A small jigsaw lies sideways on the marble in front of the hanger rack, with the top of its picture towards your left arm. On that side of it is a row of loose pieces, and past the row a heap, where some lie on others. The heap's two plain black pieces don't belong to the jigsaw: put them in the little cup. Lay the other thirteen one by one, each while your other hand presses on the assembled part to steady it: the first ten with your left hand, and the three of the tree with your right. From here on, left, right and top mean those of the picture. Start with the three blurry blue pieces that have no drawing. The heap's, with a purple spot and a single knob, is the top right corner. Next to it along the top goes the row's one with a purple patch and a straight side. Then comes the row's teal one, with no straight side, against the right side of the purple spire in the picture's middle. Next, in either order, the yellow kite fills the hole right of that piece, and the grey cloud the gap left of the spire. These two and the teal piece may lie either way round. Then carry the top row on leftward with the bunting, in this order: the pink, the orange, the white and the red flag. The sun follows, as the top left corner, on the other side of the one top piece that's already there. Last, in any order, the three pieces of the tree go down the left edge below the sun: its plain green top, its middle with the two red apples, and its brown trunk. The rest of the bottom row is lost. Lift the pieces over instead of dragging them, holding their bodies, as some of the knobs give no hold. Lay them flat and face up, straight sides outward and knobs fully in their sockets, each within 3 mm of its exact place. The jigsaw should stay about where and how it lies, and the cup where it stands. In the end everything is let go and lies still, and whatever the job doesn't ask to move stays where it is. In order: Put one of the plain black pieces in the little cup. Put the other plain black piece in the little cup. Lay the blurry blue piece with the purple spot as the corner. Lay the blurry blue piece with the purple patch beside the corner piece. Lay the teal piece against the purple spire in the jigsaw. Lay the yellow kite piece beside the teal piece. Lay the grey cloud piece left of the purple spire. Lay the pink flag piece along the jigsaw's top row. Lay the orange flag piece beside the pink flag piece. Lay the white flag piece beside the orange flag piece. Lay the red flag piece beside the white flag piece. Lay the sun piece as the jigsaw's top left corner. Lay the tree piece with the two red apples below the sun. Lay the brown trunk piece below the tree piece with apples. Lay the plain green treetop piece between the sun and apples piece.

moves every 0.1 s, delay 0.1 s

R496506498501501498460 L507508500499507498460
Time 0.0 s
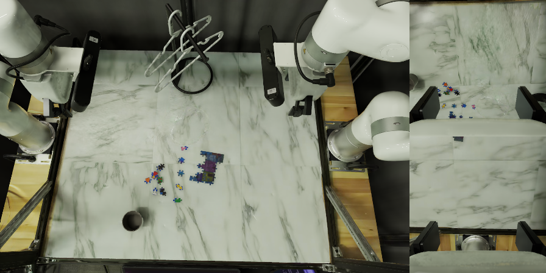C569 R556663336497600498498498400089 L418663335498600501506499600089

R491513497503502497460 L514516500498514497460
R485522494502502498460 L519526500499525499460
R481528492500503499460 L524532500500535501472
R477537490500506498460 L525537500501543502484
R473543488500508498463 L526537500501549502493
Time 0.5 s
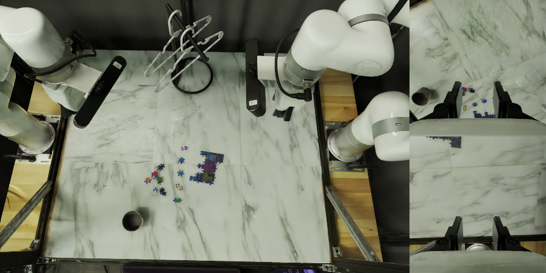C569 R548673334499600500492500400029 L429674335502600500552499586036

R471547487500508499479 L525536500500550502500
R471547487500509501495 L524535500500549502500
R474542489502509512500 L525535500500550501500
R477537491505508522500 L525535500500550501500
R482536491507506524500 L524535500501546502500
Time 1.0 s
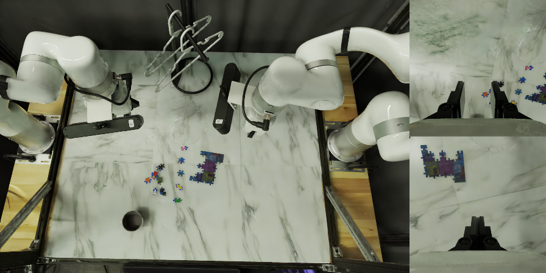C569 R530694328484599504474500403000 L443691335502600499600499503032

R483539491507504524500 L525534500501544502500
R484534495507502520500 L523531500500535501500
R494529494504500511500 L511517500500515501500
R492520495504500509500 L510515500500513501500
R491516497504500509500 L509509500500511500500
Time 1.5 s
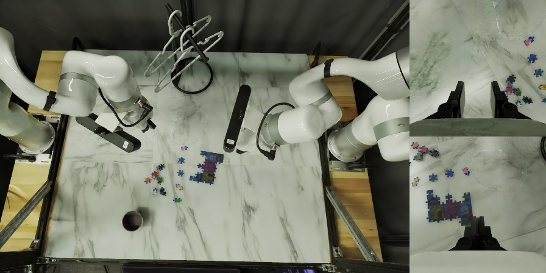C569 R521708324449584517469500405000 L453705334500600500583500444032

R492514497502498508500 L502506500
R493518497503499507500 L506505500500505500500
R487518496503500510500 L505505500500505500500
R483522495504499513500 L506509500500505500500
R485518495503499511500 L506506500500504500500
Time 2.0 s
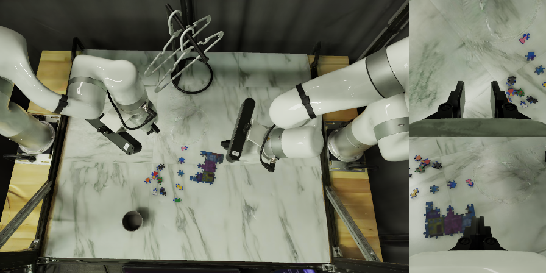C569 R515716323434572522468500405000 L456708334500600500576500435032

R488523492503498509500 L501504500
R485528493504499511500
R493532495503499506500
R499529497502500502500
R500520499
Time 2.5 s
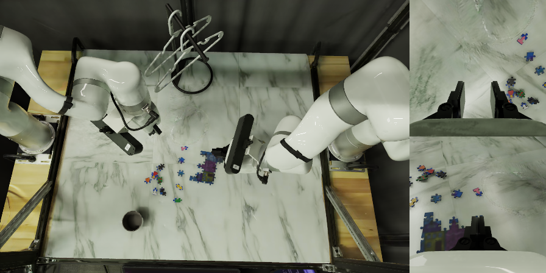C569 R509728320422558525470500405000 L457710334500600500575500434032

R501516499
R500508500
R500503500
hold
hold
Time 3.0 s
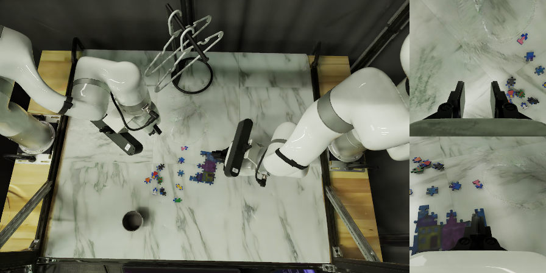C569 R509733320422558525469500405000 L457710334500600500575500434032

hold
L502505495
L503510491
L505516485
L506520480
L508526474
L510529470
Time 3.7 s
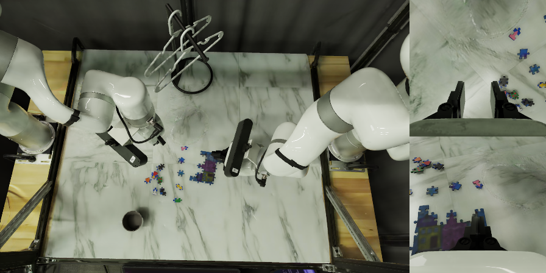C569 R509733320422558525469500405000 L460716327500600500575500434032

L509531471
L509530474
L507528479
L505527484
L502524491
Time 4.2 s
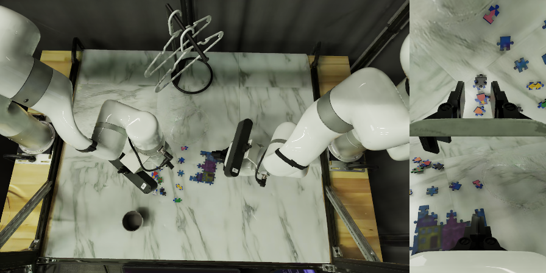C569 R509733320422558525469500405000 L465731313500600500575500434032

L500522496
L500516498
L499511499
L500506500
L500503500
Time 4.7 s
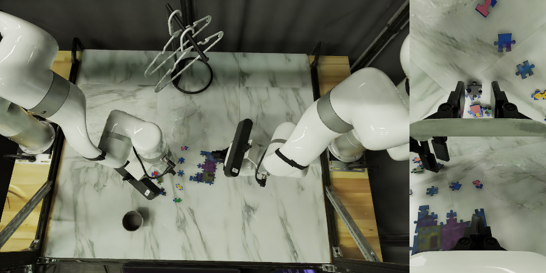C569 R509733320422558525469500405000 L465739311500600500575500434032

L500501500
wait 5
L497502500
L494503500
L495503500
L499502500
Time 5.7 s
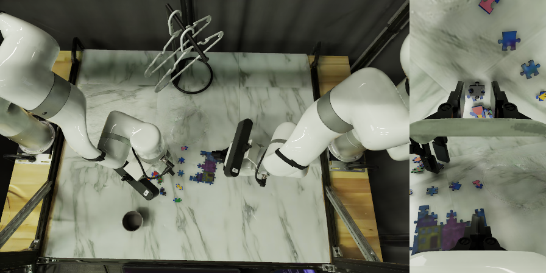C569 R509733320422558525469500405000 L464740311500600500575500434032

hold
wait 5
L500501500
L500502500
hold
hold
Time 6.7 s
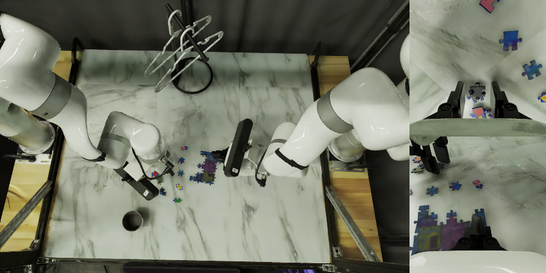C569 R509733320422558525469500405000 L464741311500600500575500434032

hold
hold
hold
L500501500
hold
hold
hold
hold
L500501500
hold
hold
hold
hold
hold
L500501500
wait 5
L500501500
L500502500
hold
hold
L498501500
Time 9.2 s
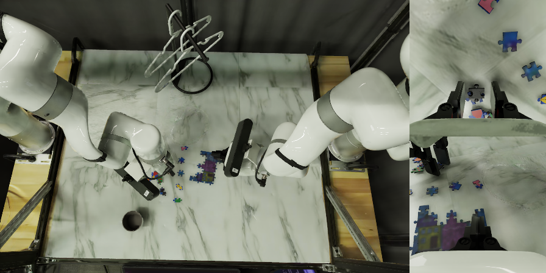C569 R509733320422558525469500405000 L465742311500600500575500434032

L498501500
L498502500
L499502500
L499501500
L498501500
L498501501
L498501501
L498501500
L498501500
L498501500
L498502500
L498502501
L498502501
L498502500
L498502500
L498502501
L498502501
L498502500
L498502500
L498502501
L498502501
L498502501
L498502500
L498502500
L498502501
R506504499 L498499501
R512508498 L498497500
R511512499 L499497500500500500494
R505513500 L501498500500500500494
R502508500
R501503500
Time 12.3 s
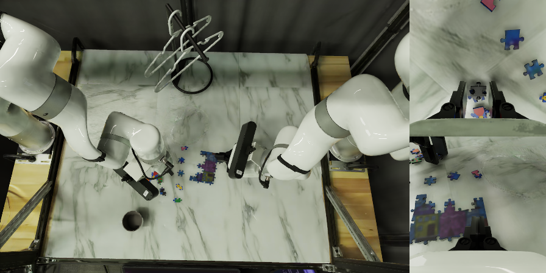C569 R512738320422558525469500405000 L464741311499600500575501434027

hold
hold
L501499500500499500487
L501500500500499500487
L501500500500500499491
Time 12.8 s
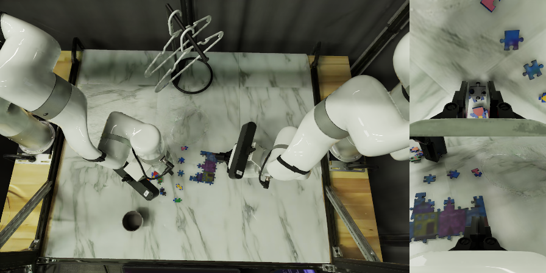C569 R512738320422558525469500405000 L464741311499600500575501434020

hold
hold
hold
L500500500500500500506
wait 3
R501500500 L500493500
R501501500 L500485500
L499476495
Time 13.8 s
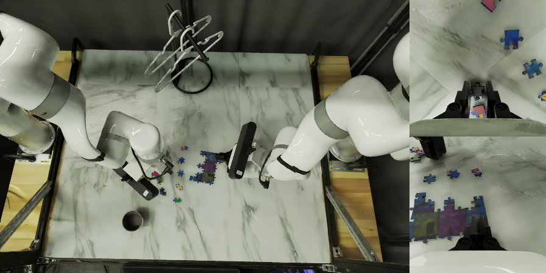C569 R512738320422558525469500405000 L464740311499600500575501434018

L498470490
L492472474
L488476461
L482483452
L480487447
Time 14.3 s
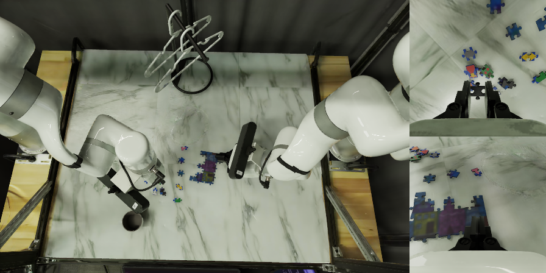C569 R512738320422558525469500405000 L459727299499600500576500435018

L480492449
L482495452
L483498457
L485500461
L488506469
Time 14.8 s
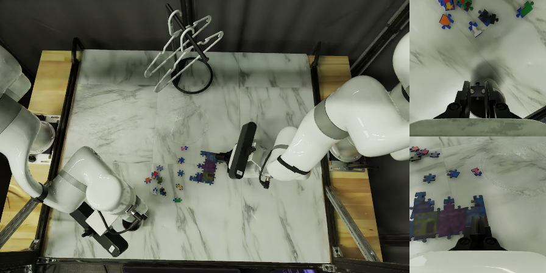C569 R512738320422558525469500405000 L448724274500600500576500435018

L491511476
L495517489
L499520497
L499517501
L498513502
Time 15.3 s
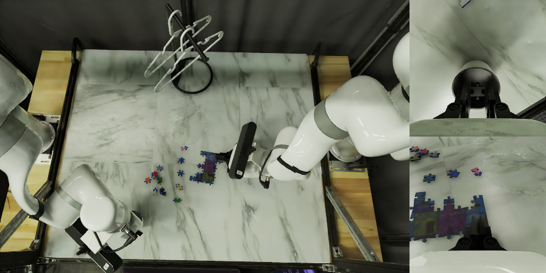C569 R512738320422558525469500405000 L445731266500600500575500434018

L500506501
L500503501
hold
hold
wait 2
L500500500500500500514
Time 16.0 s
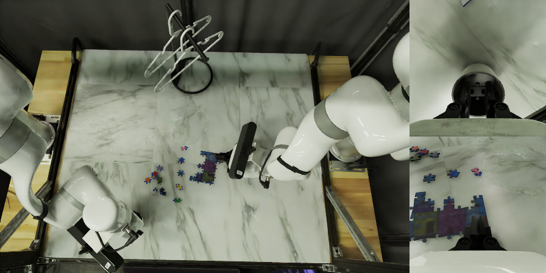C569 R512738320422558525469500405000 L445734266500600500575500434018

hold
hold
L500500500500500500496
hold
hold
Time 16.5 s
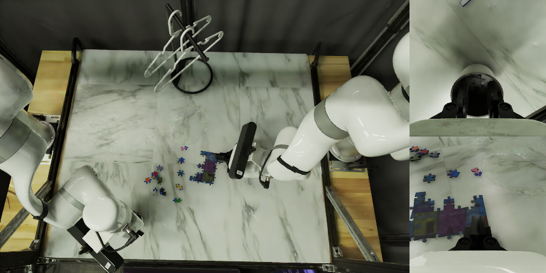C569 R512738320422558525469500405000 L445733266500600500575500434023

hold
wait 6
R500501500 L500491500
R501501500 L500483500
L507479502500492499500
L512480505500483499500
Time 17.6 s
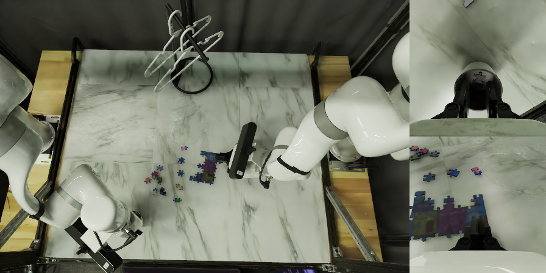C569 R513738320422558525469500405000 L445730267499600500577501436021

L517489507499469500500
L519497509499458500500
L518503511500455500500
L517504509500456500500
L517505509500457500500
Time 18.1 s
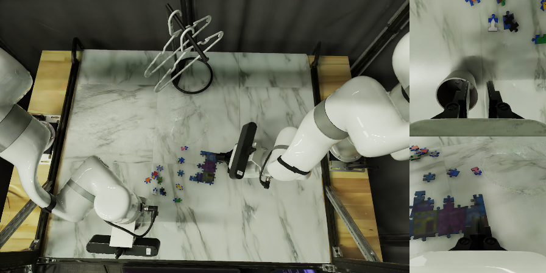C569 R513738320422558525469500405000 L454727271500600500600500501021

L517507510500457500500
L514508508500467500500
L511509507500477500500
L506505503500489500500
L502501501
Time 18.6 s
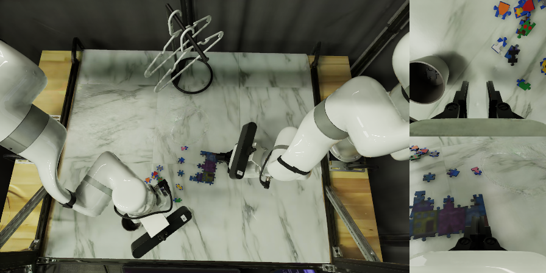C569 R513738320422558525469500405000 L461730275500600500581500559021

hold
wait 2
R500501500 L502502505
R501501500 L504505511
L506508519
L507510524
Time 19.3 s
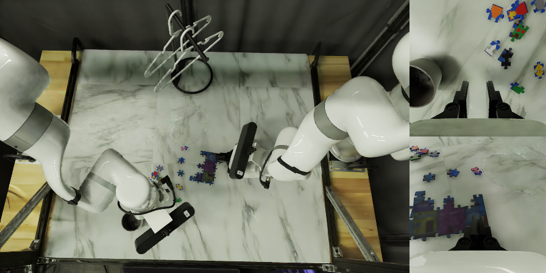C569 R513738319422558525469500405000 L463731279500600500581500559021

L508511525
L507513523
L504515516
L501517509
L500514504
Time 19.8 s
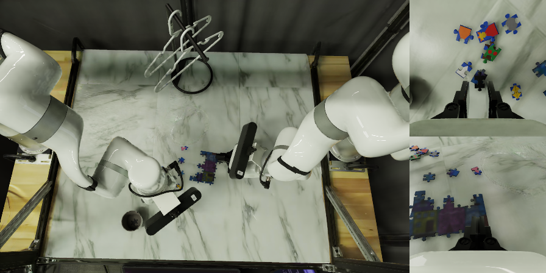C569 R513739319422558525469500405000 L467737289501600500581500559021

L499511502
L499506500
L499504500
hold
hold
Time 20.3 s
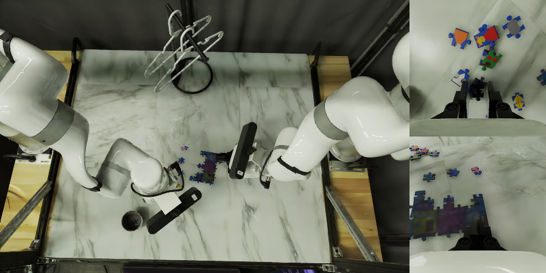C569 R513739319422558525469500405000 L467741289500600500581500559021

L500500500500500500489
L500500500500500500489
L500500500500500500492
hold
hold
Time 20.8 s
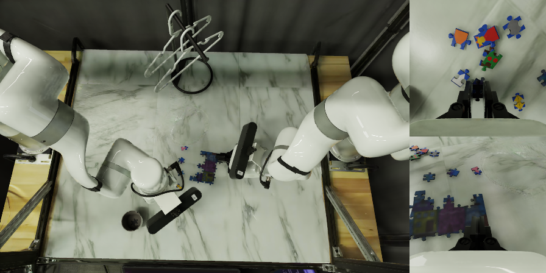C569 R513739319422558525469500405000 L467741289500600500581500559013

hold
L500500500500500500506
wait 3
R500501500 L500493500
R501501500 L500486500
R501501500 L499476497
L497470495
L488470483
L479473473
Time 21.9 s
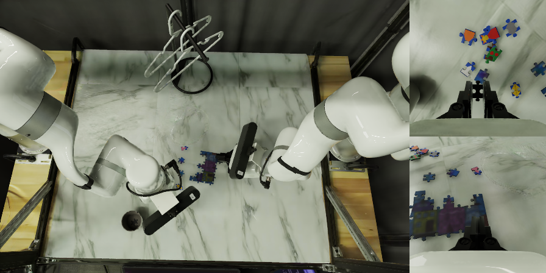C569 R513739319422557525469500405000 L465732288500600500580500560013

L472481467
L471486466
L471494469
L474498471
L480506479
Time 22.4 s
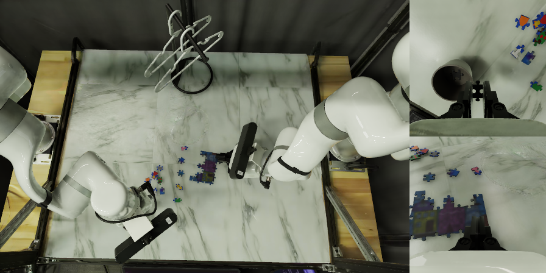C569 R513739319422557525469500405000 L450724271500600500580500560013

L487512485
L492518493
L497520499
L498516502
L499512501
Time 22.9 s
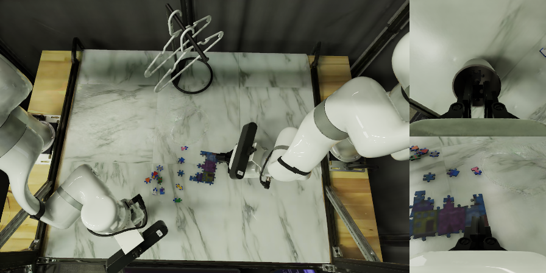C569 R513739319422557525469500405000 L446731266500600499581500559013

L500506501
L499502501
hold
hold
L501500500500500500514
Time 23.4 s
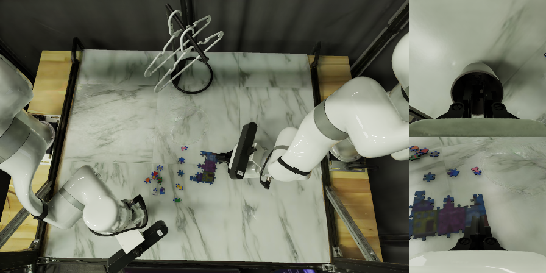C569 R513739319422557525469500405000 L445733266500600500581500559013

L501500500500500500505
hold
hold
hold
hold
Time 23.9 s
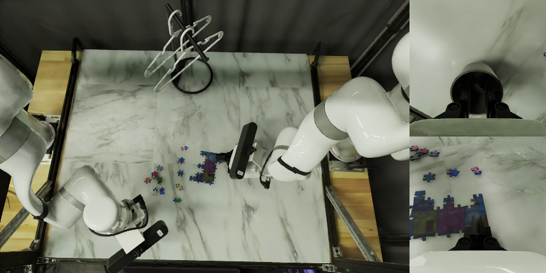C569 R513739319422557525469500405000 L446733266500600500581500559018

hold
L500494500
L500488500
L501480499
L501476499
L513480506499507499500
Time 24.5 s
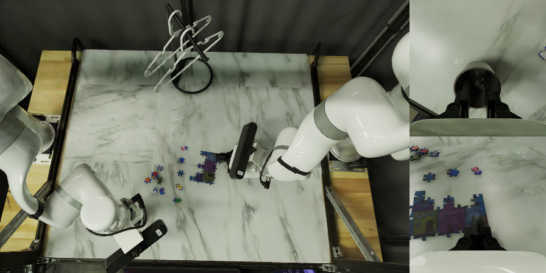C569 R513739319422557525469500405000 L445728266499600500581500559018

L524486514499514499500
L528500520500519500500
L529511521500525500500
L524519518500521500500
L519520513500516500500
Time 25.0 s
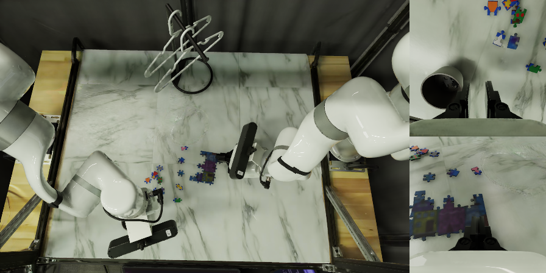C569 R513739319422557525469500405000 L458727275500600499596500528018

L512519509500512501500
L508517507500507500500
L504510503500503500500
L500504501
hold
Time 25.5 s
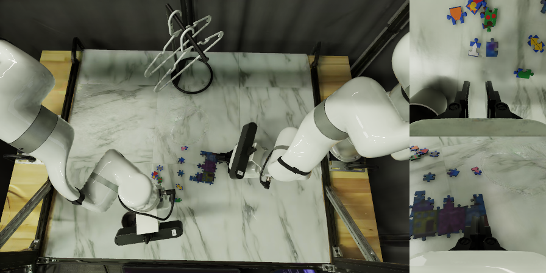C569 R513739319422557525469500405000 L463734278500600499599500512018

hold
hold
L502502505
L504504511
L506508516
L507509519
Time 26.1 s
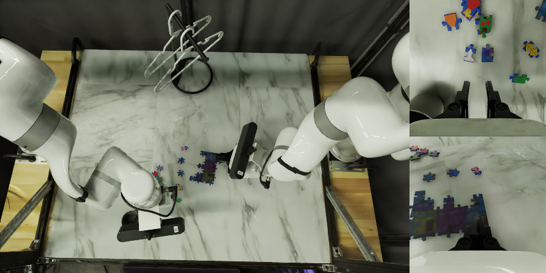C569 R513739319422557525469500405000 L464735281500600499599500512018

L505512515
L503514509
L500513504
L499510502
L500506500
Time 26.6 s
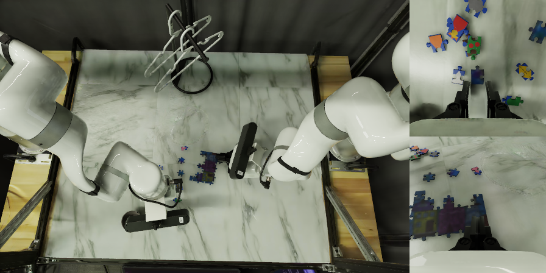C569 R513739319422557525469500405000 L466740286500600499599500512018

L500504500
hold
hold
L499500500500500500491
L499500500500500500491
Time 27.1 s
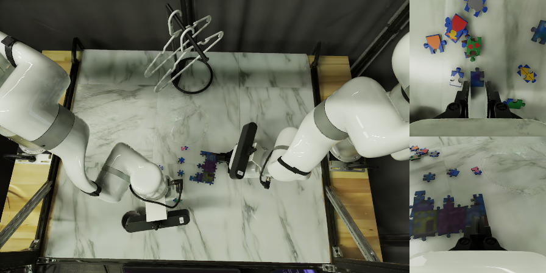C569 R513739319422557525469500405000 L467742286500600499599500512017

L499500500500500500494
hold
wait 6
L500494500
L501487500
L509486511500512500500
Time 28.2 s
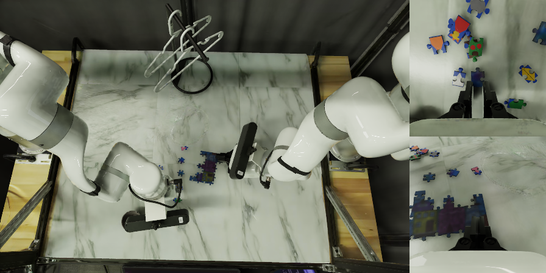C569 R513739319422557525469500405000 L466740287499600500599501512011

L516488523500524499500
L521493532500536499500
L523495535500546500500
L523498535500547500500
L523499533500548499500
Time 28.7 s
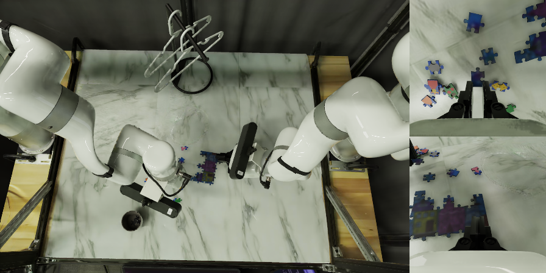C569 R513739319422557525469500405000 L475736300499600500585500448012

L521501533500549500500
L521501533500549500500
L521502532500544500500
L520503531500539500500
L518505527500528500500
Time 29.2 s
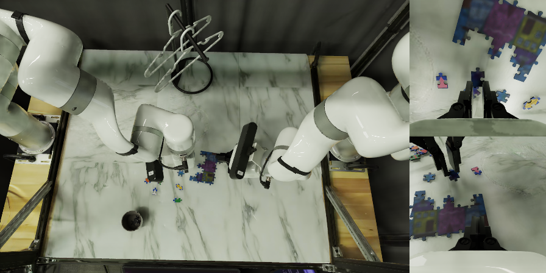C569 R513739319422557525469500405000 L486737317500600500509500400012

L515507522500519500500
L509507513500511500500
L504506506500504500500
L501505502
L501504502
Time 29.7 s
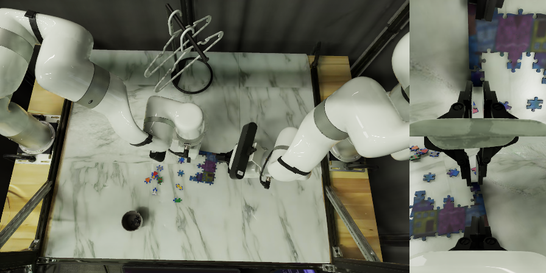C569 R513739319422557525469500405000 L491740325500600500483500402012

L500503501
hold
hold
hold
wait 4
L500500500500500500513
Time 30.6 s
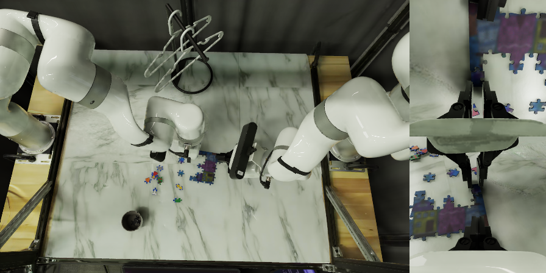C569 R513739319422557525469500405000 L491741325500600500483500402012

L500500500500500500513
L500500500500500500509
hold
hold
hold
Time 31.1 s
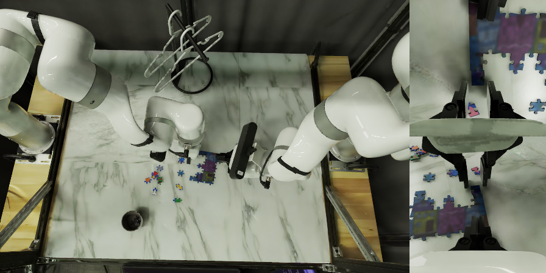C569 R513739319422557525469500405000 L491741325500600500483500402023

hold
L498494497500502500500
L495487494500503500500
L484485484500509500500
L473487477500516500500
L465492479500520500500
L464494485500521500500
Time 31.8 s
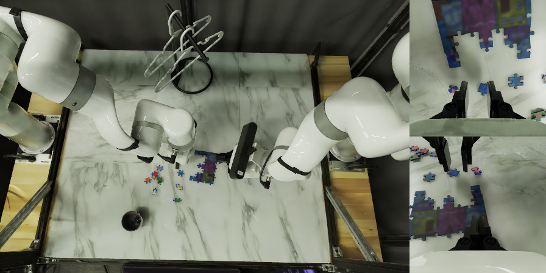C569 R513739319422557525469500405000 L483736318500600500465500406023

L466496490500518500500
L471497493500515500500
L476499496500510500500
L481499497500506500500
L490499498500503500500
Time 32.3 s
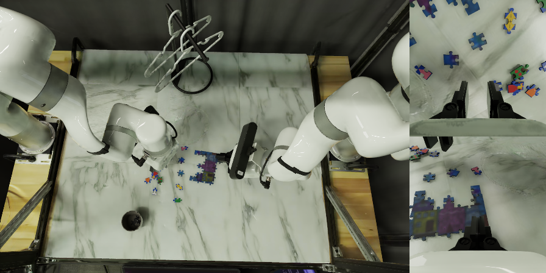C569 R513739319422557525469500405000 L468734315500600500441500419023

L497499499
hold
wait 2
L508502501
L515504503
L524506506
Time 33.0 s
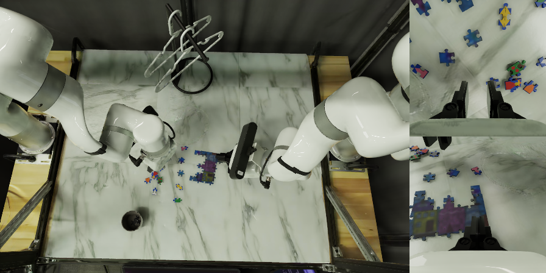C569 R513739319422557525469500405000 L469734315500600500439500421023

L531507507
L528510506
L522513505
L511513503
L504512501
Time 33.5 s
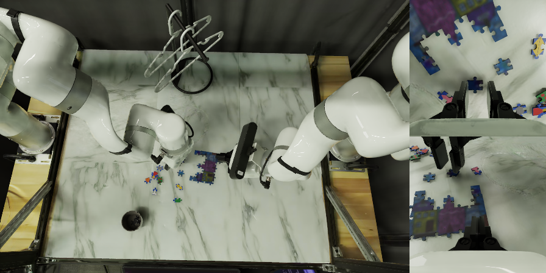C569 R513739319422557525469500405000 L481739317500600500439500421023

L500507500
L499504500
hold
hold
L500500500500500501488
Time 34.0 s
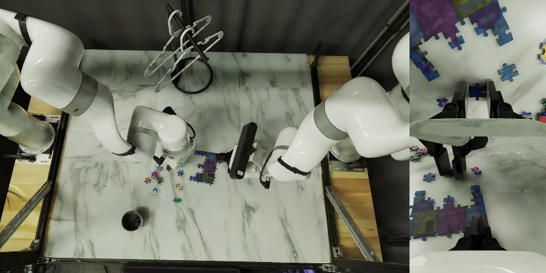C569 R513739319422557525469500405000 L481742317500600500439500420023

L500500500500500501488
L500501500500500500492
hold
hold
hold
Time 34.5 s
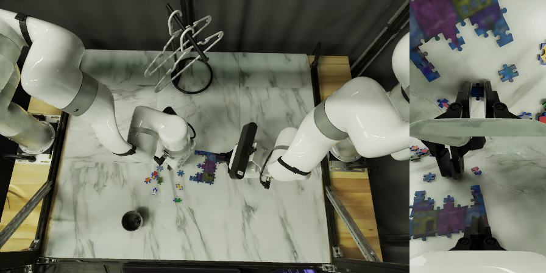C569 R513739319422557525469500405000 L481742317500600500439500420016

L499500501500500500507
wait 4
L500494500
L500488500500499500500
L508485501500477499500
L515486503500455499500
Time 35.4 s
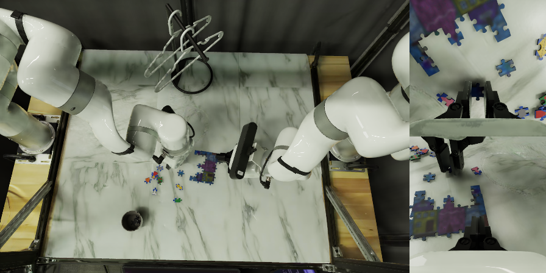C569 R513739319422557525469500405000 L481739318499600500447499416016

L516491503500451499500
L516495503500451499500
L514497503500451500500
L515498502500451500500
L515499502500451499500
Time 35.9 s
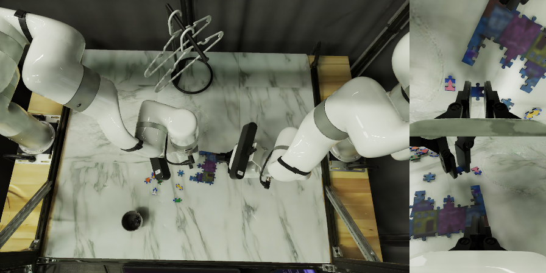C569 R513739319422557525469500405000 L487737319499600500538500408016

L514501503501451499500
L514503503501452500500
L515506503500453500500
L511508502500468499500
L506509501500485499500
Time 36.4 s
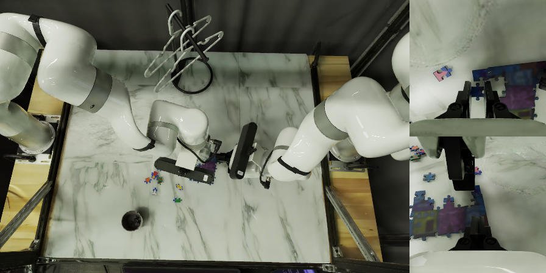C569 R513739319422557525469500405000 L493739320499600500597501474016

L502505500500494500500
L502501499
L502499499
hold
hold
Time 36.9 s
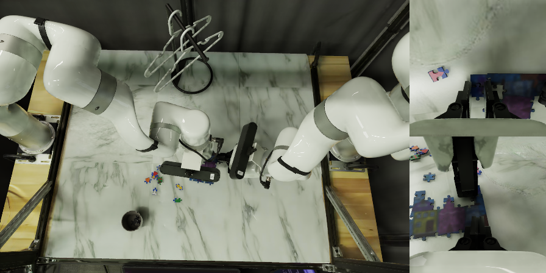C569 R513739319422557525469500405000 L494741320499600500599501483016

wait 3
L501500500500500499514
L500500500500500499509
L499500500500500500505
hold
hold
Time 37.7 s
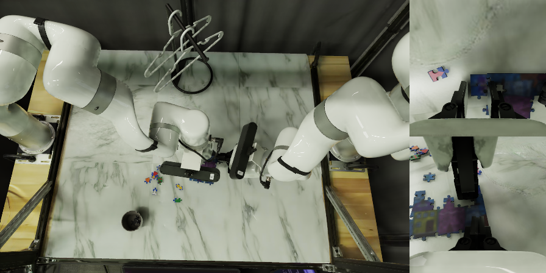C569 R513739319422557525469500405000 L494741320500600500599500483025

hold
L498494499500505500500
L495487499500509500500
L488486496500524500500
L479489493500539500500
L476493492500544500500
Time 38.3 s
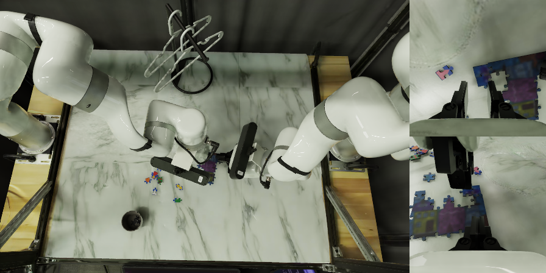C569 R513739319422557525469500405000 L490737319500600500589500455024

L477494493500545500500
L477496494500545500500
L477497494500546500500
L476498493500543500500
L476498493500540500500
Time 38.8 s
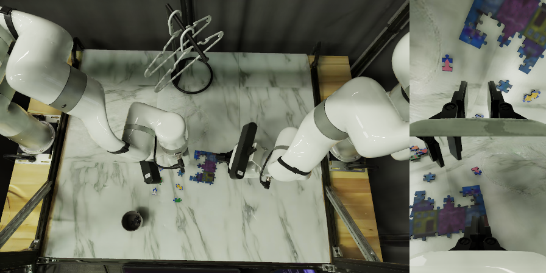C569 R513739319422557525469500405000 L479735316500600500521500402024

L479499494500530500500
L482499495500520500500
L490500498500509500500
L497500500
hold
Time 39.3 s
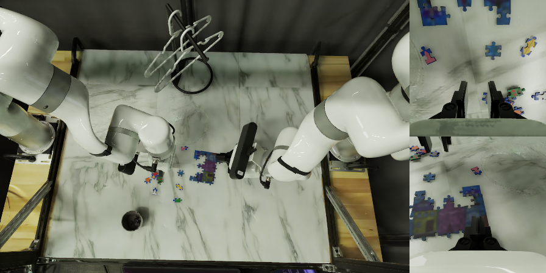C569 R513739319422557525469500405000 L471734314500600500481500402024

hold
L506501496
L512504492
L518506487
L522507485
L519510487
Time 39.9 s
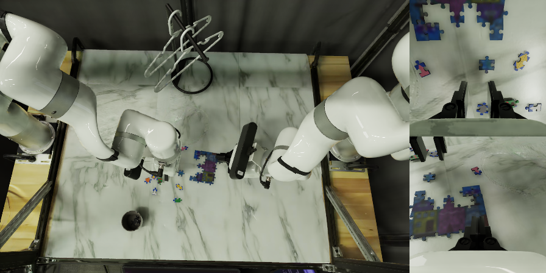C569 R513739319422557525469500405000 L476736310500600500481500402024

L515513490
L507513495
L502511498
L500507500
L500504500
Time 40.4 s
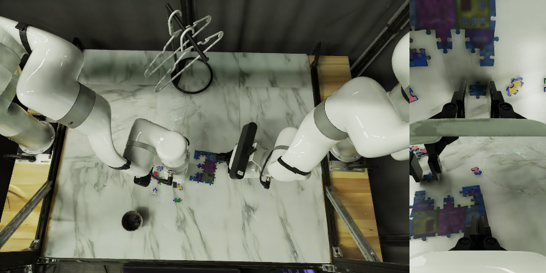C569 R513739319422557525469500405000 L481741306500600500481500402024

hold
hold
L500500500500500500487
L500500500500500500487
L500500500500500500491
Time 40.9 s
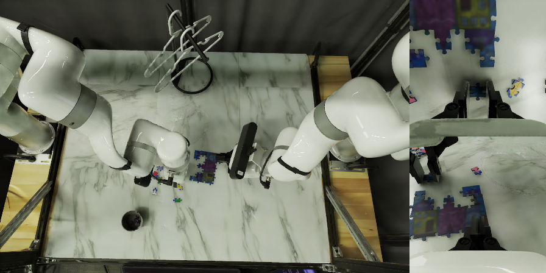C569 R513739319422557525469500405000 L481742306500600500481500402018

hold
hold
hold
L500500500500500500507
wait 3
L500495500
L500490500
L508486504500485500500
L515487508500470500500
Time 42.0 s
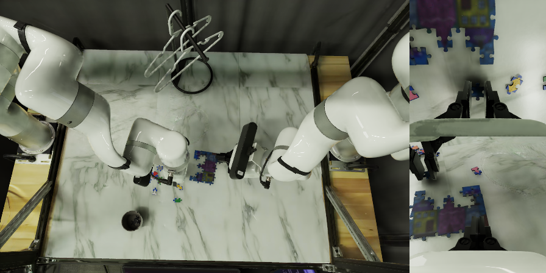C569 R513739319422557525469500405000 L481739307499600500486500401016

L520491510500462499500
L519496510500457499500
L518499510500456500500
L517500510500456500500
L518501510500456500500
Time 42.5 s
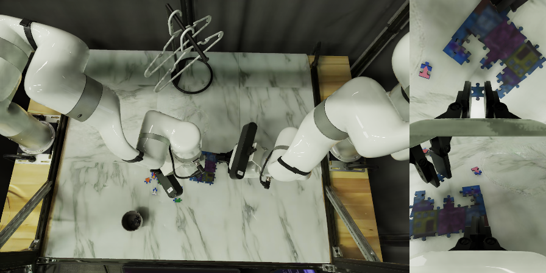C569 R513739319422557525469500405000 L490736311499600500561500421016

L518502510500456500500
L518505510500462500500
L517508510500469500500
L510509506500482500500
L504509502500493500500
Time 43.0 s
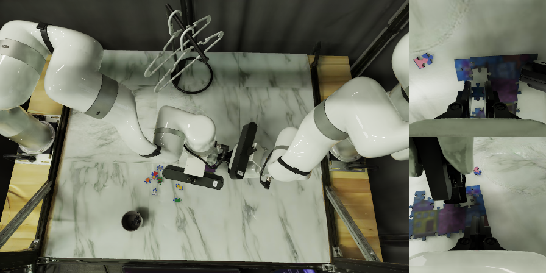C569 R513739319422557525469500405000 L498739316500600500598500479016

L501506500
L500503500
hold
hold
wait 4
L500499500500500500514
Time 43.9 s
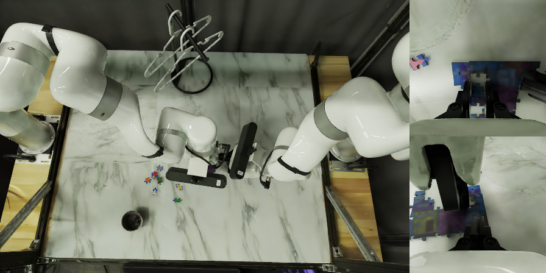C569 R513739319422557525469500405000 L499741316500600500598500483016

L500499500500500500508
L500500500500500500505
hold
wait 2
L498494500500506500500
L496487499500513500500
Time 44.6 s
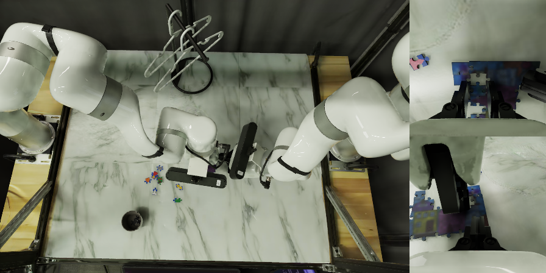C569 R513739319422557525469500405000 L498740316499600500598500481025

L490486498500528499494
L485490496500541499494
L481495496500544500495
L483496496500544500500
L484497496500544500500
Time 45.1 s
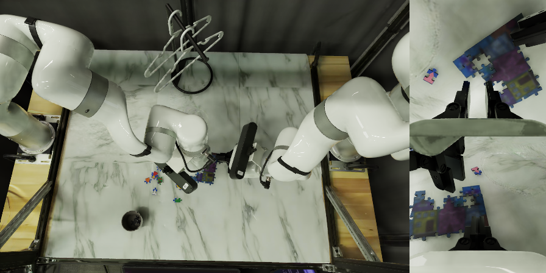C569 R513739319422557525469500405000 L492736315500600499565500424019

L485497496500544500500
L484497497501544500500
L484498497501544500500
L482499496500544500500
L481499496500544500500
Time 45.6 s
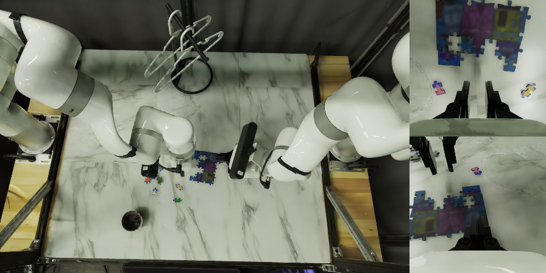C569 R513739319422557525469500405000 L484735313500600500484500401018

L482499496500535501500
L484499496500526501500
L490499498500513500500
L496500500
L500500500
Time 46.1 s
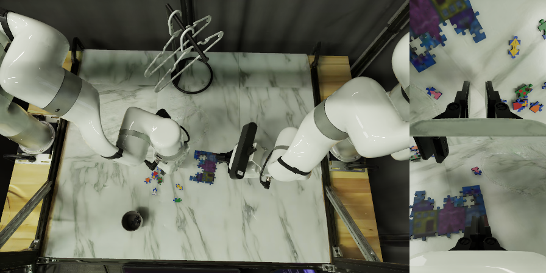C569 R513739319422557525469500405000 L477734312500600500440500420018

hold
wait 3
L501502494
L502503487
L503504478
L505504473
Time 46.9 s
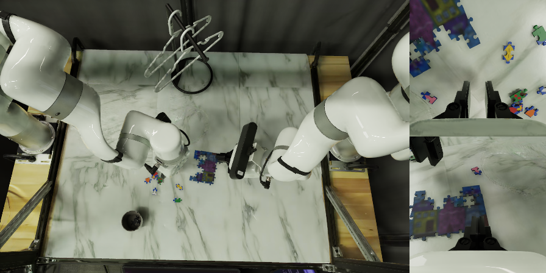C569 R513739319422557525469500405000 L478735308500600500440500420018

L505505473
L506506474
L504509480
L503511486
L501511493
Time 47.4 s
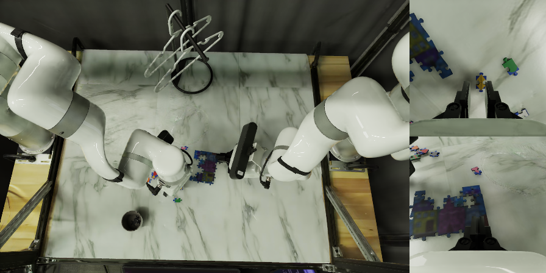C569 R513739319422557525469500405000 L480738296500600500440500420018

L501509498
L500506500
L500503500
hold
hold
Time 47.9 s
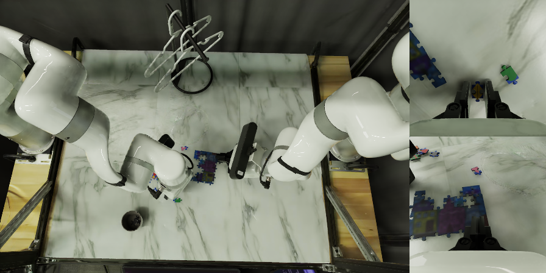C569 R513739319422557525469500405000 L480742295500600500440500420018

L500500500500500500491
L500500500500500500491
L500500500500500500494
hold
hold
hold
L500500500500500500506
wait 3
L500495500
L500489500
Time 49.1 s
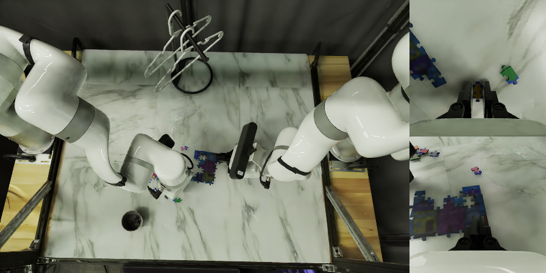C569 R513739319422557525469500405000 L480741295499600500440500420013

L507487507500497500500
L513488515500494499500
L520492525500488499500
L523495531500483500500
L525498532500482500500
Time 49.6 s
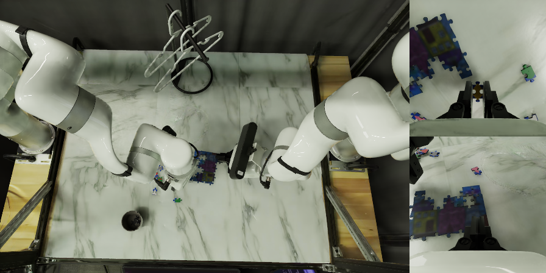C569 R513739319422557525469500405000 L486737302500600500451500413013

L524500531500482500500
L521502527500484500500
L519504524500487499500
L515505519500491500500
L512507516500493500500
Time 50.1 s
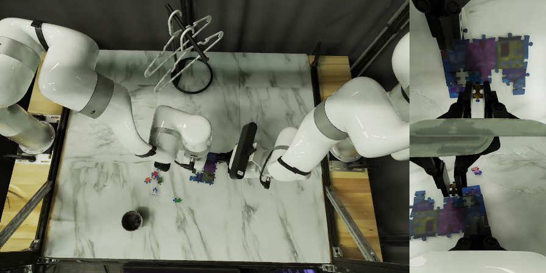C569 R513739319422557525469500405000 L496737317500600500478500403013

L508508509500496500500
L503509504
L501505501
L500502501
hold
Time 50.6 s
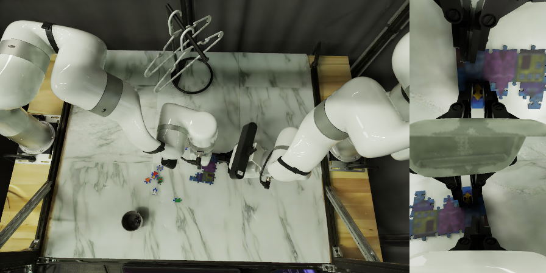C569 R513739319422557525469500405000 L499741320499600501482500402013

hold
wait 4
L500500500500500500514
L500500500500500500511
L500500500500500500507
hold
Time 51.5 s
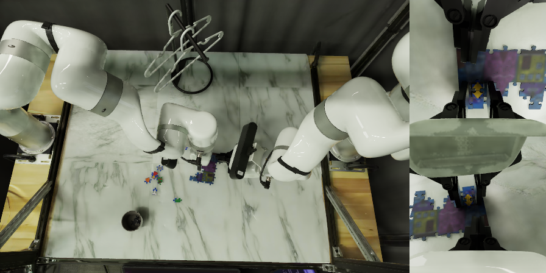C569 R513739319422557525469500405000 L499741320499600500482500402023

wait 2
L498494500
L495489499
L484488499500502499500
L474491498500503499500
L461493498500505501500
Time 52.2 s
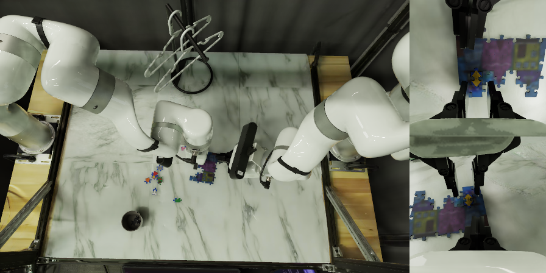C569 R513739319422557525469500405000 L495737320500600500481500402023

L455493498500507501500
L453495498500507500500
L454497498500507500500
L457498498500506501500
L462498498500505500500
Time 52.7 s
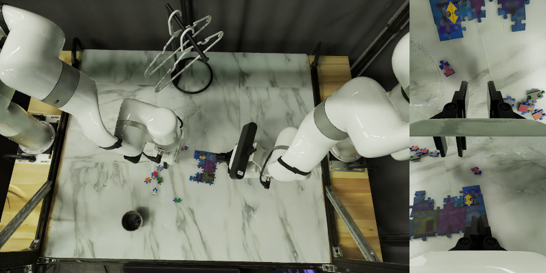C569 R513739319422557525469500405000 L473735319500600500469500405023

L468498498500504500500
L471499499500503501500
L478499499
L482500499500502500500
L491500499
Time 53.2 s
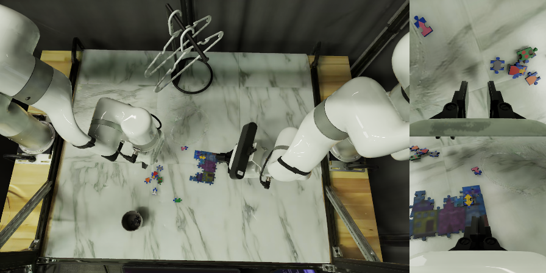C569 R513739319422557525469500405000 L459734319499600500464500407023

L497500499
hold
hold
L506501494
L511503489
L517506483
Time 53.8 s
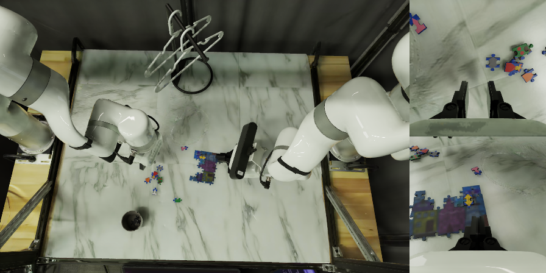C569 R513739319422557525469500405000 L459735317500600500463500407023

L521507479
L519510482
L515512486
L508513493
L503511498
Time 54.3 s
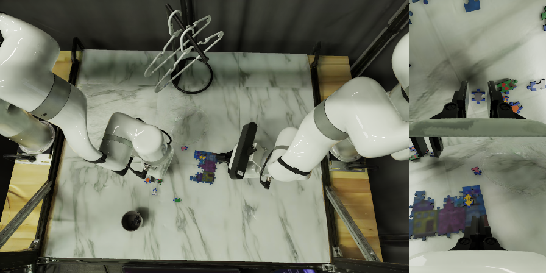C569 R513739319422557525469500405000 L467739309500600500463500407023

L500507500
L500504500
hold
hold
L500500500500500500490
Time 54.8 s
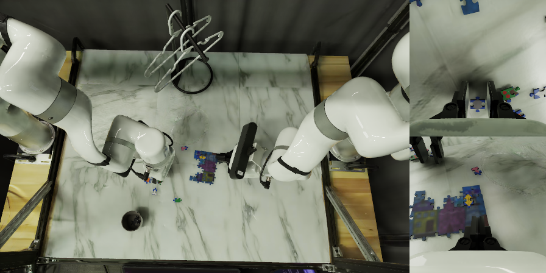C569 R513739319422557525469500405000 L467742309500600500463500407023

L500500500500500500490
L500500500500500500493
hold
hold
hold
L500500500500500500507
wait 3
L500494500
L500487500500499500500
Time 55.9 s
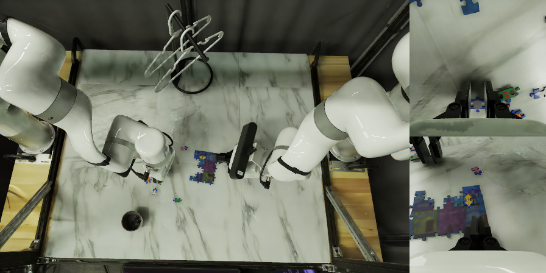C569 R513739319422557525469500405000 L467741309499600500463500407017

L514486502500482499500
L528489504500465499500
L533494505500457500500
L533497505500451500500
L531499504500450499500
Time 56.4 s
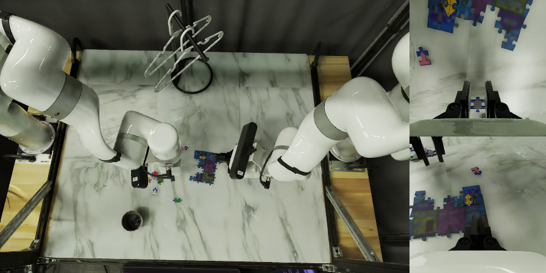C569 R513739319422557525469500405000 L477736310499600500519500402017

L530500504500450499500
L530502505500451500500
L532503505500450500500
L529505504500460500500
L526506504500470500500
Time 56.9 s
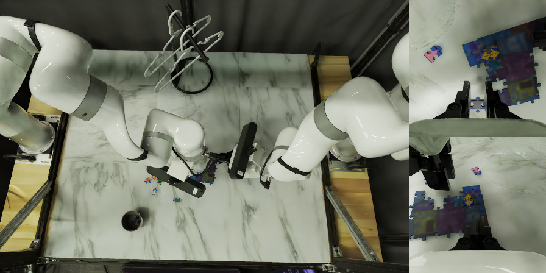C569 R513739319422557525469500405000 L492737312499600500591500459017

L516506503500482500500
L508506501500493499500
L502505500
L500505501
L500504501
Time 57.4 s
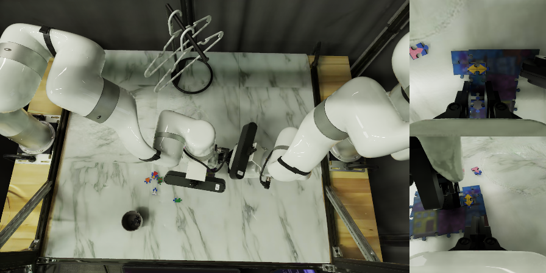C569 R513739319422557525469500405000 L498740313500600500598500482017

L500503501
L500501500
hold
hold
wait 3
L500499500500500500514
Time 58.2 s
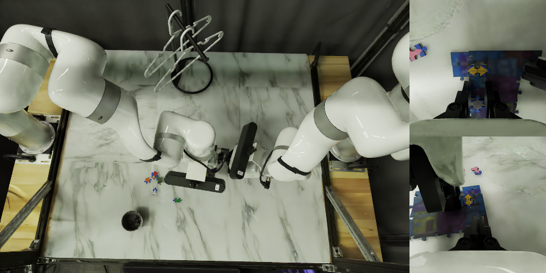C569 R513739319422557525469500405000 L498741313500600500598500482017

L500499500500500500507
hold
hold
hold
hold
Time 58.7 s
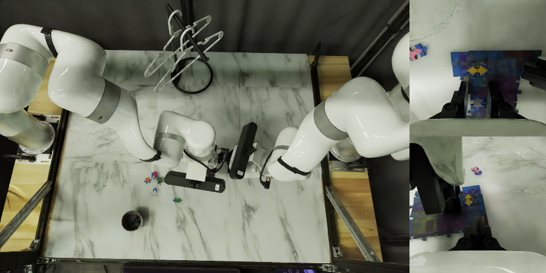C569 R513739319422557525469500405000 L498741313500600500598500482025

hold
L498494501500502500500
L496489502500504500500
L487488506500515500494
L477490509500526500494
L470492512500535500495
L467494513500542500500
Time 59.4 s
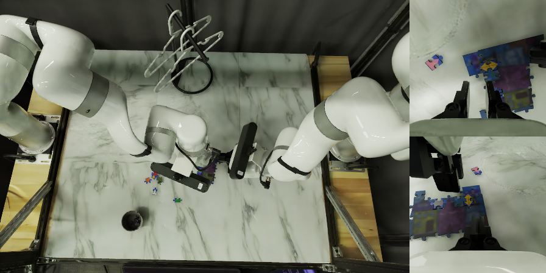C569 R513739319422557525469500405000 L491736316500600500588500452019

L466496513500541501500
L467497512500539501500
L472498511500531500500
L475499509500524500500
L479500507500517500500
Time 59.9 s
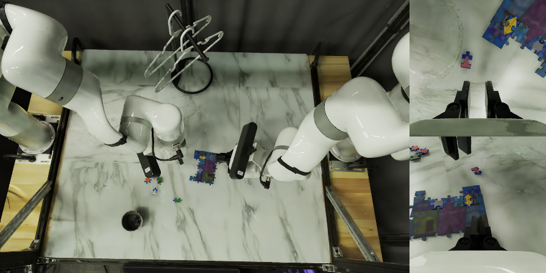C569 R513739319422557525469500405000 L476734322500600500534500406018

L483500507500511500500
L491500504500505500500
L497500501
hold
hold
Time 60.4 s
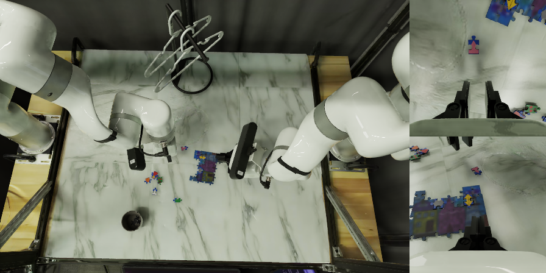C569 R513739319422557525469500405000 L471734324500600500521500402018

L507502502
L514504505
L521506508
L526507509
L523510508
L517513506
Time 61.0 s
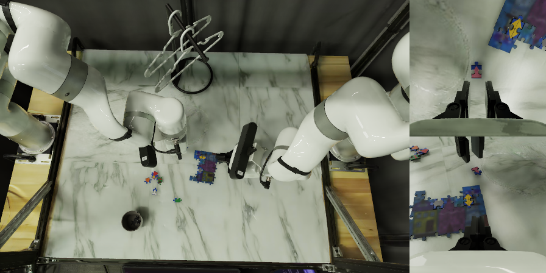C569 R513739319422557525469500405000 L480737327500600500520500402018

L508513503
L502511501
L500507500
L500504500
hold
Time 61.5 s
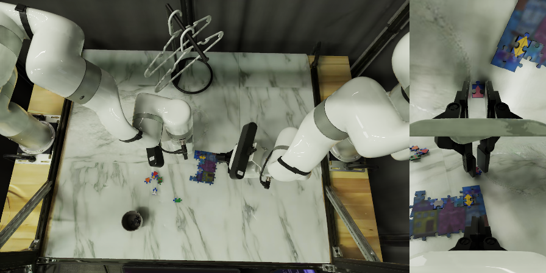C569 R513739319422557525469500405000 L483741328500600500521500402018

hold
L500500500500500500491
L500500500500500500491
L500500500500500500494
hold
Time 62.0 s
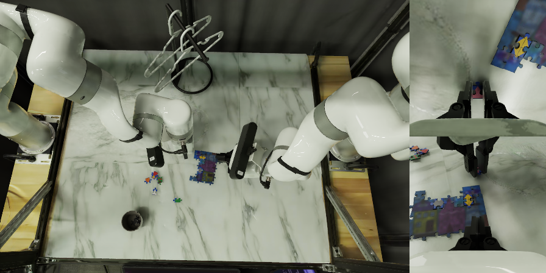C569 R513739319422557525469500405000 L483741328500600500521500402013

hold
hold
L500500500500500500506
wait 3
L500495500
L500489500
L508486493500507500500
L515486486500513500500
L520493480500518499500
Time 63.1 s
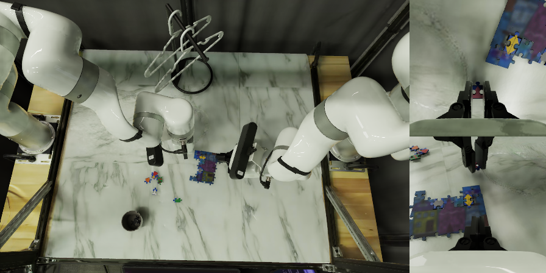C569 R513739319422557525469500405000 L484738326499600500514500401013

L522499478500521499500
L518506481500517500500
L516508486500513500500
L508510492500507500500
L503509497
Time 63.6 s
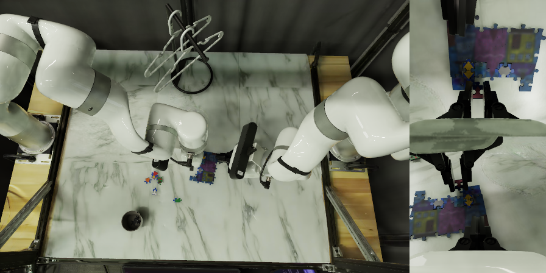C569 R513739319422557525469500405000 L493738318500600500484500401013

L500506499
L499503499
hold
hold
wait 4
L500500500500501500514
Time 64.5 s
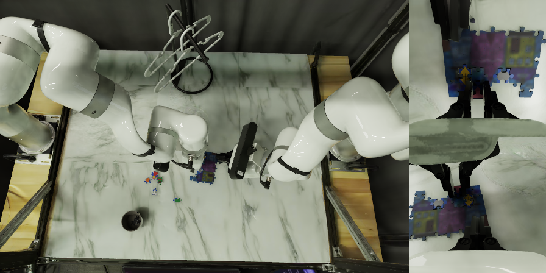C569 R513739319422557525469500405000 L494741317500600500483500401013

L500500500500501500511
L500500500500500500508
hold
hold
hold
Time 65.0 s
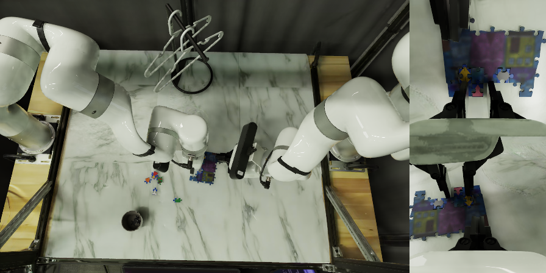C569 R513739319422557525469500405000 L494741317500600500482500402023

L496494499
L493488498500499500500
L480488494500495500500
L469491491500493500500
L455493488500490501500
L448493487500486500500
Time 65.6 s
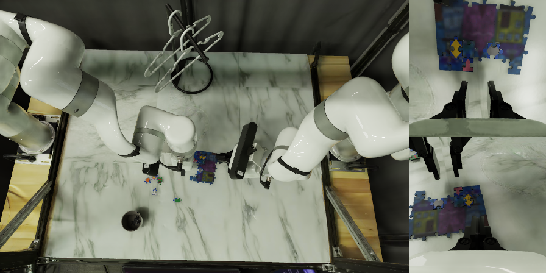C569 R513739319422557525469500405000 L484736314500600500492500400023

L445495486500485500500
L445497487500485501500
L451498488501487501500
L456498489501489500500
L463498491500492500500
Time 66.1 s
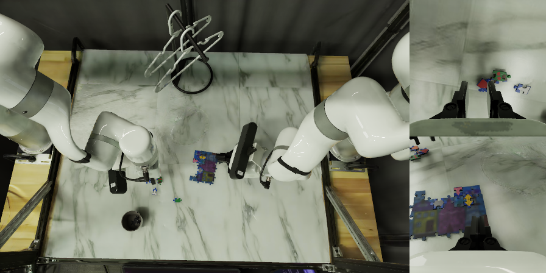C569 R513739319422557525469500405000 L458735307500600500520500402023

L468499493500495500500
L476499494500496500500
L480500495500497500500
L490500497
L496500500
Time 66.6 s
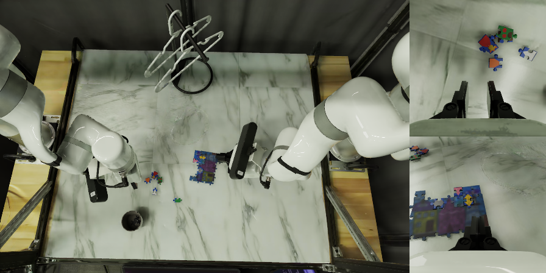C569 R513739319422557525469500405000 L444734304500600500529500404023

hold
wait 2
L506502497
L511504495
L516506492
L518508490
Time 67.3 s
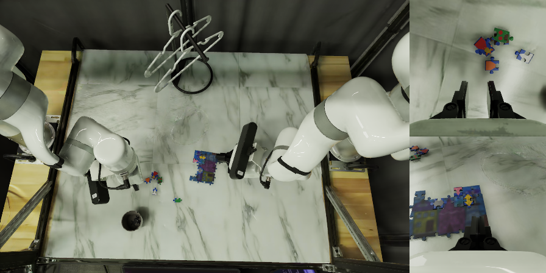C569 R513739319422557525469500405000 L447735302500600500529500404023

L514511492
L509514495
L504512498
L501509499
L500505500
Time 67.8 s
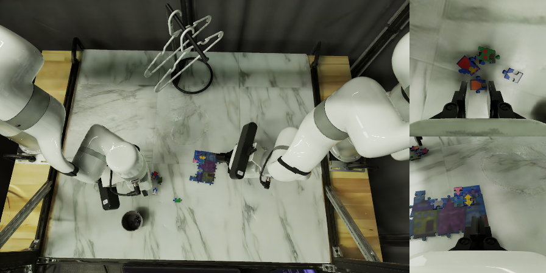C569 R513739319422557525469500405000 L452740299500600500529500404023

L500503500
hold
hold
L500500500500500500490
L500500500500500500490
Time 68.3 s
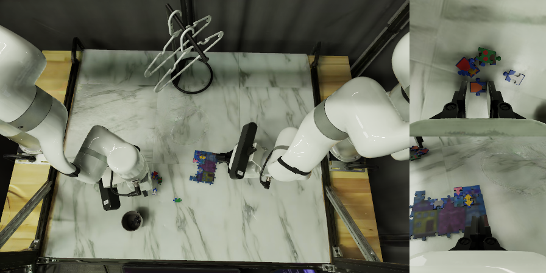C569 R513739319422557525469500405000 L452742299500600500529500404022

L500500500500500500493
hold
hold
hold
L500500500500500500506
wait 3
L500493500
L501487500
L515487504500492500500
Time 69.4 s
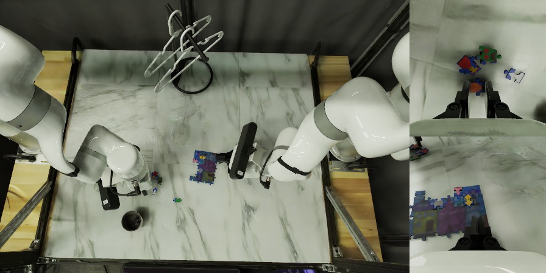C569 R513739319422557525469500405000 L451740299499600500529501404018

L528490508500484500500
L542493512500472499500
L550496515500462499500
L552499516500460499500
L551501515500459500500
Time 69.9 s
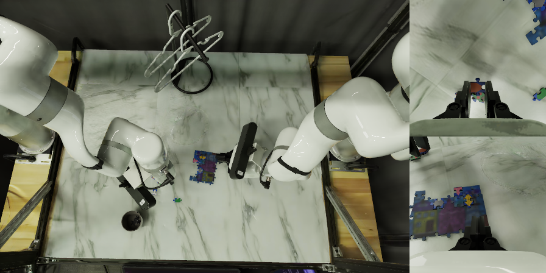C569 R513739319422557525469500405000 L469736305500600500571500430018

L544503513500466500500
L540504511500473499500
L531506509500480500500
L526506508500486500500
L516506505500492500500
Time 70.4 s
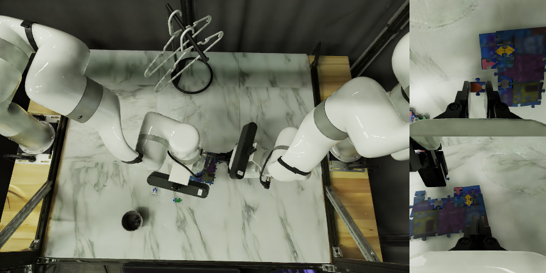C569 R513739319422557525469500405000 L489738310500600500597500476018

L508506503500497500500
L502506501
L501505501
L500503500
L500502500
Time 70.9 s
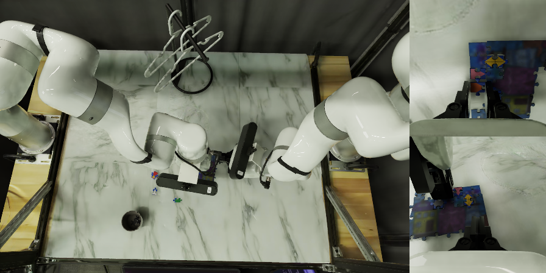C569 R513739319422557525469500405000 L492740311500600500598500481018

hold
hold
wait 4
L500500501500500500514
L500500501500500500506
hold
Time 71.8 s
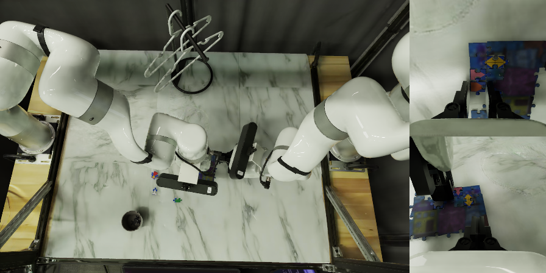C569 R513739319422557525469500405000 L493741311500600500598500481023

hold
hold
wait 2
L498494498
L496488495
L488487486500499499495
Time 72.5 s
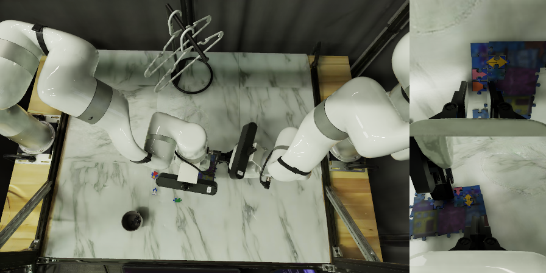C569 R513739319422557525469500405000 L492739311499600500598501482024

L480490479500499499495
L471494472500499500500
L468494468500498500500
L465495466500498501500
L466496467500498500500
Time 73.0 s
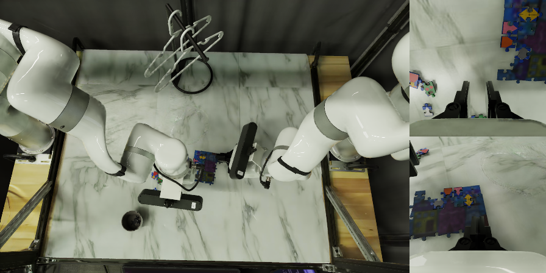C569 R513739319422557525469500405000 L479735298500600500599500486019

L470498470500498500500
L472499474
L477499478500499500500
L480499481
L484499485
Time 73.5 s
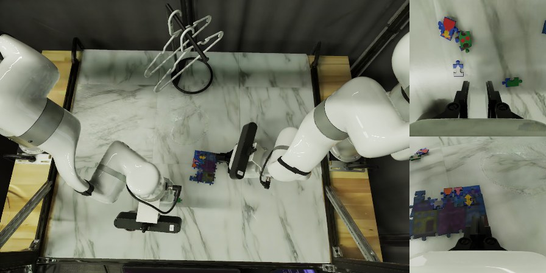C569 R513739319422557525469500405000 L465734284500600500599500490019

L487499487
L493500493
L498500498
hold
hold
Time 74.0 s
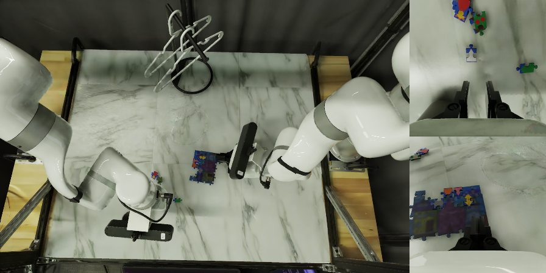C569 R513739319422557525469500405000 L461734280500600500599500489019

L499502506
L498504512
L497506519
L496507522
L496510518
L497513512
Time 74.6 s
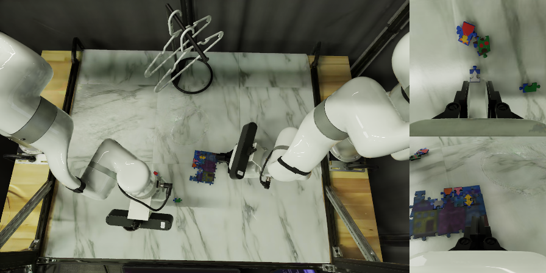C569 R513739319422557525469500405000 L460737288500600500599500489019

L498512506
L498510502
L499506500
L499504500
hold
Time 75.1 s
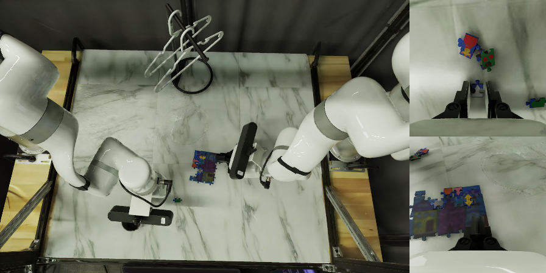C569 R513739319422557525469500405000 L460741290500600500599500489019

hold
L500500500500499500490
L500500500500499500490
L500500500500500500493
hold
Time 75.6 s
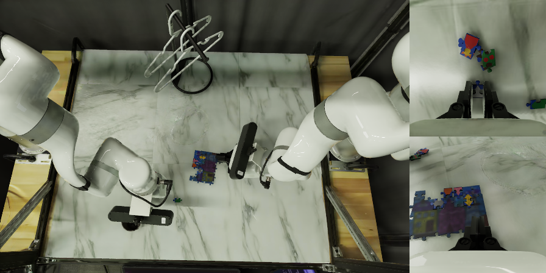C569 R513739319422557525469500405000 L460741290500600500599500490013

hold
hold
L500500500500500500506
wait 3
L500494500
L500487500
L514486507500514500500
L526489515500528500500
L534494519499539499500
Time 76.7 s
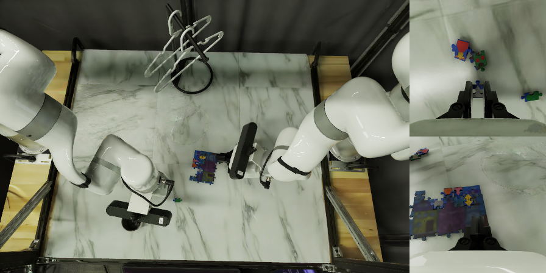C569 R513739319422557525469500405000 L463737292499600500596501473013

L536497520499548499500
L535500520500550500500
L535500519500550500500
L534502519500547500500
L533503519500544499500
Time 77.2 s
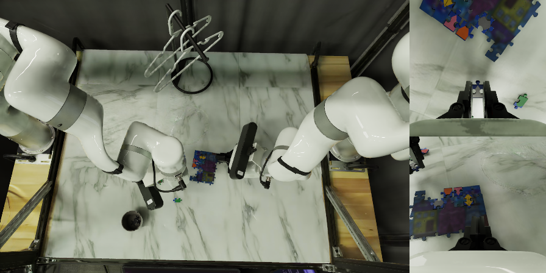C569 R513739319422557525469500405000 L480736302499600500535500406013

L528505516500533500500
L524506514500523500500
L515506508500513500500
L507506504500505500500
L503505501
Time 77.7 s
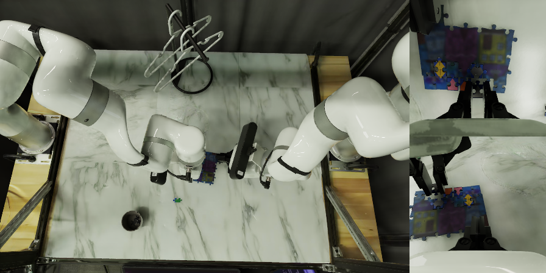C569 R513739319422557525469500405000 L492739309500600500487500401013

L501505501
L500503500
hold
hold
hold
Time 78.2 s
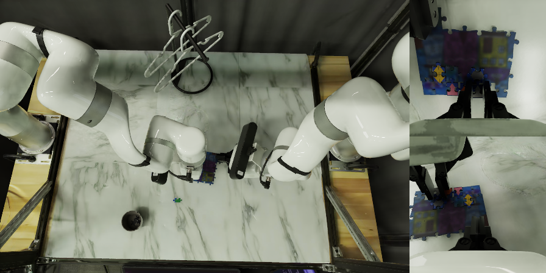C569 R513739319422557525469500405000 L492740309500600500486500401013

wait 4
L500501500500500500514
L500501500500500500511
L500500500500500500508
L500500500
hold
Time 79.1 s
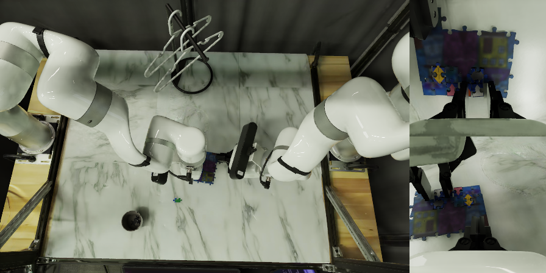C569 R513739319422557525469500405000 L492741309500600500486500401023

hold
L496494501
L492487501500501500500
L480486502500505500500
L468490503500507500500
L456493504500510500500
L449494504500513500500
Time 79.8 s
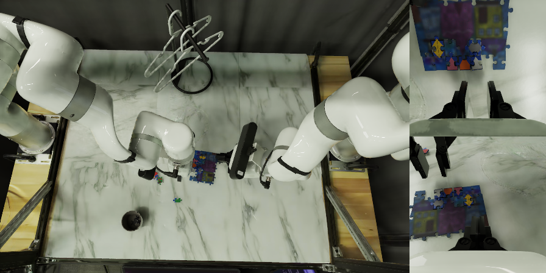C569 R513739319422557525469500405000 L482736310500600500478500402023

L450496504500512501500
L454497504500512501500
L462498504500509500500
L466499503500506500500
L473499502500505500500
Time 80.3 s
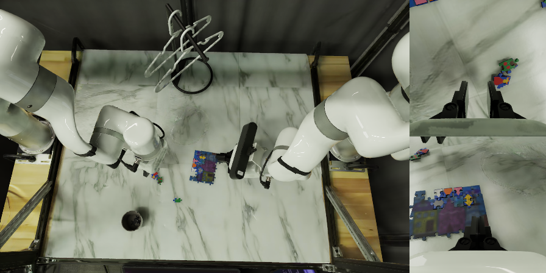C569 R513739319422557525469500405000 L460734313500600500459500409023

L479499502500503500500
L489500501
L496500500
hold
hold
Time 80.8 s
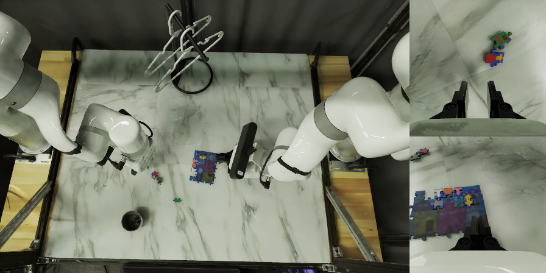C569 R513739319422557525469500405000 L453734314500600500456500410023

hold
L503502495
L506504490
L509506485
L511506483
L509509487
L506512491
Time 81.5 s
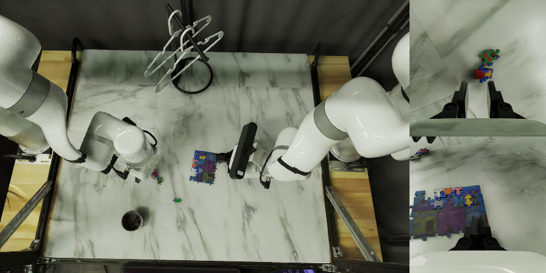C569 R513739319422557525469500405000 L457737307500600500456500410023

L502511496
L500509499
L500505500
L500503500
hold
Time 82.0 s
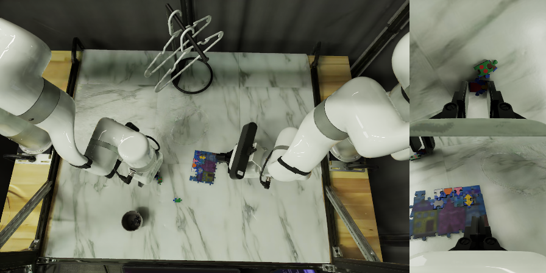C569 R513739319422557525469500405000 L458741306500600500455500410023

hold
L500500500500501500490
L500500500500501500490
L500500500500500500493
hold
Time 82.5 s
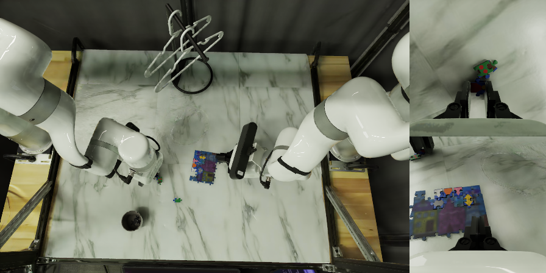C569 R513739319422557525469500405000 L458741306499600500455500411018

hold
hold
L500500500500500500506
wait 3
L500495500
L500489500
L513488499500486499500
L524490499500473499500
L530494500500464500500
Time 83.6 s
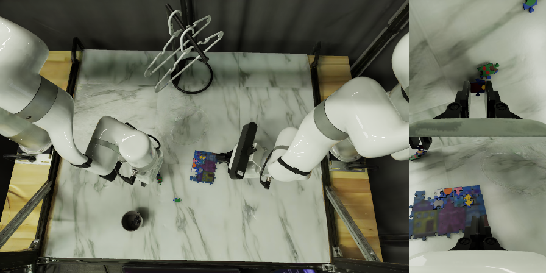C569 R513739319422557525469500405000 L460737305500600500470500405018

L531497499500456500500
L530500499500454500500
L528500499500454500500
L528501500500454500500
L529501499500454500500
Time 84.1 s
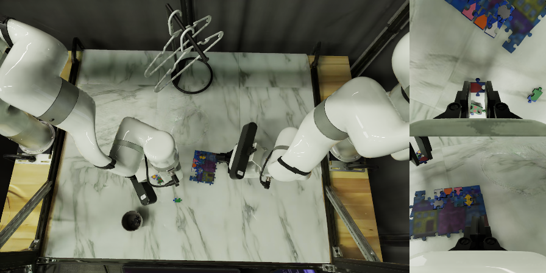C569 R513739319422557525469500405000 L475736305499600500553500415018

L529503499500455500500
L530503499500457500500
L526505500500468500500
L523506500500476499500
L513509500501486500500
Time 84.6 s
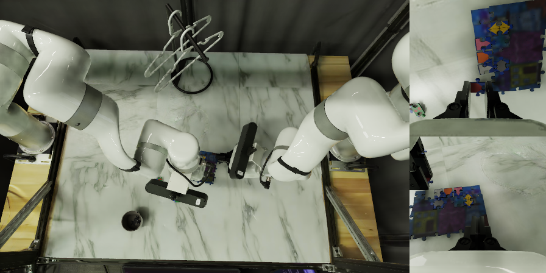C569 R513739319422557525469500405000 L489738303500600499597500475018

L506509501501495500500
L501506500
L500503500
hold
hold
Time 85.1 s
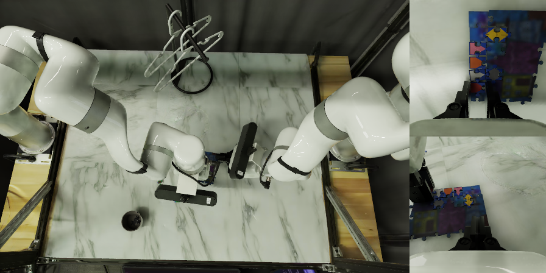C569 R513739319422557525469500405000 L491741304500600500599500484018

hold
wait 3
L500500500500500500514
L500500500500500500506
hold
hold
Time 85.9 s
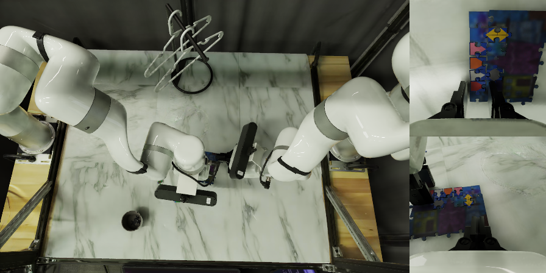C569 R513739319422557525469500405000 L491741304500600500599500484025

hold
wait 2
L498494499500497500500
L496488497500495500500
L488487490500486500500
L480489484500476500500
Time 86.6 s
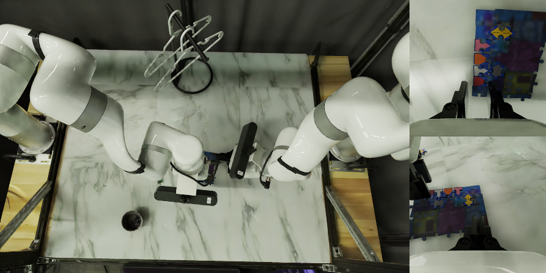C569 R513739319422557525469500405000 L490738302500600500600500493024

L472493480500466500500
L469494478500458500500
L469496478500460500500
L471497480500463500500
L474498483500470500500
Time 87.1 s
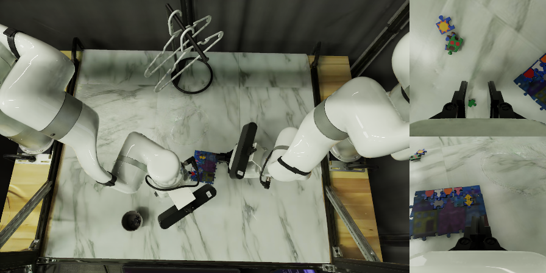C569 R513739319422557525469500405000 L476735291500600500580500560024

L478498485500477500500
L483499488500484500500
L486500491500490500500
L492500496500496500500
L497499499
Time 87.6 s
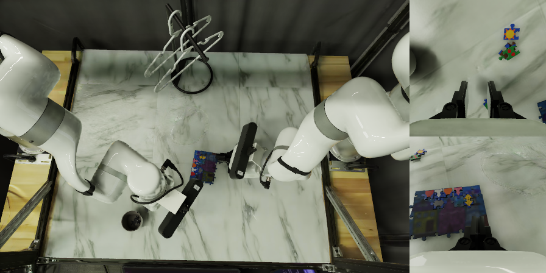C569 R513739319422557525469500405000 L467734285500600500555500583024

hold
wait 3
L497502507
L493503514
L488504524
L485504529
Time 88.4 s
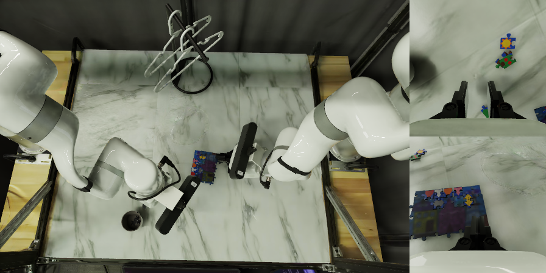C569 R513739319422557525469500405000 L465735289501600500556500583024

L483505531
L484505530
L487508525
L490510519
L493511510
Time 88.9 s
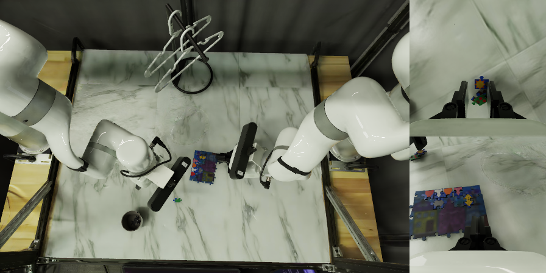C569 R513739319422557525469500405000 L458738303501600500555500583024

L497510503
L499507501
L499504501
hold
hold
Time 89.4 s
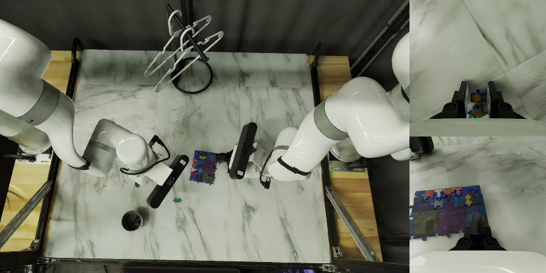C569 R513739319422557525469500405000 L457741304501600500555500583024

L500500500500500500490
L500500500500500500490
L500500500500500500493
hold
hold
hold
L500500500500500500506
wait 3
L500495500
L500489500
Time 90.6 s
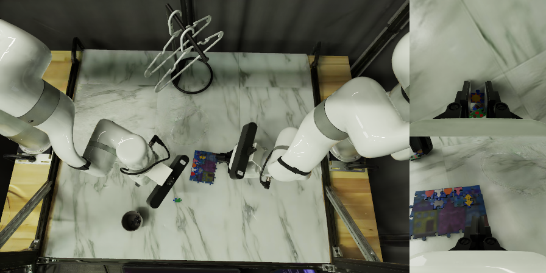C569 R513739319422557525469500405000 L457741305500600500555500583018

L512487498499508500500
L524488497499516500500
L536492495500528499500
L543496494500539499500
L544499494500542500500
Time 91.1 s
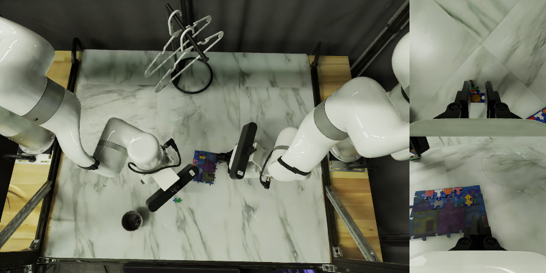C569 R513739319422557525469500405000 L467737303500600500581500559018

L544500494500542500500
L539502495500536499500
L535503496499529499500
L528505497500521500500
L524506497500514500500
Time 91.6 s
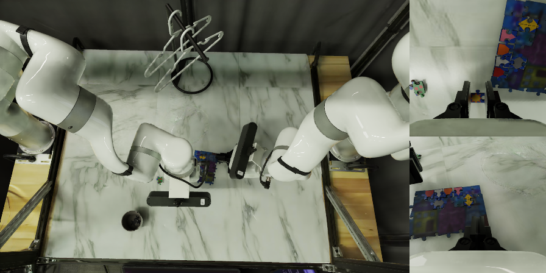C569 R513739319422557525469500405000 L485737300500600500600500494018

L514508498500508500500
L507509499500503500500
L502506500
L501502500
hold
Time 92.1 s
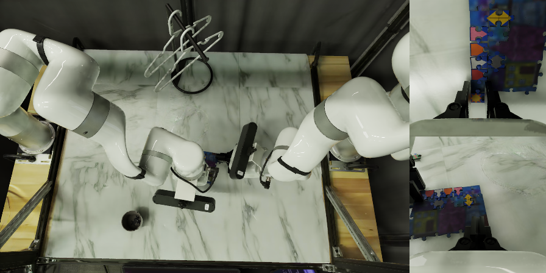C569 R513739319422557525469500405000 L490741300499600500598501482018

hold
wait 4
L500500500500500500514
L500500500500500500505
hold
hold
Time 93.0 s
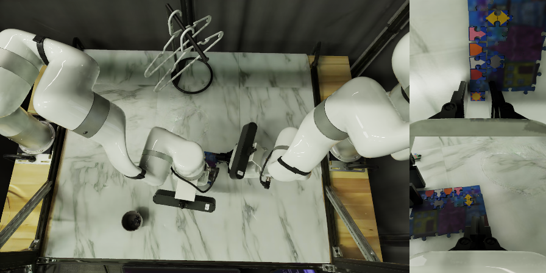C569 R513739319422557525469500405000 L491741300500600500598500482025

hold
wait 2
L494493499500505500500
L488487498500510500500
R498497501 L474486494500523500477
R494493502 L462490492500535500477
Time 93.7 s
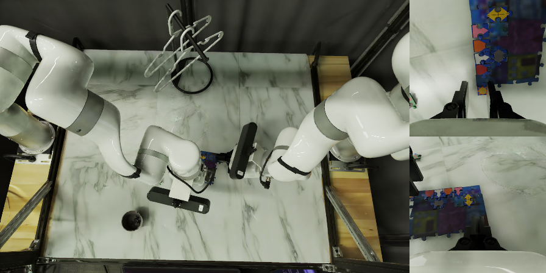C569 R513739319422557525469500405000 L487737299500600500595500469018

R491489499498500495500 L455493492500543500487
R489486495496500490500 L453494493500549500500
R483487492493501484540 L454496493500551500500
R480491491492501478540 L457497493500551501500
R482493494494502481534 L458497493500551501500
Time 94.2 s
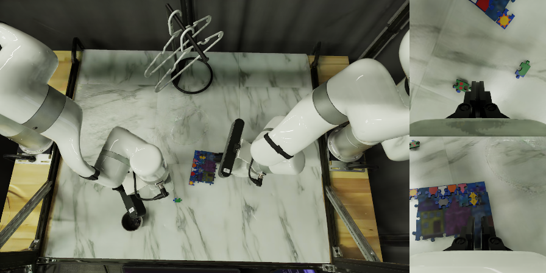C569 R511736317438576521470501405017 L465734296500600500534500406000

R485494496494501486515 L475498496500528500500
R490497496495501489500 L475499497500527500500
R491498498495501488500 L482499497500523500500
R493498497497499489500 L473499496500527500500
R494499497496497487500 L481499496500522500500
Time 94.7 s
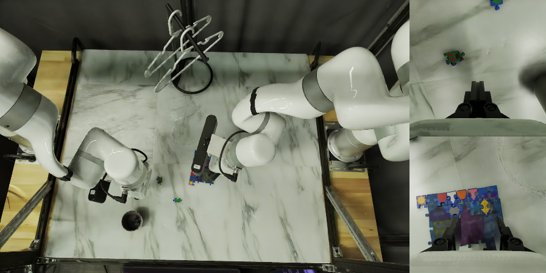C569 R505735315461591513470501405041 L452734294500600500474500404000

R493498498497497487500 L473500496501526500500
R495499495495496486500 L482499497500522500500
R493497492496483489500 L477500497500518500500
R493497495499480494500 L485499497500513500500
R493497497499476493500 L478500497500516501500
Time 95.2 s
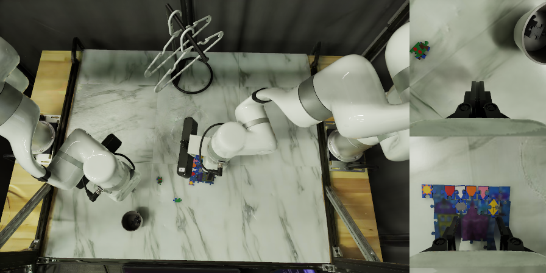C569 R504735313482598503489501401041 L441733292500600500438500422000

R495497498499479494500 L486499497500513500500
R492496498501474494500 L485500498500509500500
R494497497503460490500 L482500497500512500500
R489496496503455493500 L486500498500507500500
R487496496502453498500 L495500500
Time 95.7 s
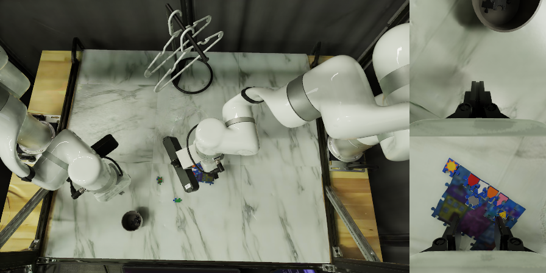C569 R503735312499600500549500413041 L433733291500600500422500437000

R490498496500452500500
R492498496500451500500
R492498496500451500500
R491497496500451500500
R491497496500451501500
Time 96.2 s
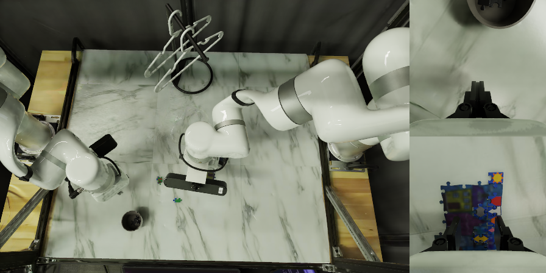C569 R499735311501600500600499491041 L432733291500600500422500438000

R491498495499451501500
R491498495499451500500
R491498496500451500500
R490497495500451501500
R490498495500451501500
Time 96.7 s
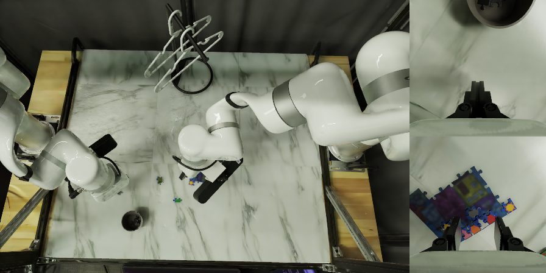C569 R495735308501600500563500577041 L432733291500600500422500438000

R488498494500452501500
R487498493500452500500
R491498495499474500500
R495498498499496501500
R498498500
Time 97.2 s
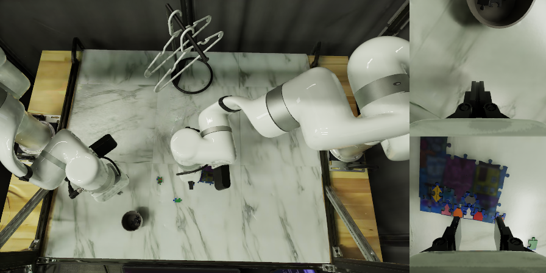C569 R491735306500600500498500600041 L432733291500600500422500438000

R498498501
R498497500
R498497500
R498498500
hold
hold
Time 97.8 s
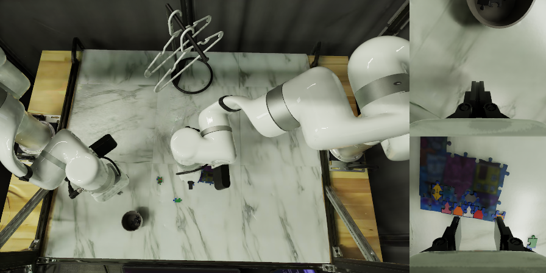C569 R490734306500600500498500600041 L432733291500600500422500438000

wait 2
R493501499
R487502497
R477503495
R470503494
R463503492
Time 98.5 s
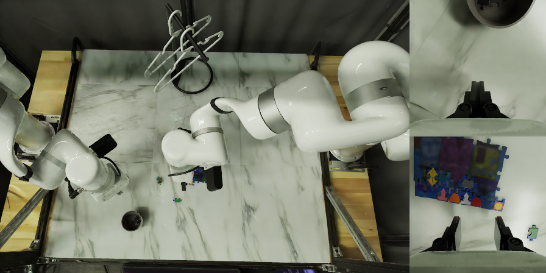C569 R484735305500600500498500600041 L432733291500600500422500438000

R461504492
R463504492
R467505493
R475507495
R482511496
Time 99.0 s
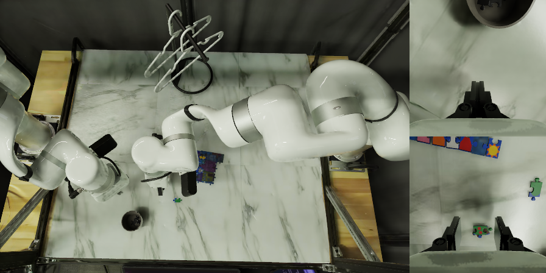C569 R467737301500600500497500600041 L432733291500600500422500438000

R491511498
R497510499
R499506500
R500504500
hold
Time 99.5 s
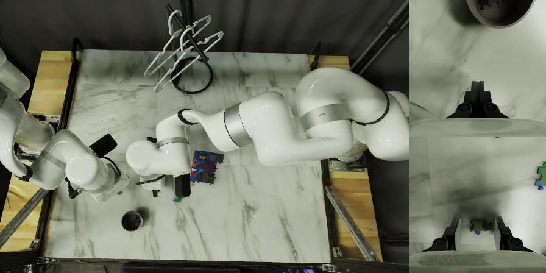C569 R463741301500600500498500600041 L432733291500600500422500438000

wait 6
R500501500
hold
hold
hold
hold
hold
R500501500
hold
hold
hold
hold
hold
R500501500
hold
hold
hold
hold
R500501500
R501502500
hold
hold
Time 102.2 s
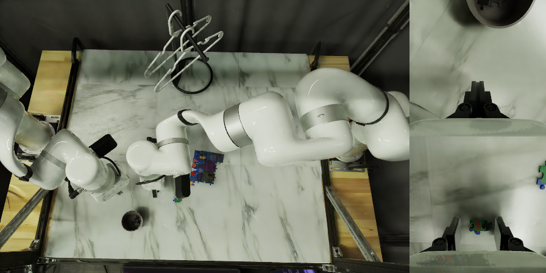C569 R463742301499600499498501600042 L432733291500600500422500438000

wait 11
R501498500
R501495500
R501495500500500500484
R500496499500500500484
R500498499500500500488
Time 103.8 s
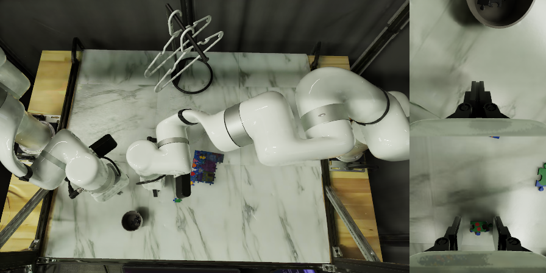C569 R464742301500600500498500600034 L432733291500600500422500438000

hold
hold
hold
R499499500500500500487
R499499500500500500487
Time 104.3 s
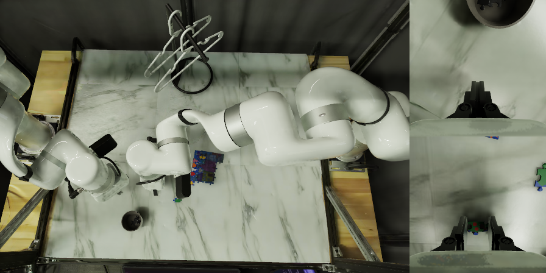C569 R464741301500600500498500600025 L432733291500600500422500438000

R500500500500500500491
hold
hold
hold
R500500500500500500506
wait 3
R500494500 L501500500
R500489500
R510486499500512501500 L503500500
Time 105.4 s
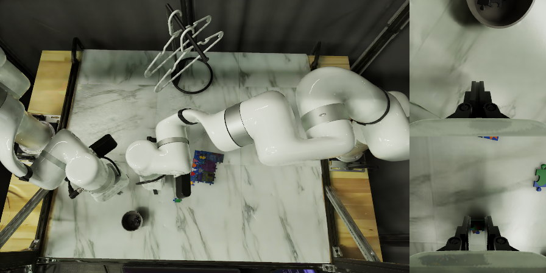C569 R464740301501600500498500600018 L432733291500600500421500438000

R521487497500523501500 L505500501
R531492496500534499500 L508500502
R535496497500543499500 L509500502499500499500
R536498497500545500500 L515501503498500498500
R534498497500546500500 L520501505498500498500
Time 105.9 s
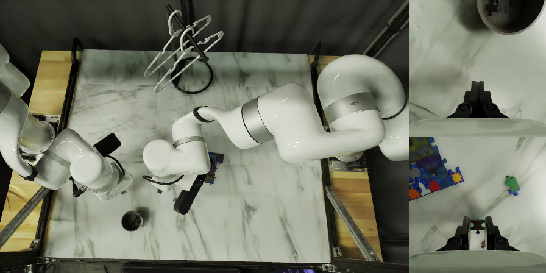C569 R476736299499600500557501583018 L436733291501600499421500439000

R533500497500545499500 L527502508497499497500
R533501497500545499500 L534502509495499496500
R533502497500542499500 L541502513493499496500
R532503497500538500500 L548502515492499494500
R527504497500528500500 L553503519492499492500
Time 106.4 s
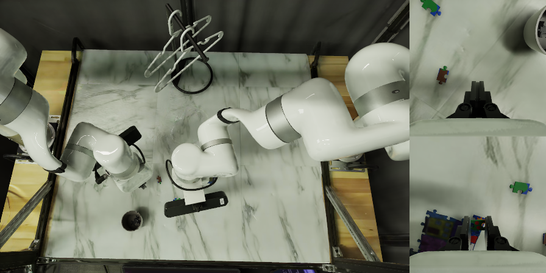C569 R493736297500600500600500510018 L454734296508599489421500439000

R523506498500519499500 L555504521491499492500
R513507499500511500500 L555503522490499493500
R506508500500505500500 L554503523490499493500
R502505500 L551503525492499493500
R501502500 L546503525494499494500
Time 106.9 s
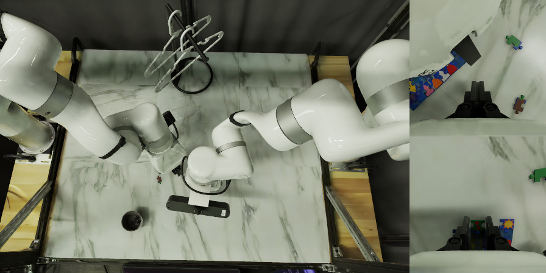C569 R500740296500600500598500483018 L482735307522593472421500439000

R500501500 L540503526495499496500
L535503527495499497500
L529504525496499497500
R500501499 L524504522498499498500
L514507513
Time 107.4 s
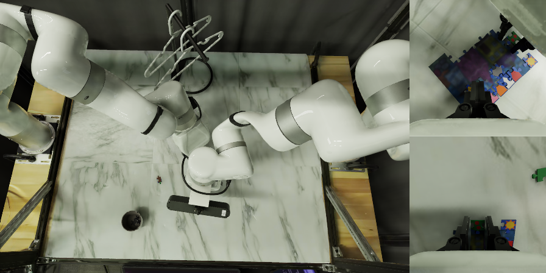C569 R501740296500600500598500482018 L500736319528589464421500438000

R500501500 L507510506
R499501500 L501509502
R500502500 L499505501
L499502501
L498503501
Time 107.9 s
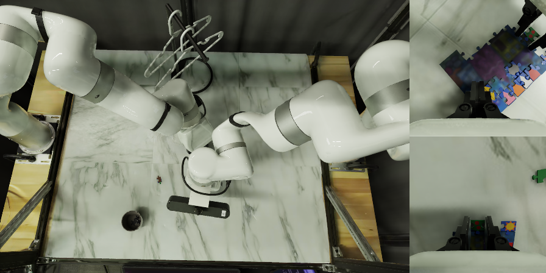C569 R501741296500600500598500483018 L502740322529589464421500438000

L499502500
L499502500
L499502500
L499502500
L499502500
L499502500
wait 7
R501498502
R502496503
R501498502
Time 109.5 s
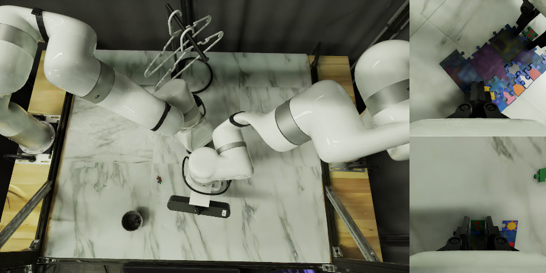C569 R501741296500600500598500483018 L502740322529589464422500438000

R500502501
R500502501
hold
hold
hold
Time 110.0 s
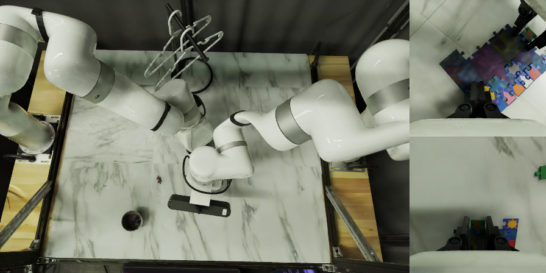C569 R501741297500600500598500483018 L502740322529589464422500438000

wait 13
R500500500500499500514
R500500500500499500505
hold
hold
hold
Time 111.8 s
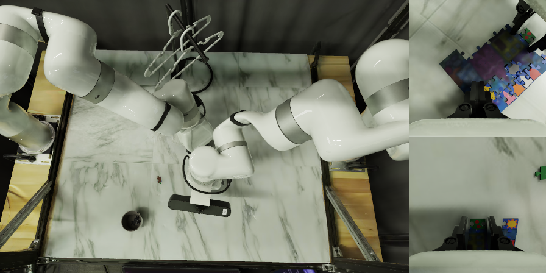C569 R501741297500600500599500483023 L502740322529589464422500438000

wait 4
R500500500501501500500 L503497502
R500499500501502500500 L508493504
R500498499500504500500 L498489497
R500498499500506500500 L486487488
R500497500500508500500 L464490473501500501500
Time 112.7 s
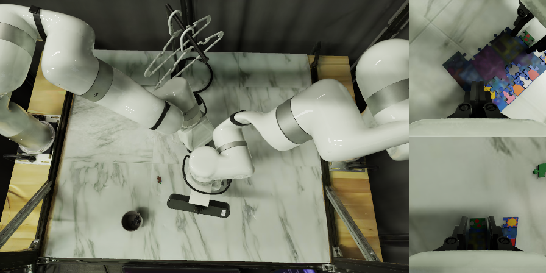C569 R501740297500600500598500479023 L502737321529589464422500438000

R500496500500509500500 L449493463503500502500
R500494500500513500500 L438495457504501503500
R500494501500517500500 L434495458504501504500
R499495501501524500500 L435496463505501505500
R499496501501531500500 L437496468507501505500
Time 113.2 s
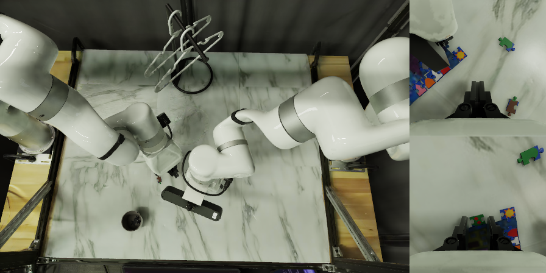C569 R501738297500600500589500454023 L474735302524592470422500437000

R498496501500535501500 L443497474508501506500
R499496502500538500500 L446497478508501507500
R499496502500540500500 L452497482508501506500
R498496502501542500500 L456497485508501506500
R498496503501543500500 L462498488507501506500
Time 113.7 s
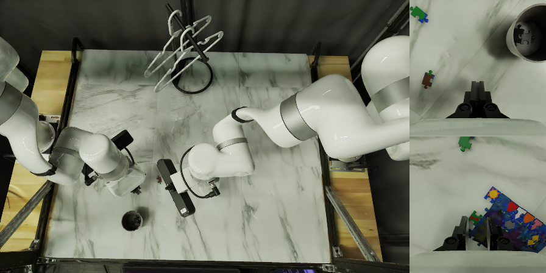C569 R501736297500600500536500407023 L445734290512598485422500437000

R497497503500544500500 L467497490506501505500
R498497503500546500500 L472497492506501504500
R498497504501547500500 L476497494505501503500
R497497504501547500500 L480498496504500503500
R496497504500547501500 L483498498503500503500
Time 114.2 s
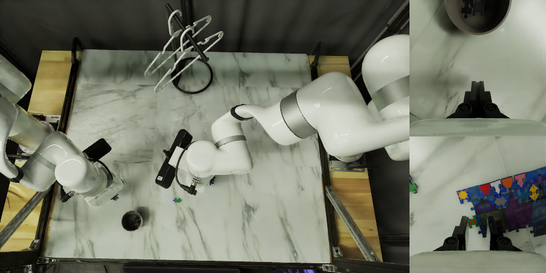C569 R500735299501600500449500414023 L428733286503600496422500438000

R496498505500549501500 L486498498
R496499507500550500500 L488499499502501501500
R497499504501527500500 L490500500
R499500502501505500500 L493499499
L496499500
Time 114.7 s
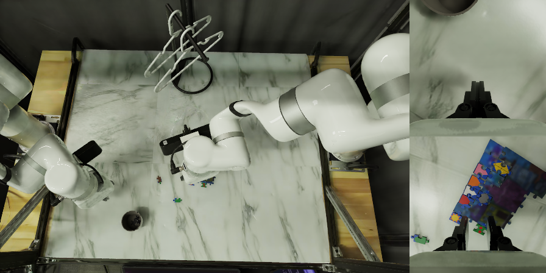C569 R498734301500600500405500467023 L422733286500600500421500438000

hold
hold
hold
hold
R492502500
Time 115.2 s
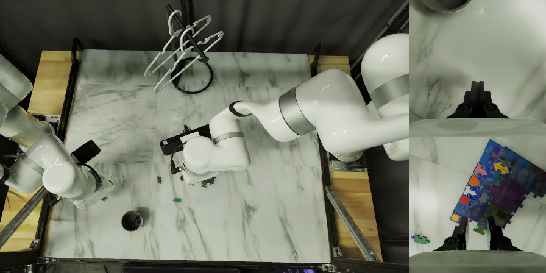C569 R498734301500600500405500468023 L421733286500600500421500438000

R484503499
R471503499
R462503498
R454503498
R450504498
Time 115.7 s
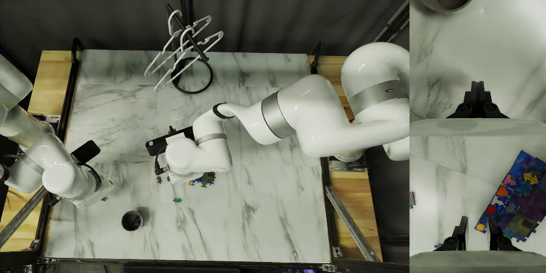C569 R486735301501600501405501468023 L421733286500600500421500438000

R453504498
R458504498
R467506498
R473508498
R485510499
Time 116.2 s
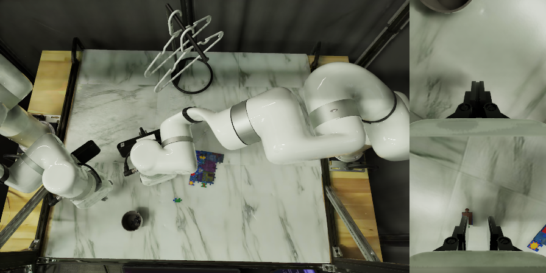C569 R466738301500600501405500468023 L421733286500600500421500438000

R494510500
R499507500
R500503500
hold
hold
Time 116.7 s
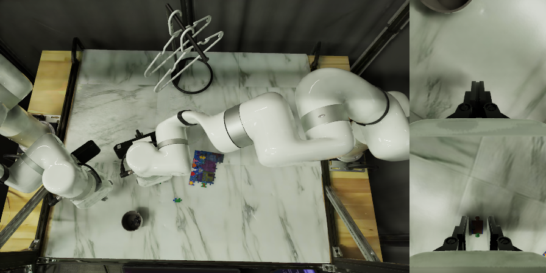C569 R463742301500600500405500468023 L421733286500600500421500438000

R500500500500500500486
R500500500500500500486
R500500500500500500491
hold
hold
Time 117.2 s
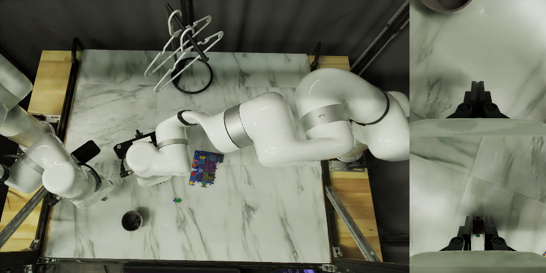C569 R463742301500600500405500468013 L421733286500600500421500438000

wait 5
R500495500 L501500500
R500489500500500500506 L502500500
R510485498500511500500 L505500501
R520486497500522500500 L507501503
R530491496500533500500 L513501504
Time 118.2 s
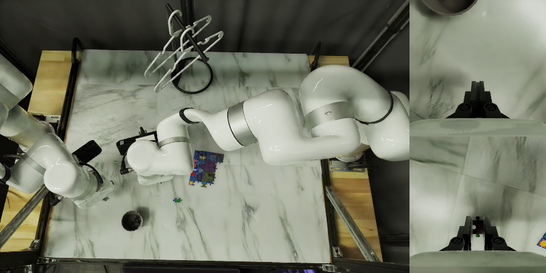C569 R466738300500600500402500481013 L422733286500600500421500439000

R536495497500543500500 L517501505499499499500
R538498497500545499500 L526501507497499498500
R535498497500545499500 L532502509496500497500
R532499497500545500500 L542503512495499496500
R532500497500545500500 L549503516494499495500
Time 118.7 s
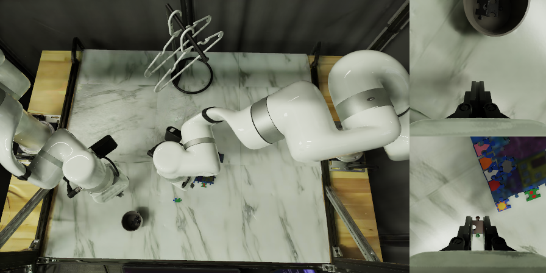C569 R482735298500600500420500561013 L436733289504600495421500439000

R533501497500545499500 L554503519493499494500
R534502497500546499500 L556503521491499494500
R533503497500541500500 L558504523491499493500
R533504497500536500500 L559504524491499492500
R528505498500527499500 L556504524492499493500
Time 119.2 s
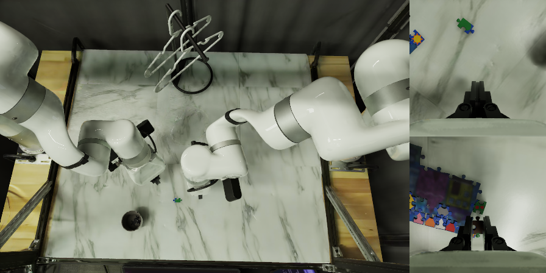C569 R498736296499600500494500600013 L465734299517596479421500439000

R523506499500519499500 L555503525492498494500
R514508499500511500500 L551503526493499495500
R508509499500504500500 L547503527494499495500
R503506500 L539503526496499496500
R502503500 L534504526497499498500
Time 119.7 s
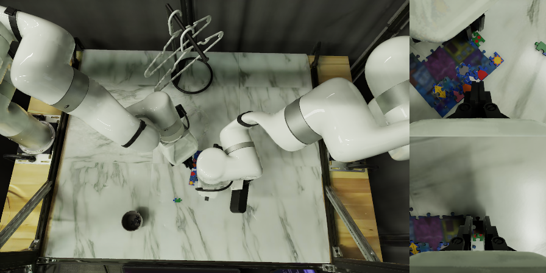C569 R506739295500600500520500598013 L491735312526590467421500439000

R500502500 L528504523497499498500
L525505522
L514508512
R500501500 L506510505
L500509501
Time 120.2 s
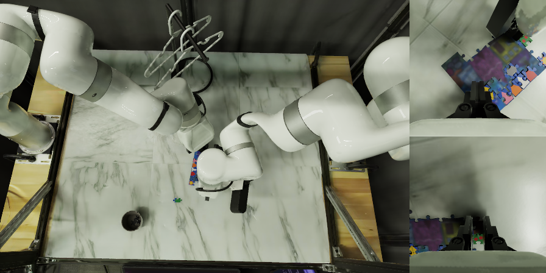C569 R506740295500600500520500598013 L503738321529589464422500438000

R500502500 L498505501
L498503500
L498503500
L499502500
L499502500
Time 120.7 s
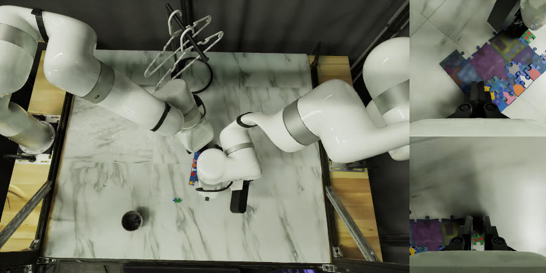C569 R506741295500600500520500598013 L502740322529589464422500438000

L499502500
L499502500
L499502500
L499502500
hold
hold
hold
hold
hold
hold
hold
R501500500
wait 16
R500500500500500500514
R500500500500500500509
R500500500500500500506
hold
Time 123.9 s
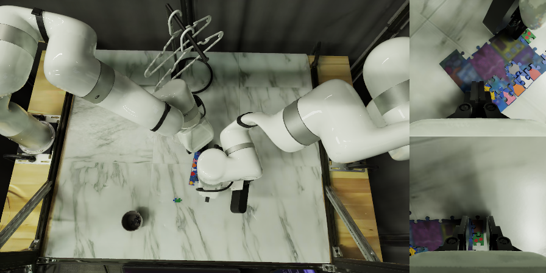C569 R506741295500600500520500598022 L502740322529589464422501438000

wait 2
R499492498500498500500
R497484497500496500500
R488482488500490501500 L503497502
R482486481500485501500 L508493504
R482492482500489500500 L503489496
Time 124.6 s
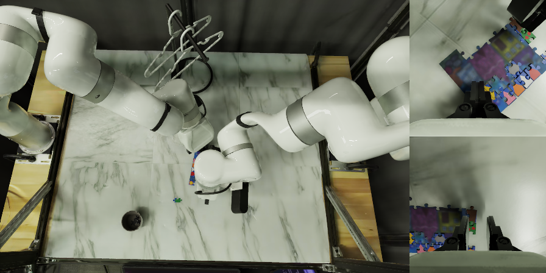C569 R504735292500600500509500600022 L503739322528589464422500438000

R484497486500493500500 L495486486501500500500
R491499492500496500500 L480488473504501503500
R497500497 L471491465506501504500
L461494469509501507500
L455495479511501509500
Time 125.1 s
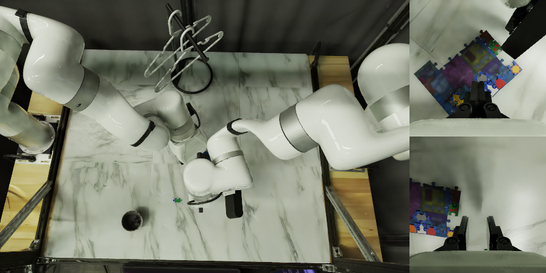C569 R498734287500600500499500600022 L494735311523593471422500438000

L455494489512501509500
L455495494512500510500
L461496499510500508500
L465497501509501507500
L470497503507501506500
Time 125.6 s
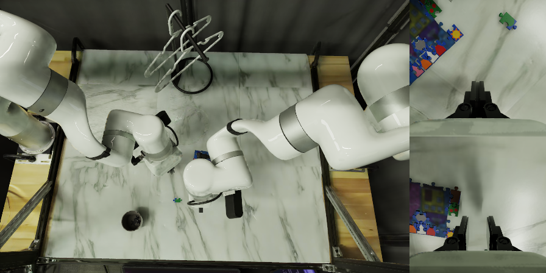C569 R499734287500600500499500600022 L471734307506599492422500438000

L474497504506501504500
L479498505504500503500
L482498504502500502500
L491498503
L497499501
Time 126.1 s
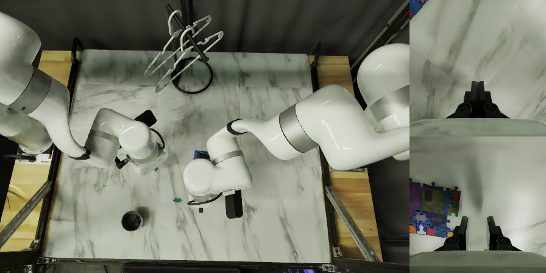C569 R499734287500600500499500600022 L460733310500600500421500438000

hold
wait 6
R493502499
R486503497
R477504496
R470504494
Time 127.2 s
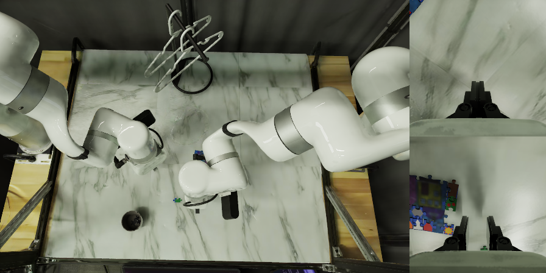C569 R495735286500600500499500600022 L459733310500600500421500438000

R467505494
R467506494
R475509495
R481511496
R491511498
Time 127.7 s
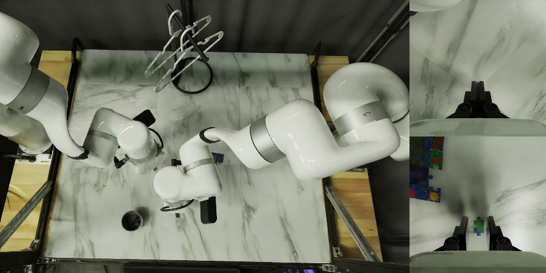C569 R481738284500600500499500600022 L459733310500600500421500438000

R497509500
R500506500
R500503500
hold
hold
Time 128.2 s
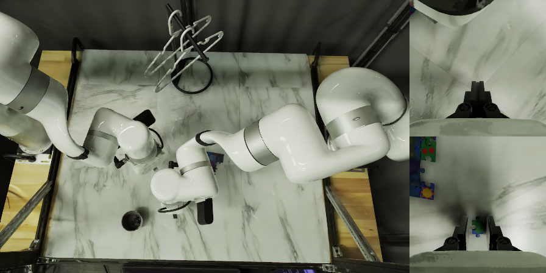C569 R479742284500600500499500600022 L459733310500600500421500438000

R499500500500500500487
R500500500500500500487
R500500501500500500491
hold
hold
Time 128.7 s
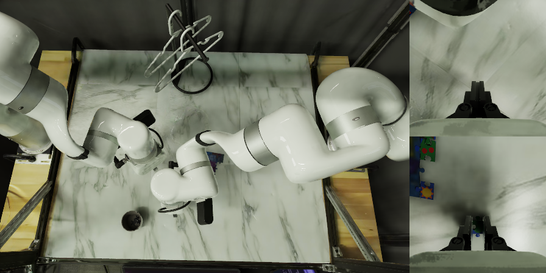C569 R479742284500600500499500600013 L459733310500600500421500438000

hold
R500500500500500500506
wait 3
R500495500 L505500499499500499500
R500490500 L509501498498500498500
R505485505500502500500 L514502498496500497500
R512484510500503500500 L517503498494500495500
R521489517500506500500 L525503500491499493500
R527494521500508501500 L529504502489499492500
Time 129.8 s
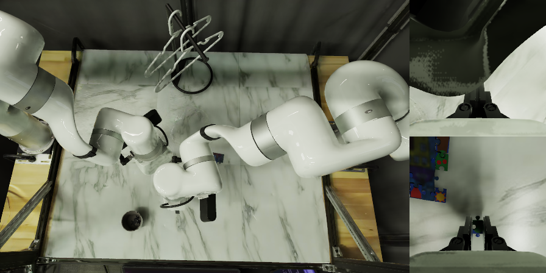C569 R483736287500600500503500600013 L467733309507599492421500439000

R527500521500507500500 L533504506489499491500
R525503519500506499500 L534505508488500490500
R520506516500505499500 L536505511490499492500
R516508512500504500500 L536505513491499494500
R509509507 L539504517493500494500
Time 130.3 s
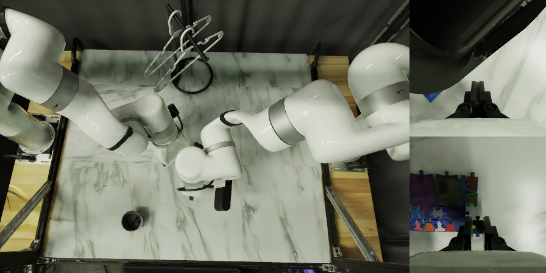C569 R494737296500600500515500599013 L484735312523593471421500439000

R505510503 L540504521495499495500
R501506500 L536505520496499497500
R501504500 L532507519497499498500
R500502500 L518508511
R500502500 L505509503
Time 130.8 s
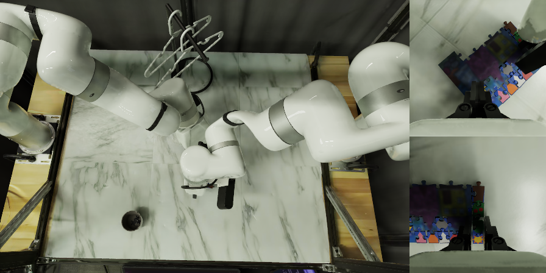C569 R496740297500600500516500599013 L502737322529589464422501438000

R500502500 L499507499
R500502500 L498505498
L498504499
L498504499
L498502499
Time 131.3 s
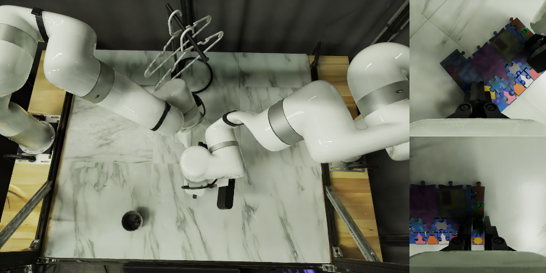C569 R496741297500600500516500599013 L502740322530588464422501438000

L498502499
L499502499
L499502499
L499502499
L499502499
L499502499
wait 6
R500500500500500500514
R500500500500500500505
hold
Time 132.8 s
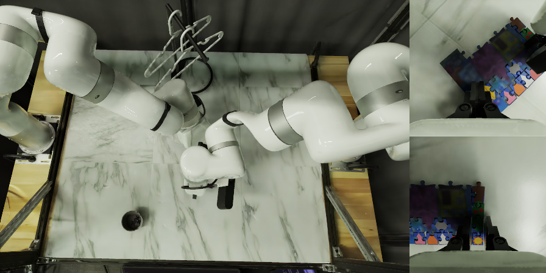C569 R496741297500600500516500599018 L502740322530588464422501438000

hold
hold
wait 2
R500492500
R501483500
R511476500 L503497501
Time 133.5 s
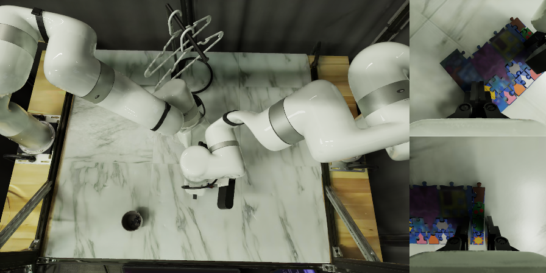C569 R496739297500600500516500599018 L502740322530588464422501438000

R523474500 L508493503
R541476500500500500532 L507489503
R552479501500500500532 L504485502
R558484502500500499523 L497481488501500500500
R559487502500500500507 L492478476502500501500
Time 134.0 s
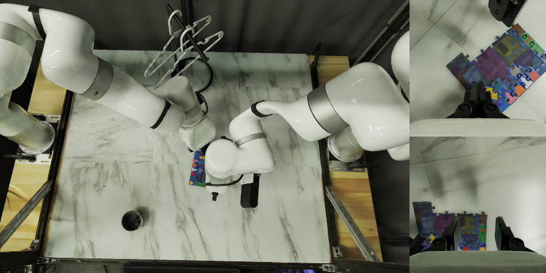C569 R514727297500600500516500599046 L503736322528589464422500438000

R554491502 L481480456503501502540
R550493502 L473483444504501503540
R543495501 L463486448506502505540
R537497501 L459487461508501506522
R530498502 L456488476509501506510
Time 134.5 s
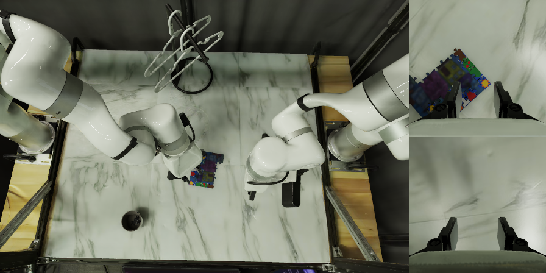C569 R539723297499600500516500599049 L489728299521594472422499438044

R525499502 L454490488510501507500
R513500501 L457491497509500507500
R505500500 L460492501508500506500
L463493506507500506500
L466494508507501505500
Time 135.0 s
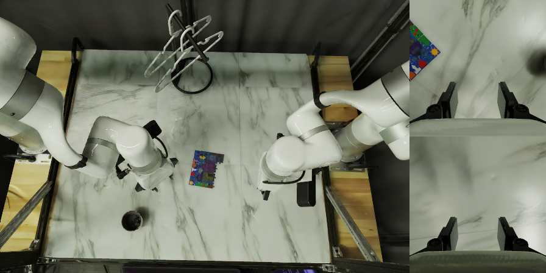C569 R546723297499600500516500599049 L466725296508599489422500438050

L470495511506501504500
L472496512504500503500
L477497512503500502500
L479498512503500502500
L483498512
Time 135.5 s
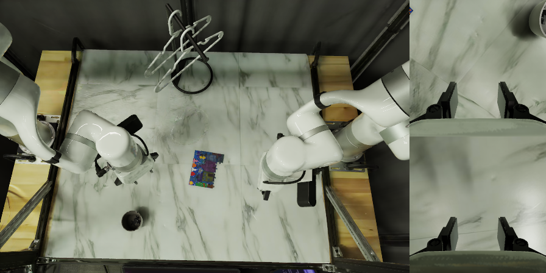C569 R547723297500600500516500599049 L451724302501600499421500438050

L486498511501500501500
L492498506
L499498502
hold
hold
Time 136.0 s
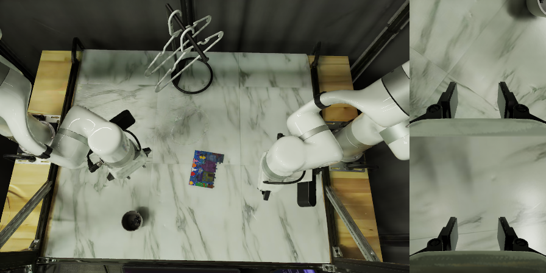C569 R547723297500600500516500599049 L446723305499600500421500438050

hold
hold
hold
hold
hold
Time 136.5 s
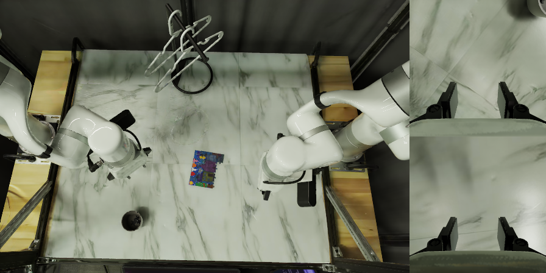C569 R547723297500600500516500599049 L447723305500600500421500438050

hold
hold
hold
hold
hold
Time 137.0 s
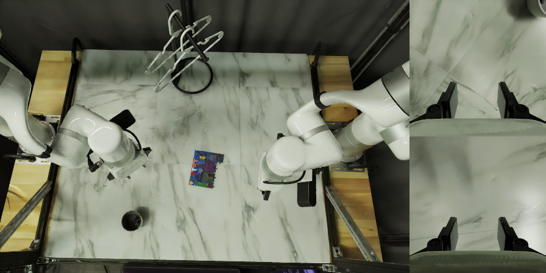C569 R547723297500600500516500599050 L447723305500600500421500438050

done
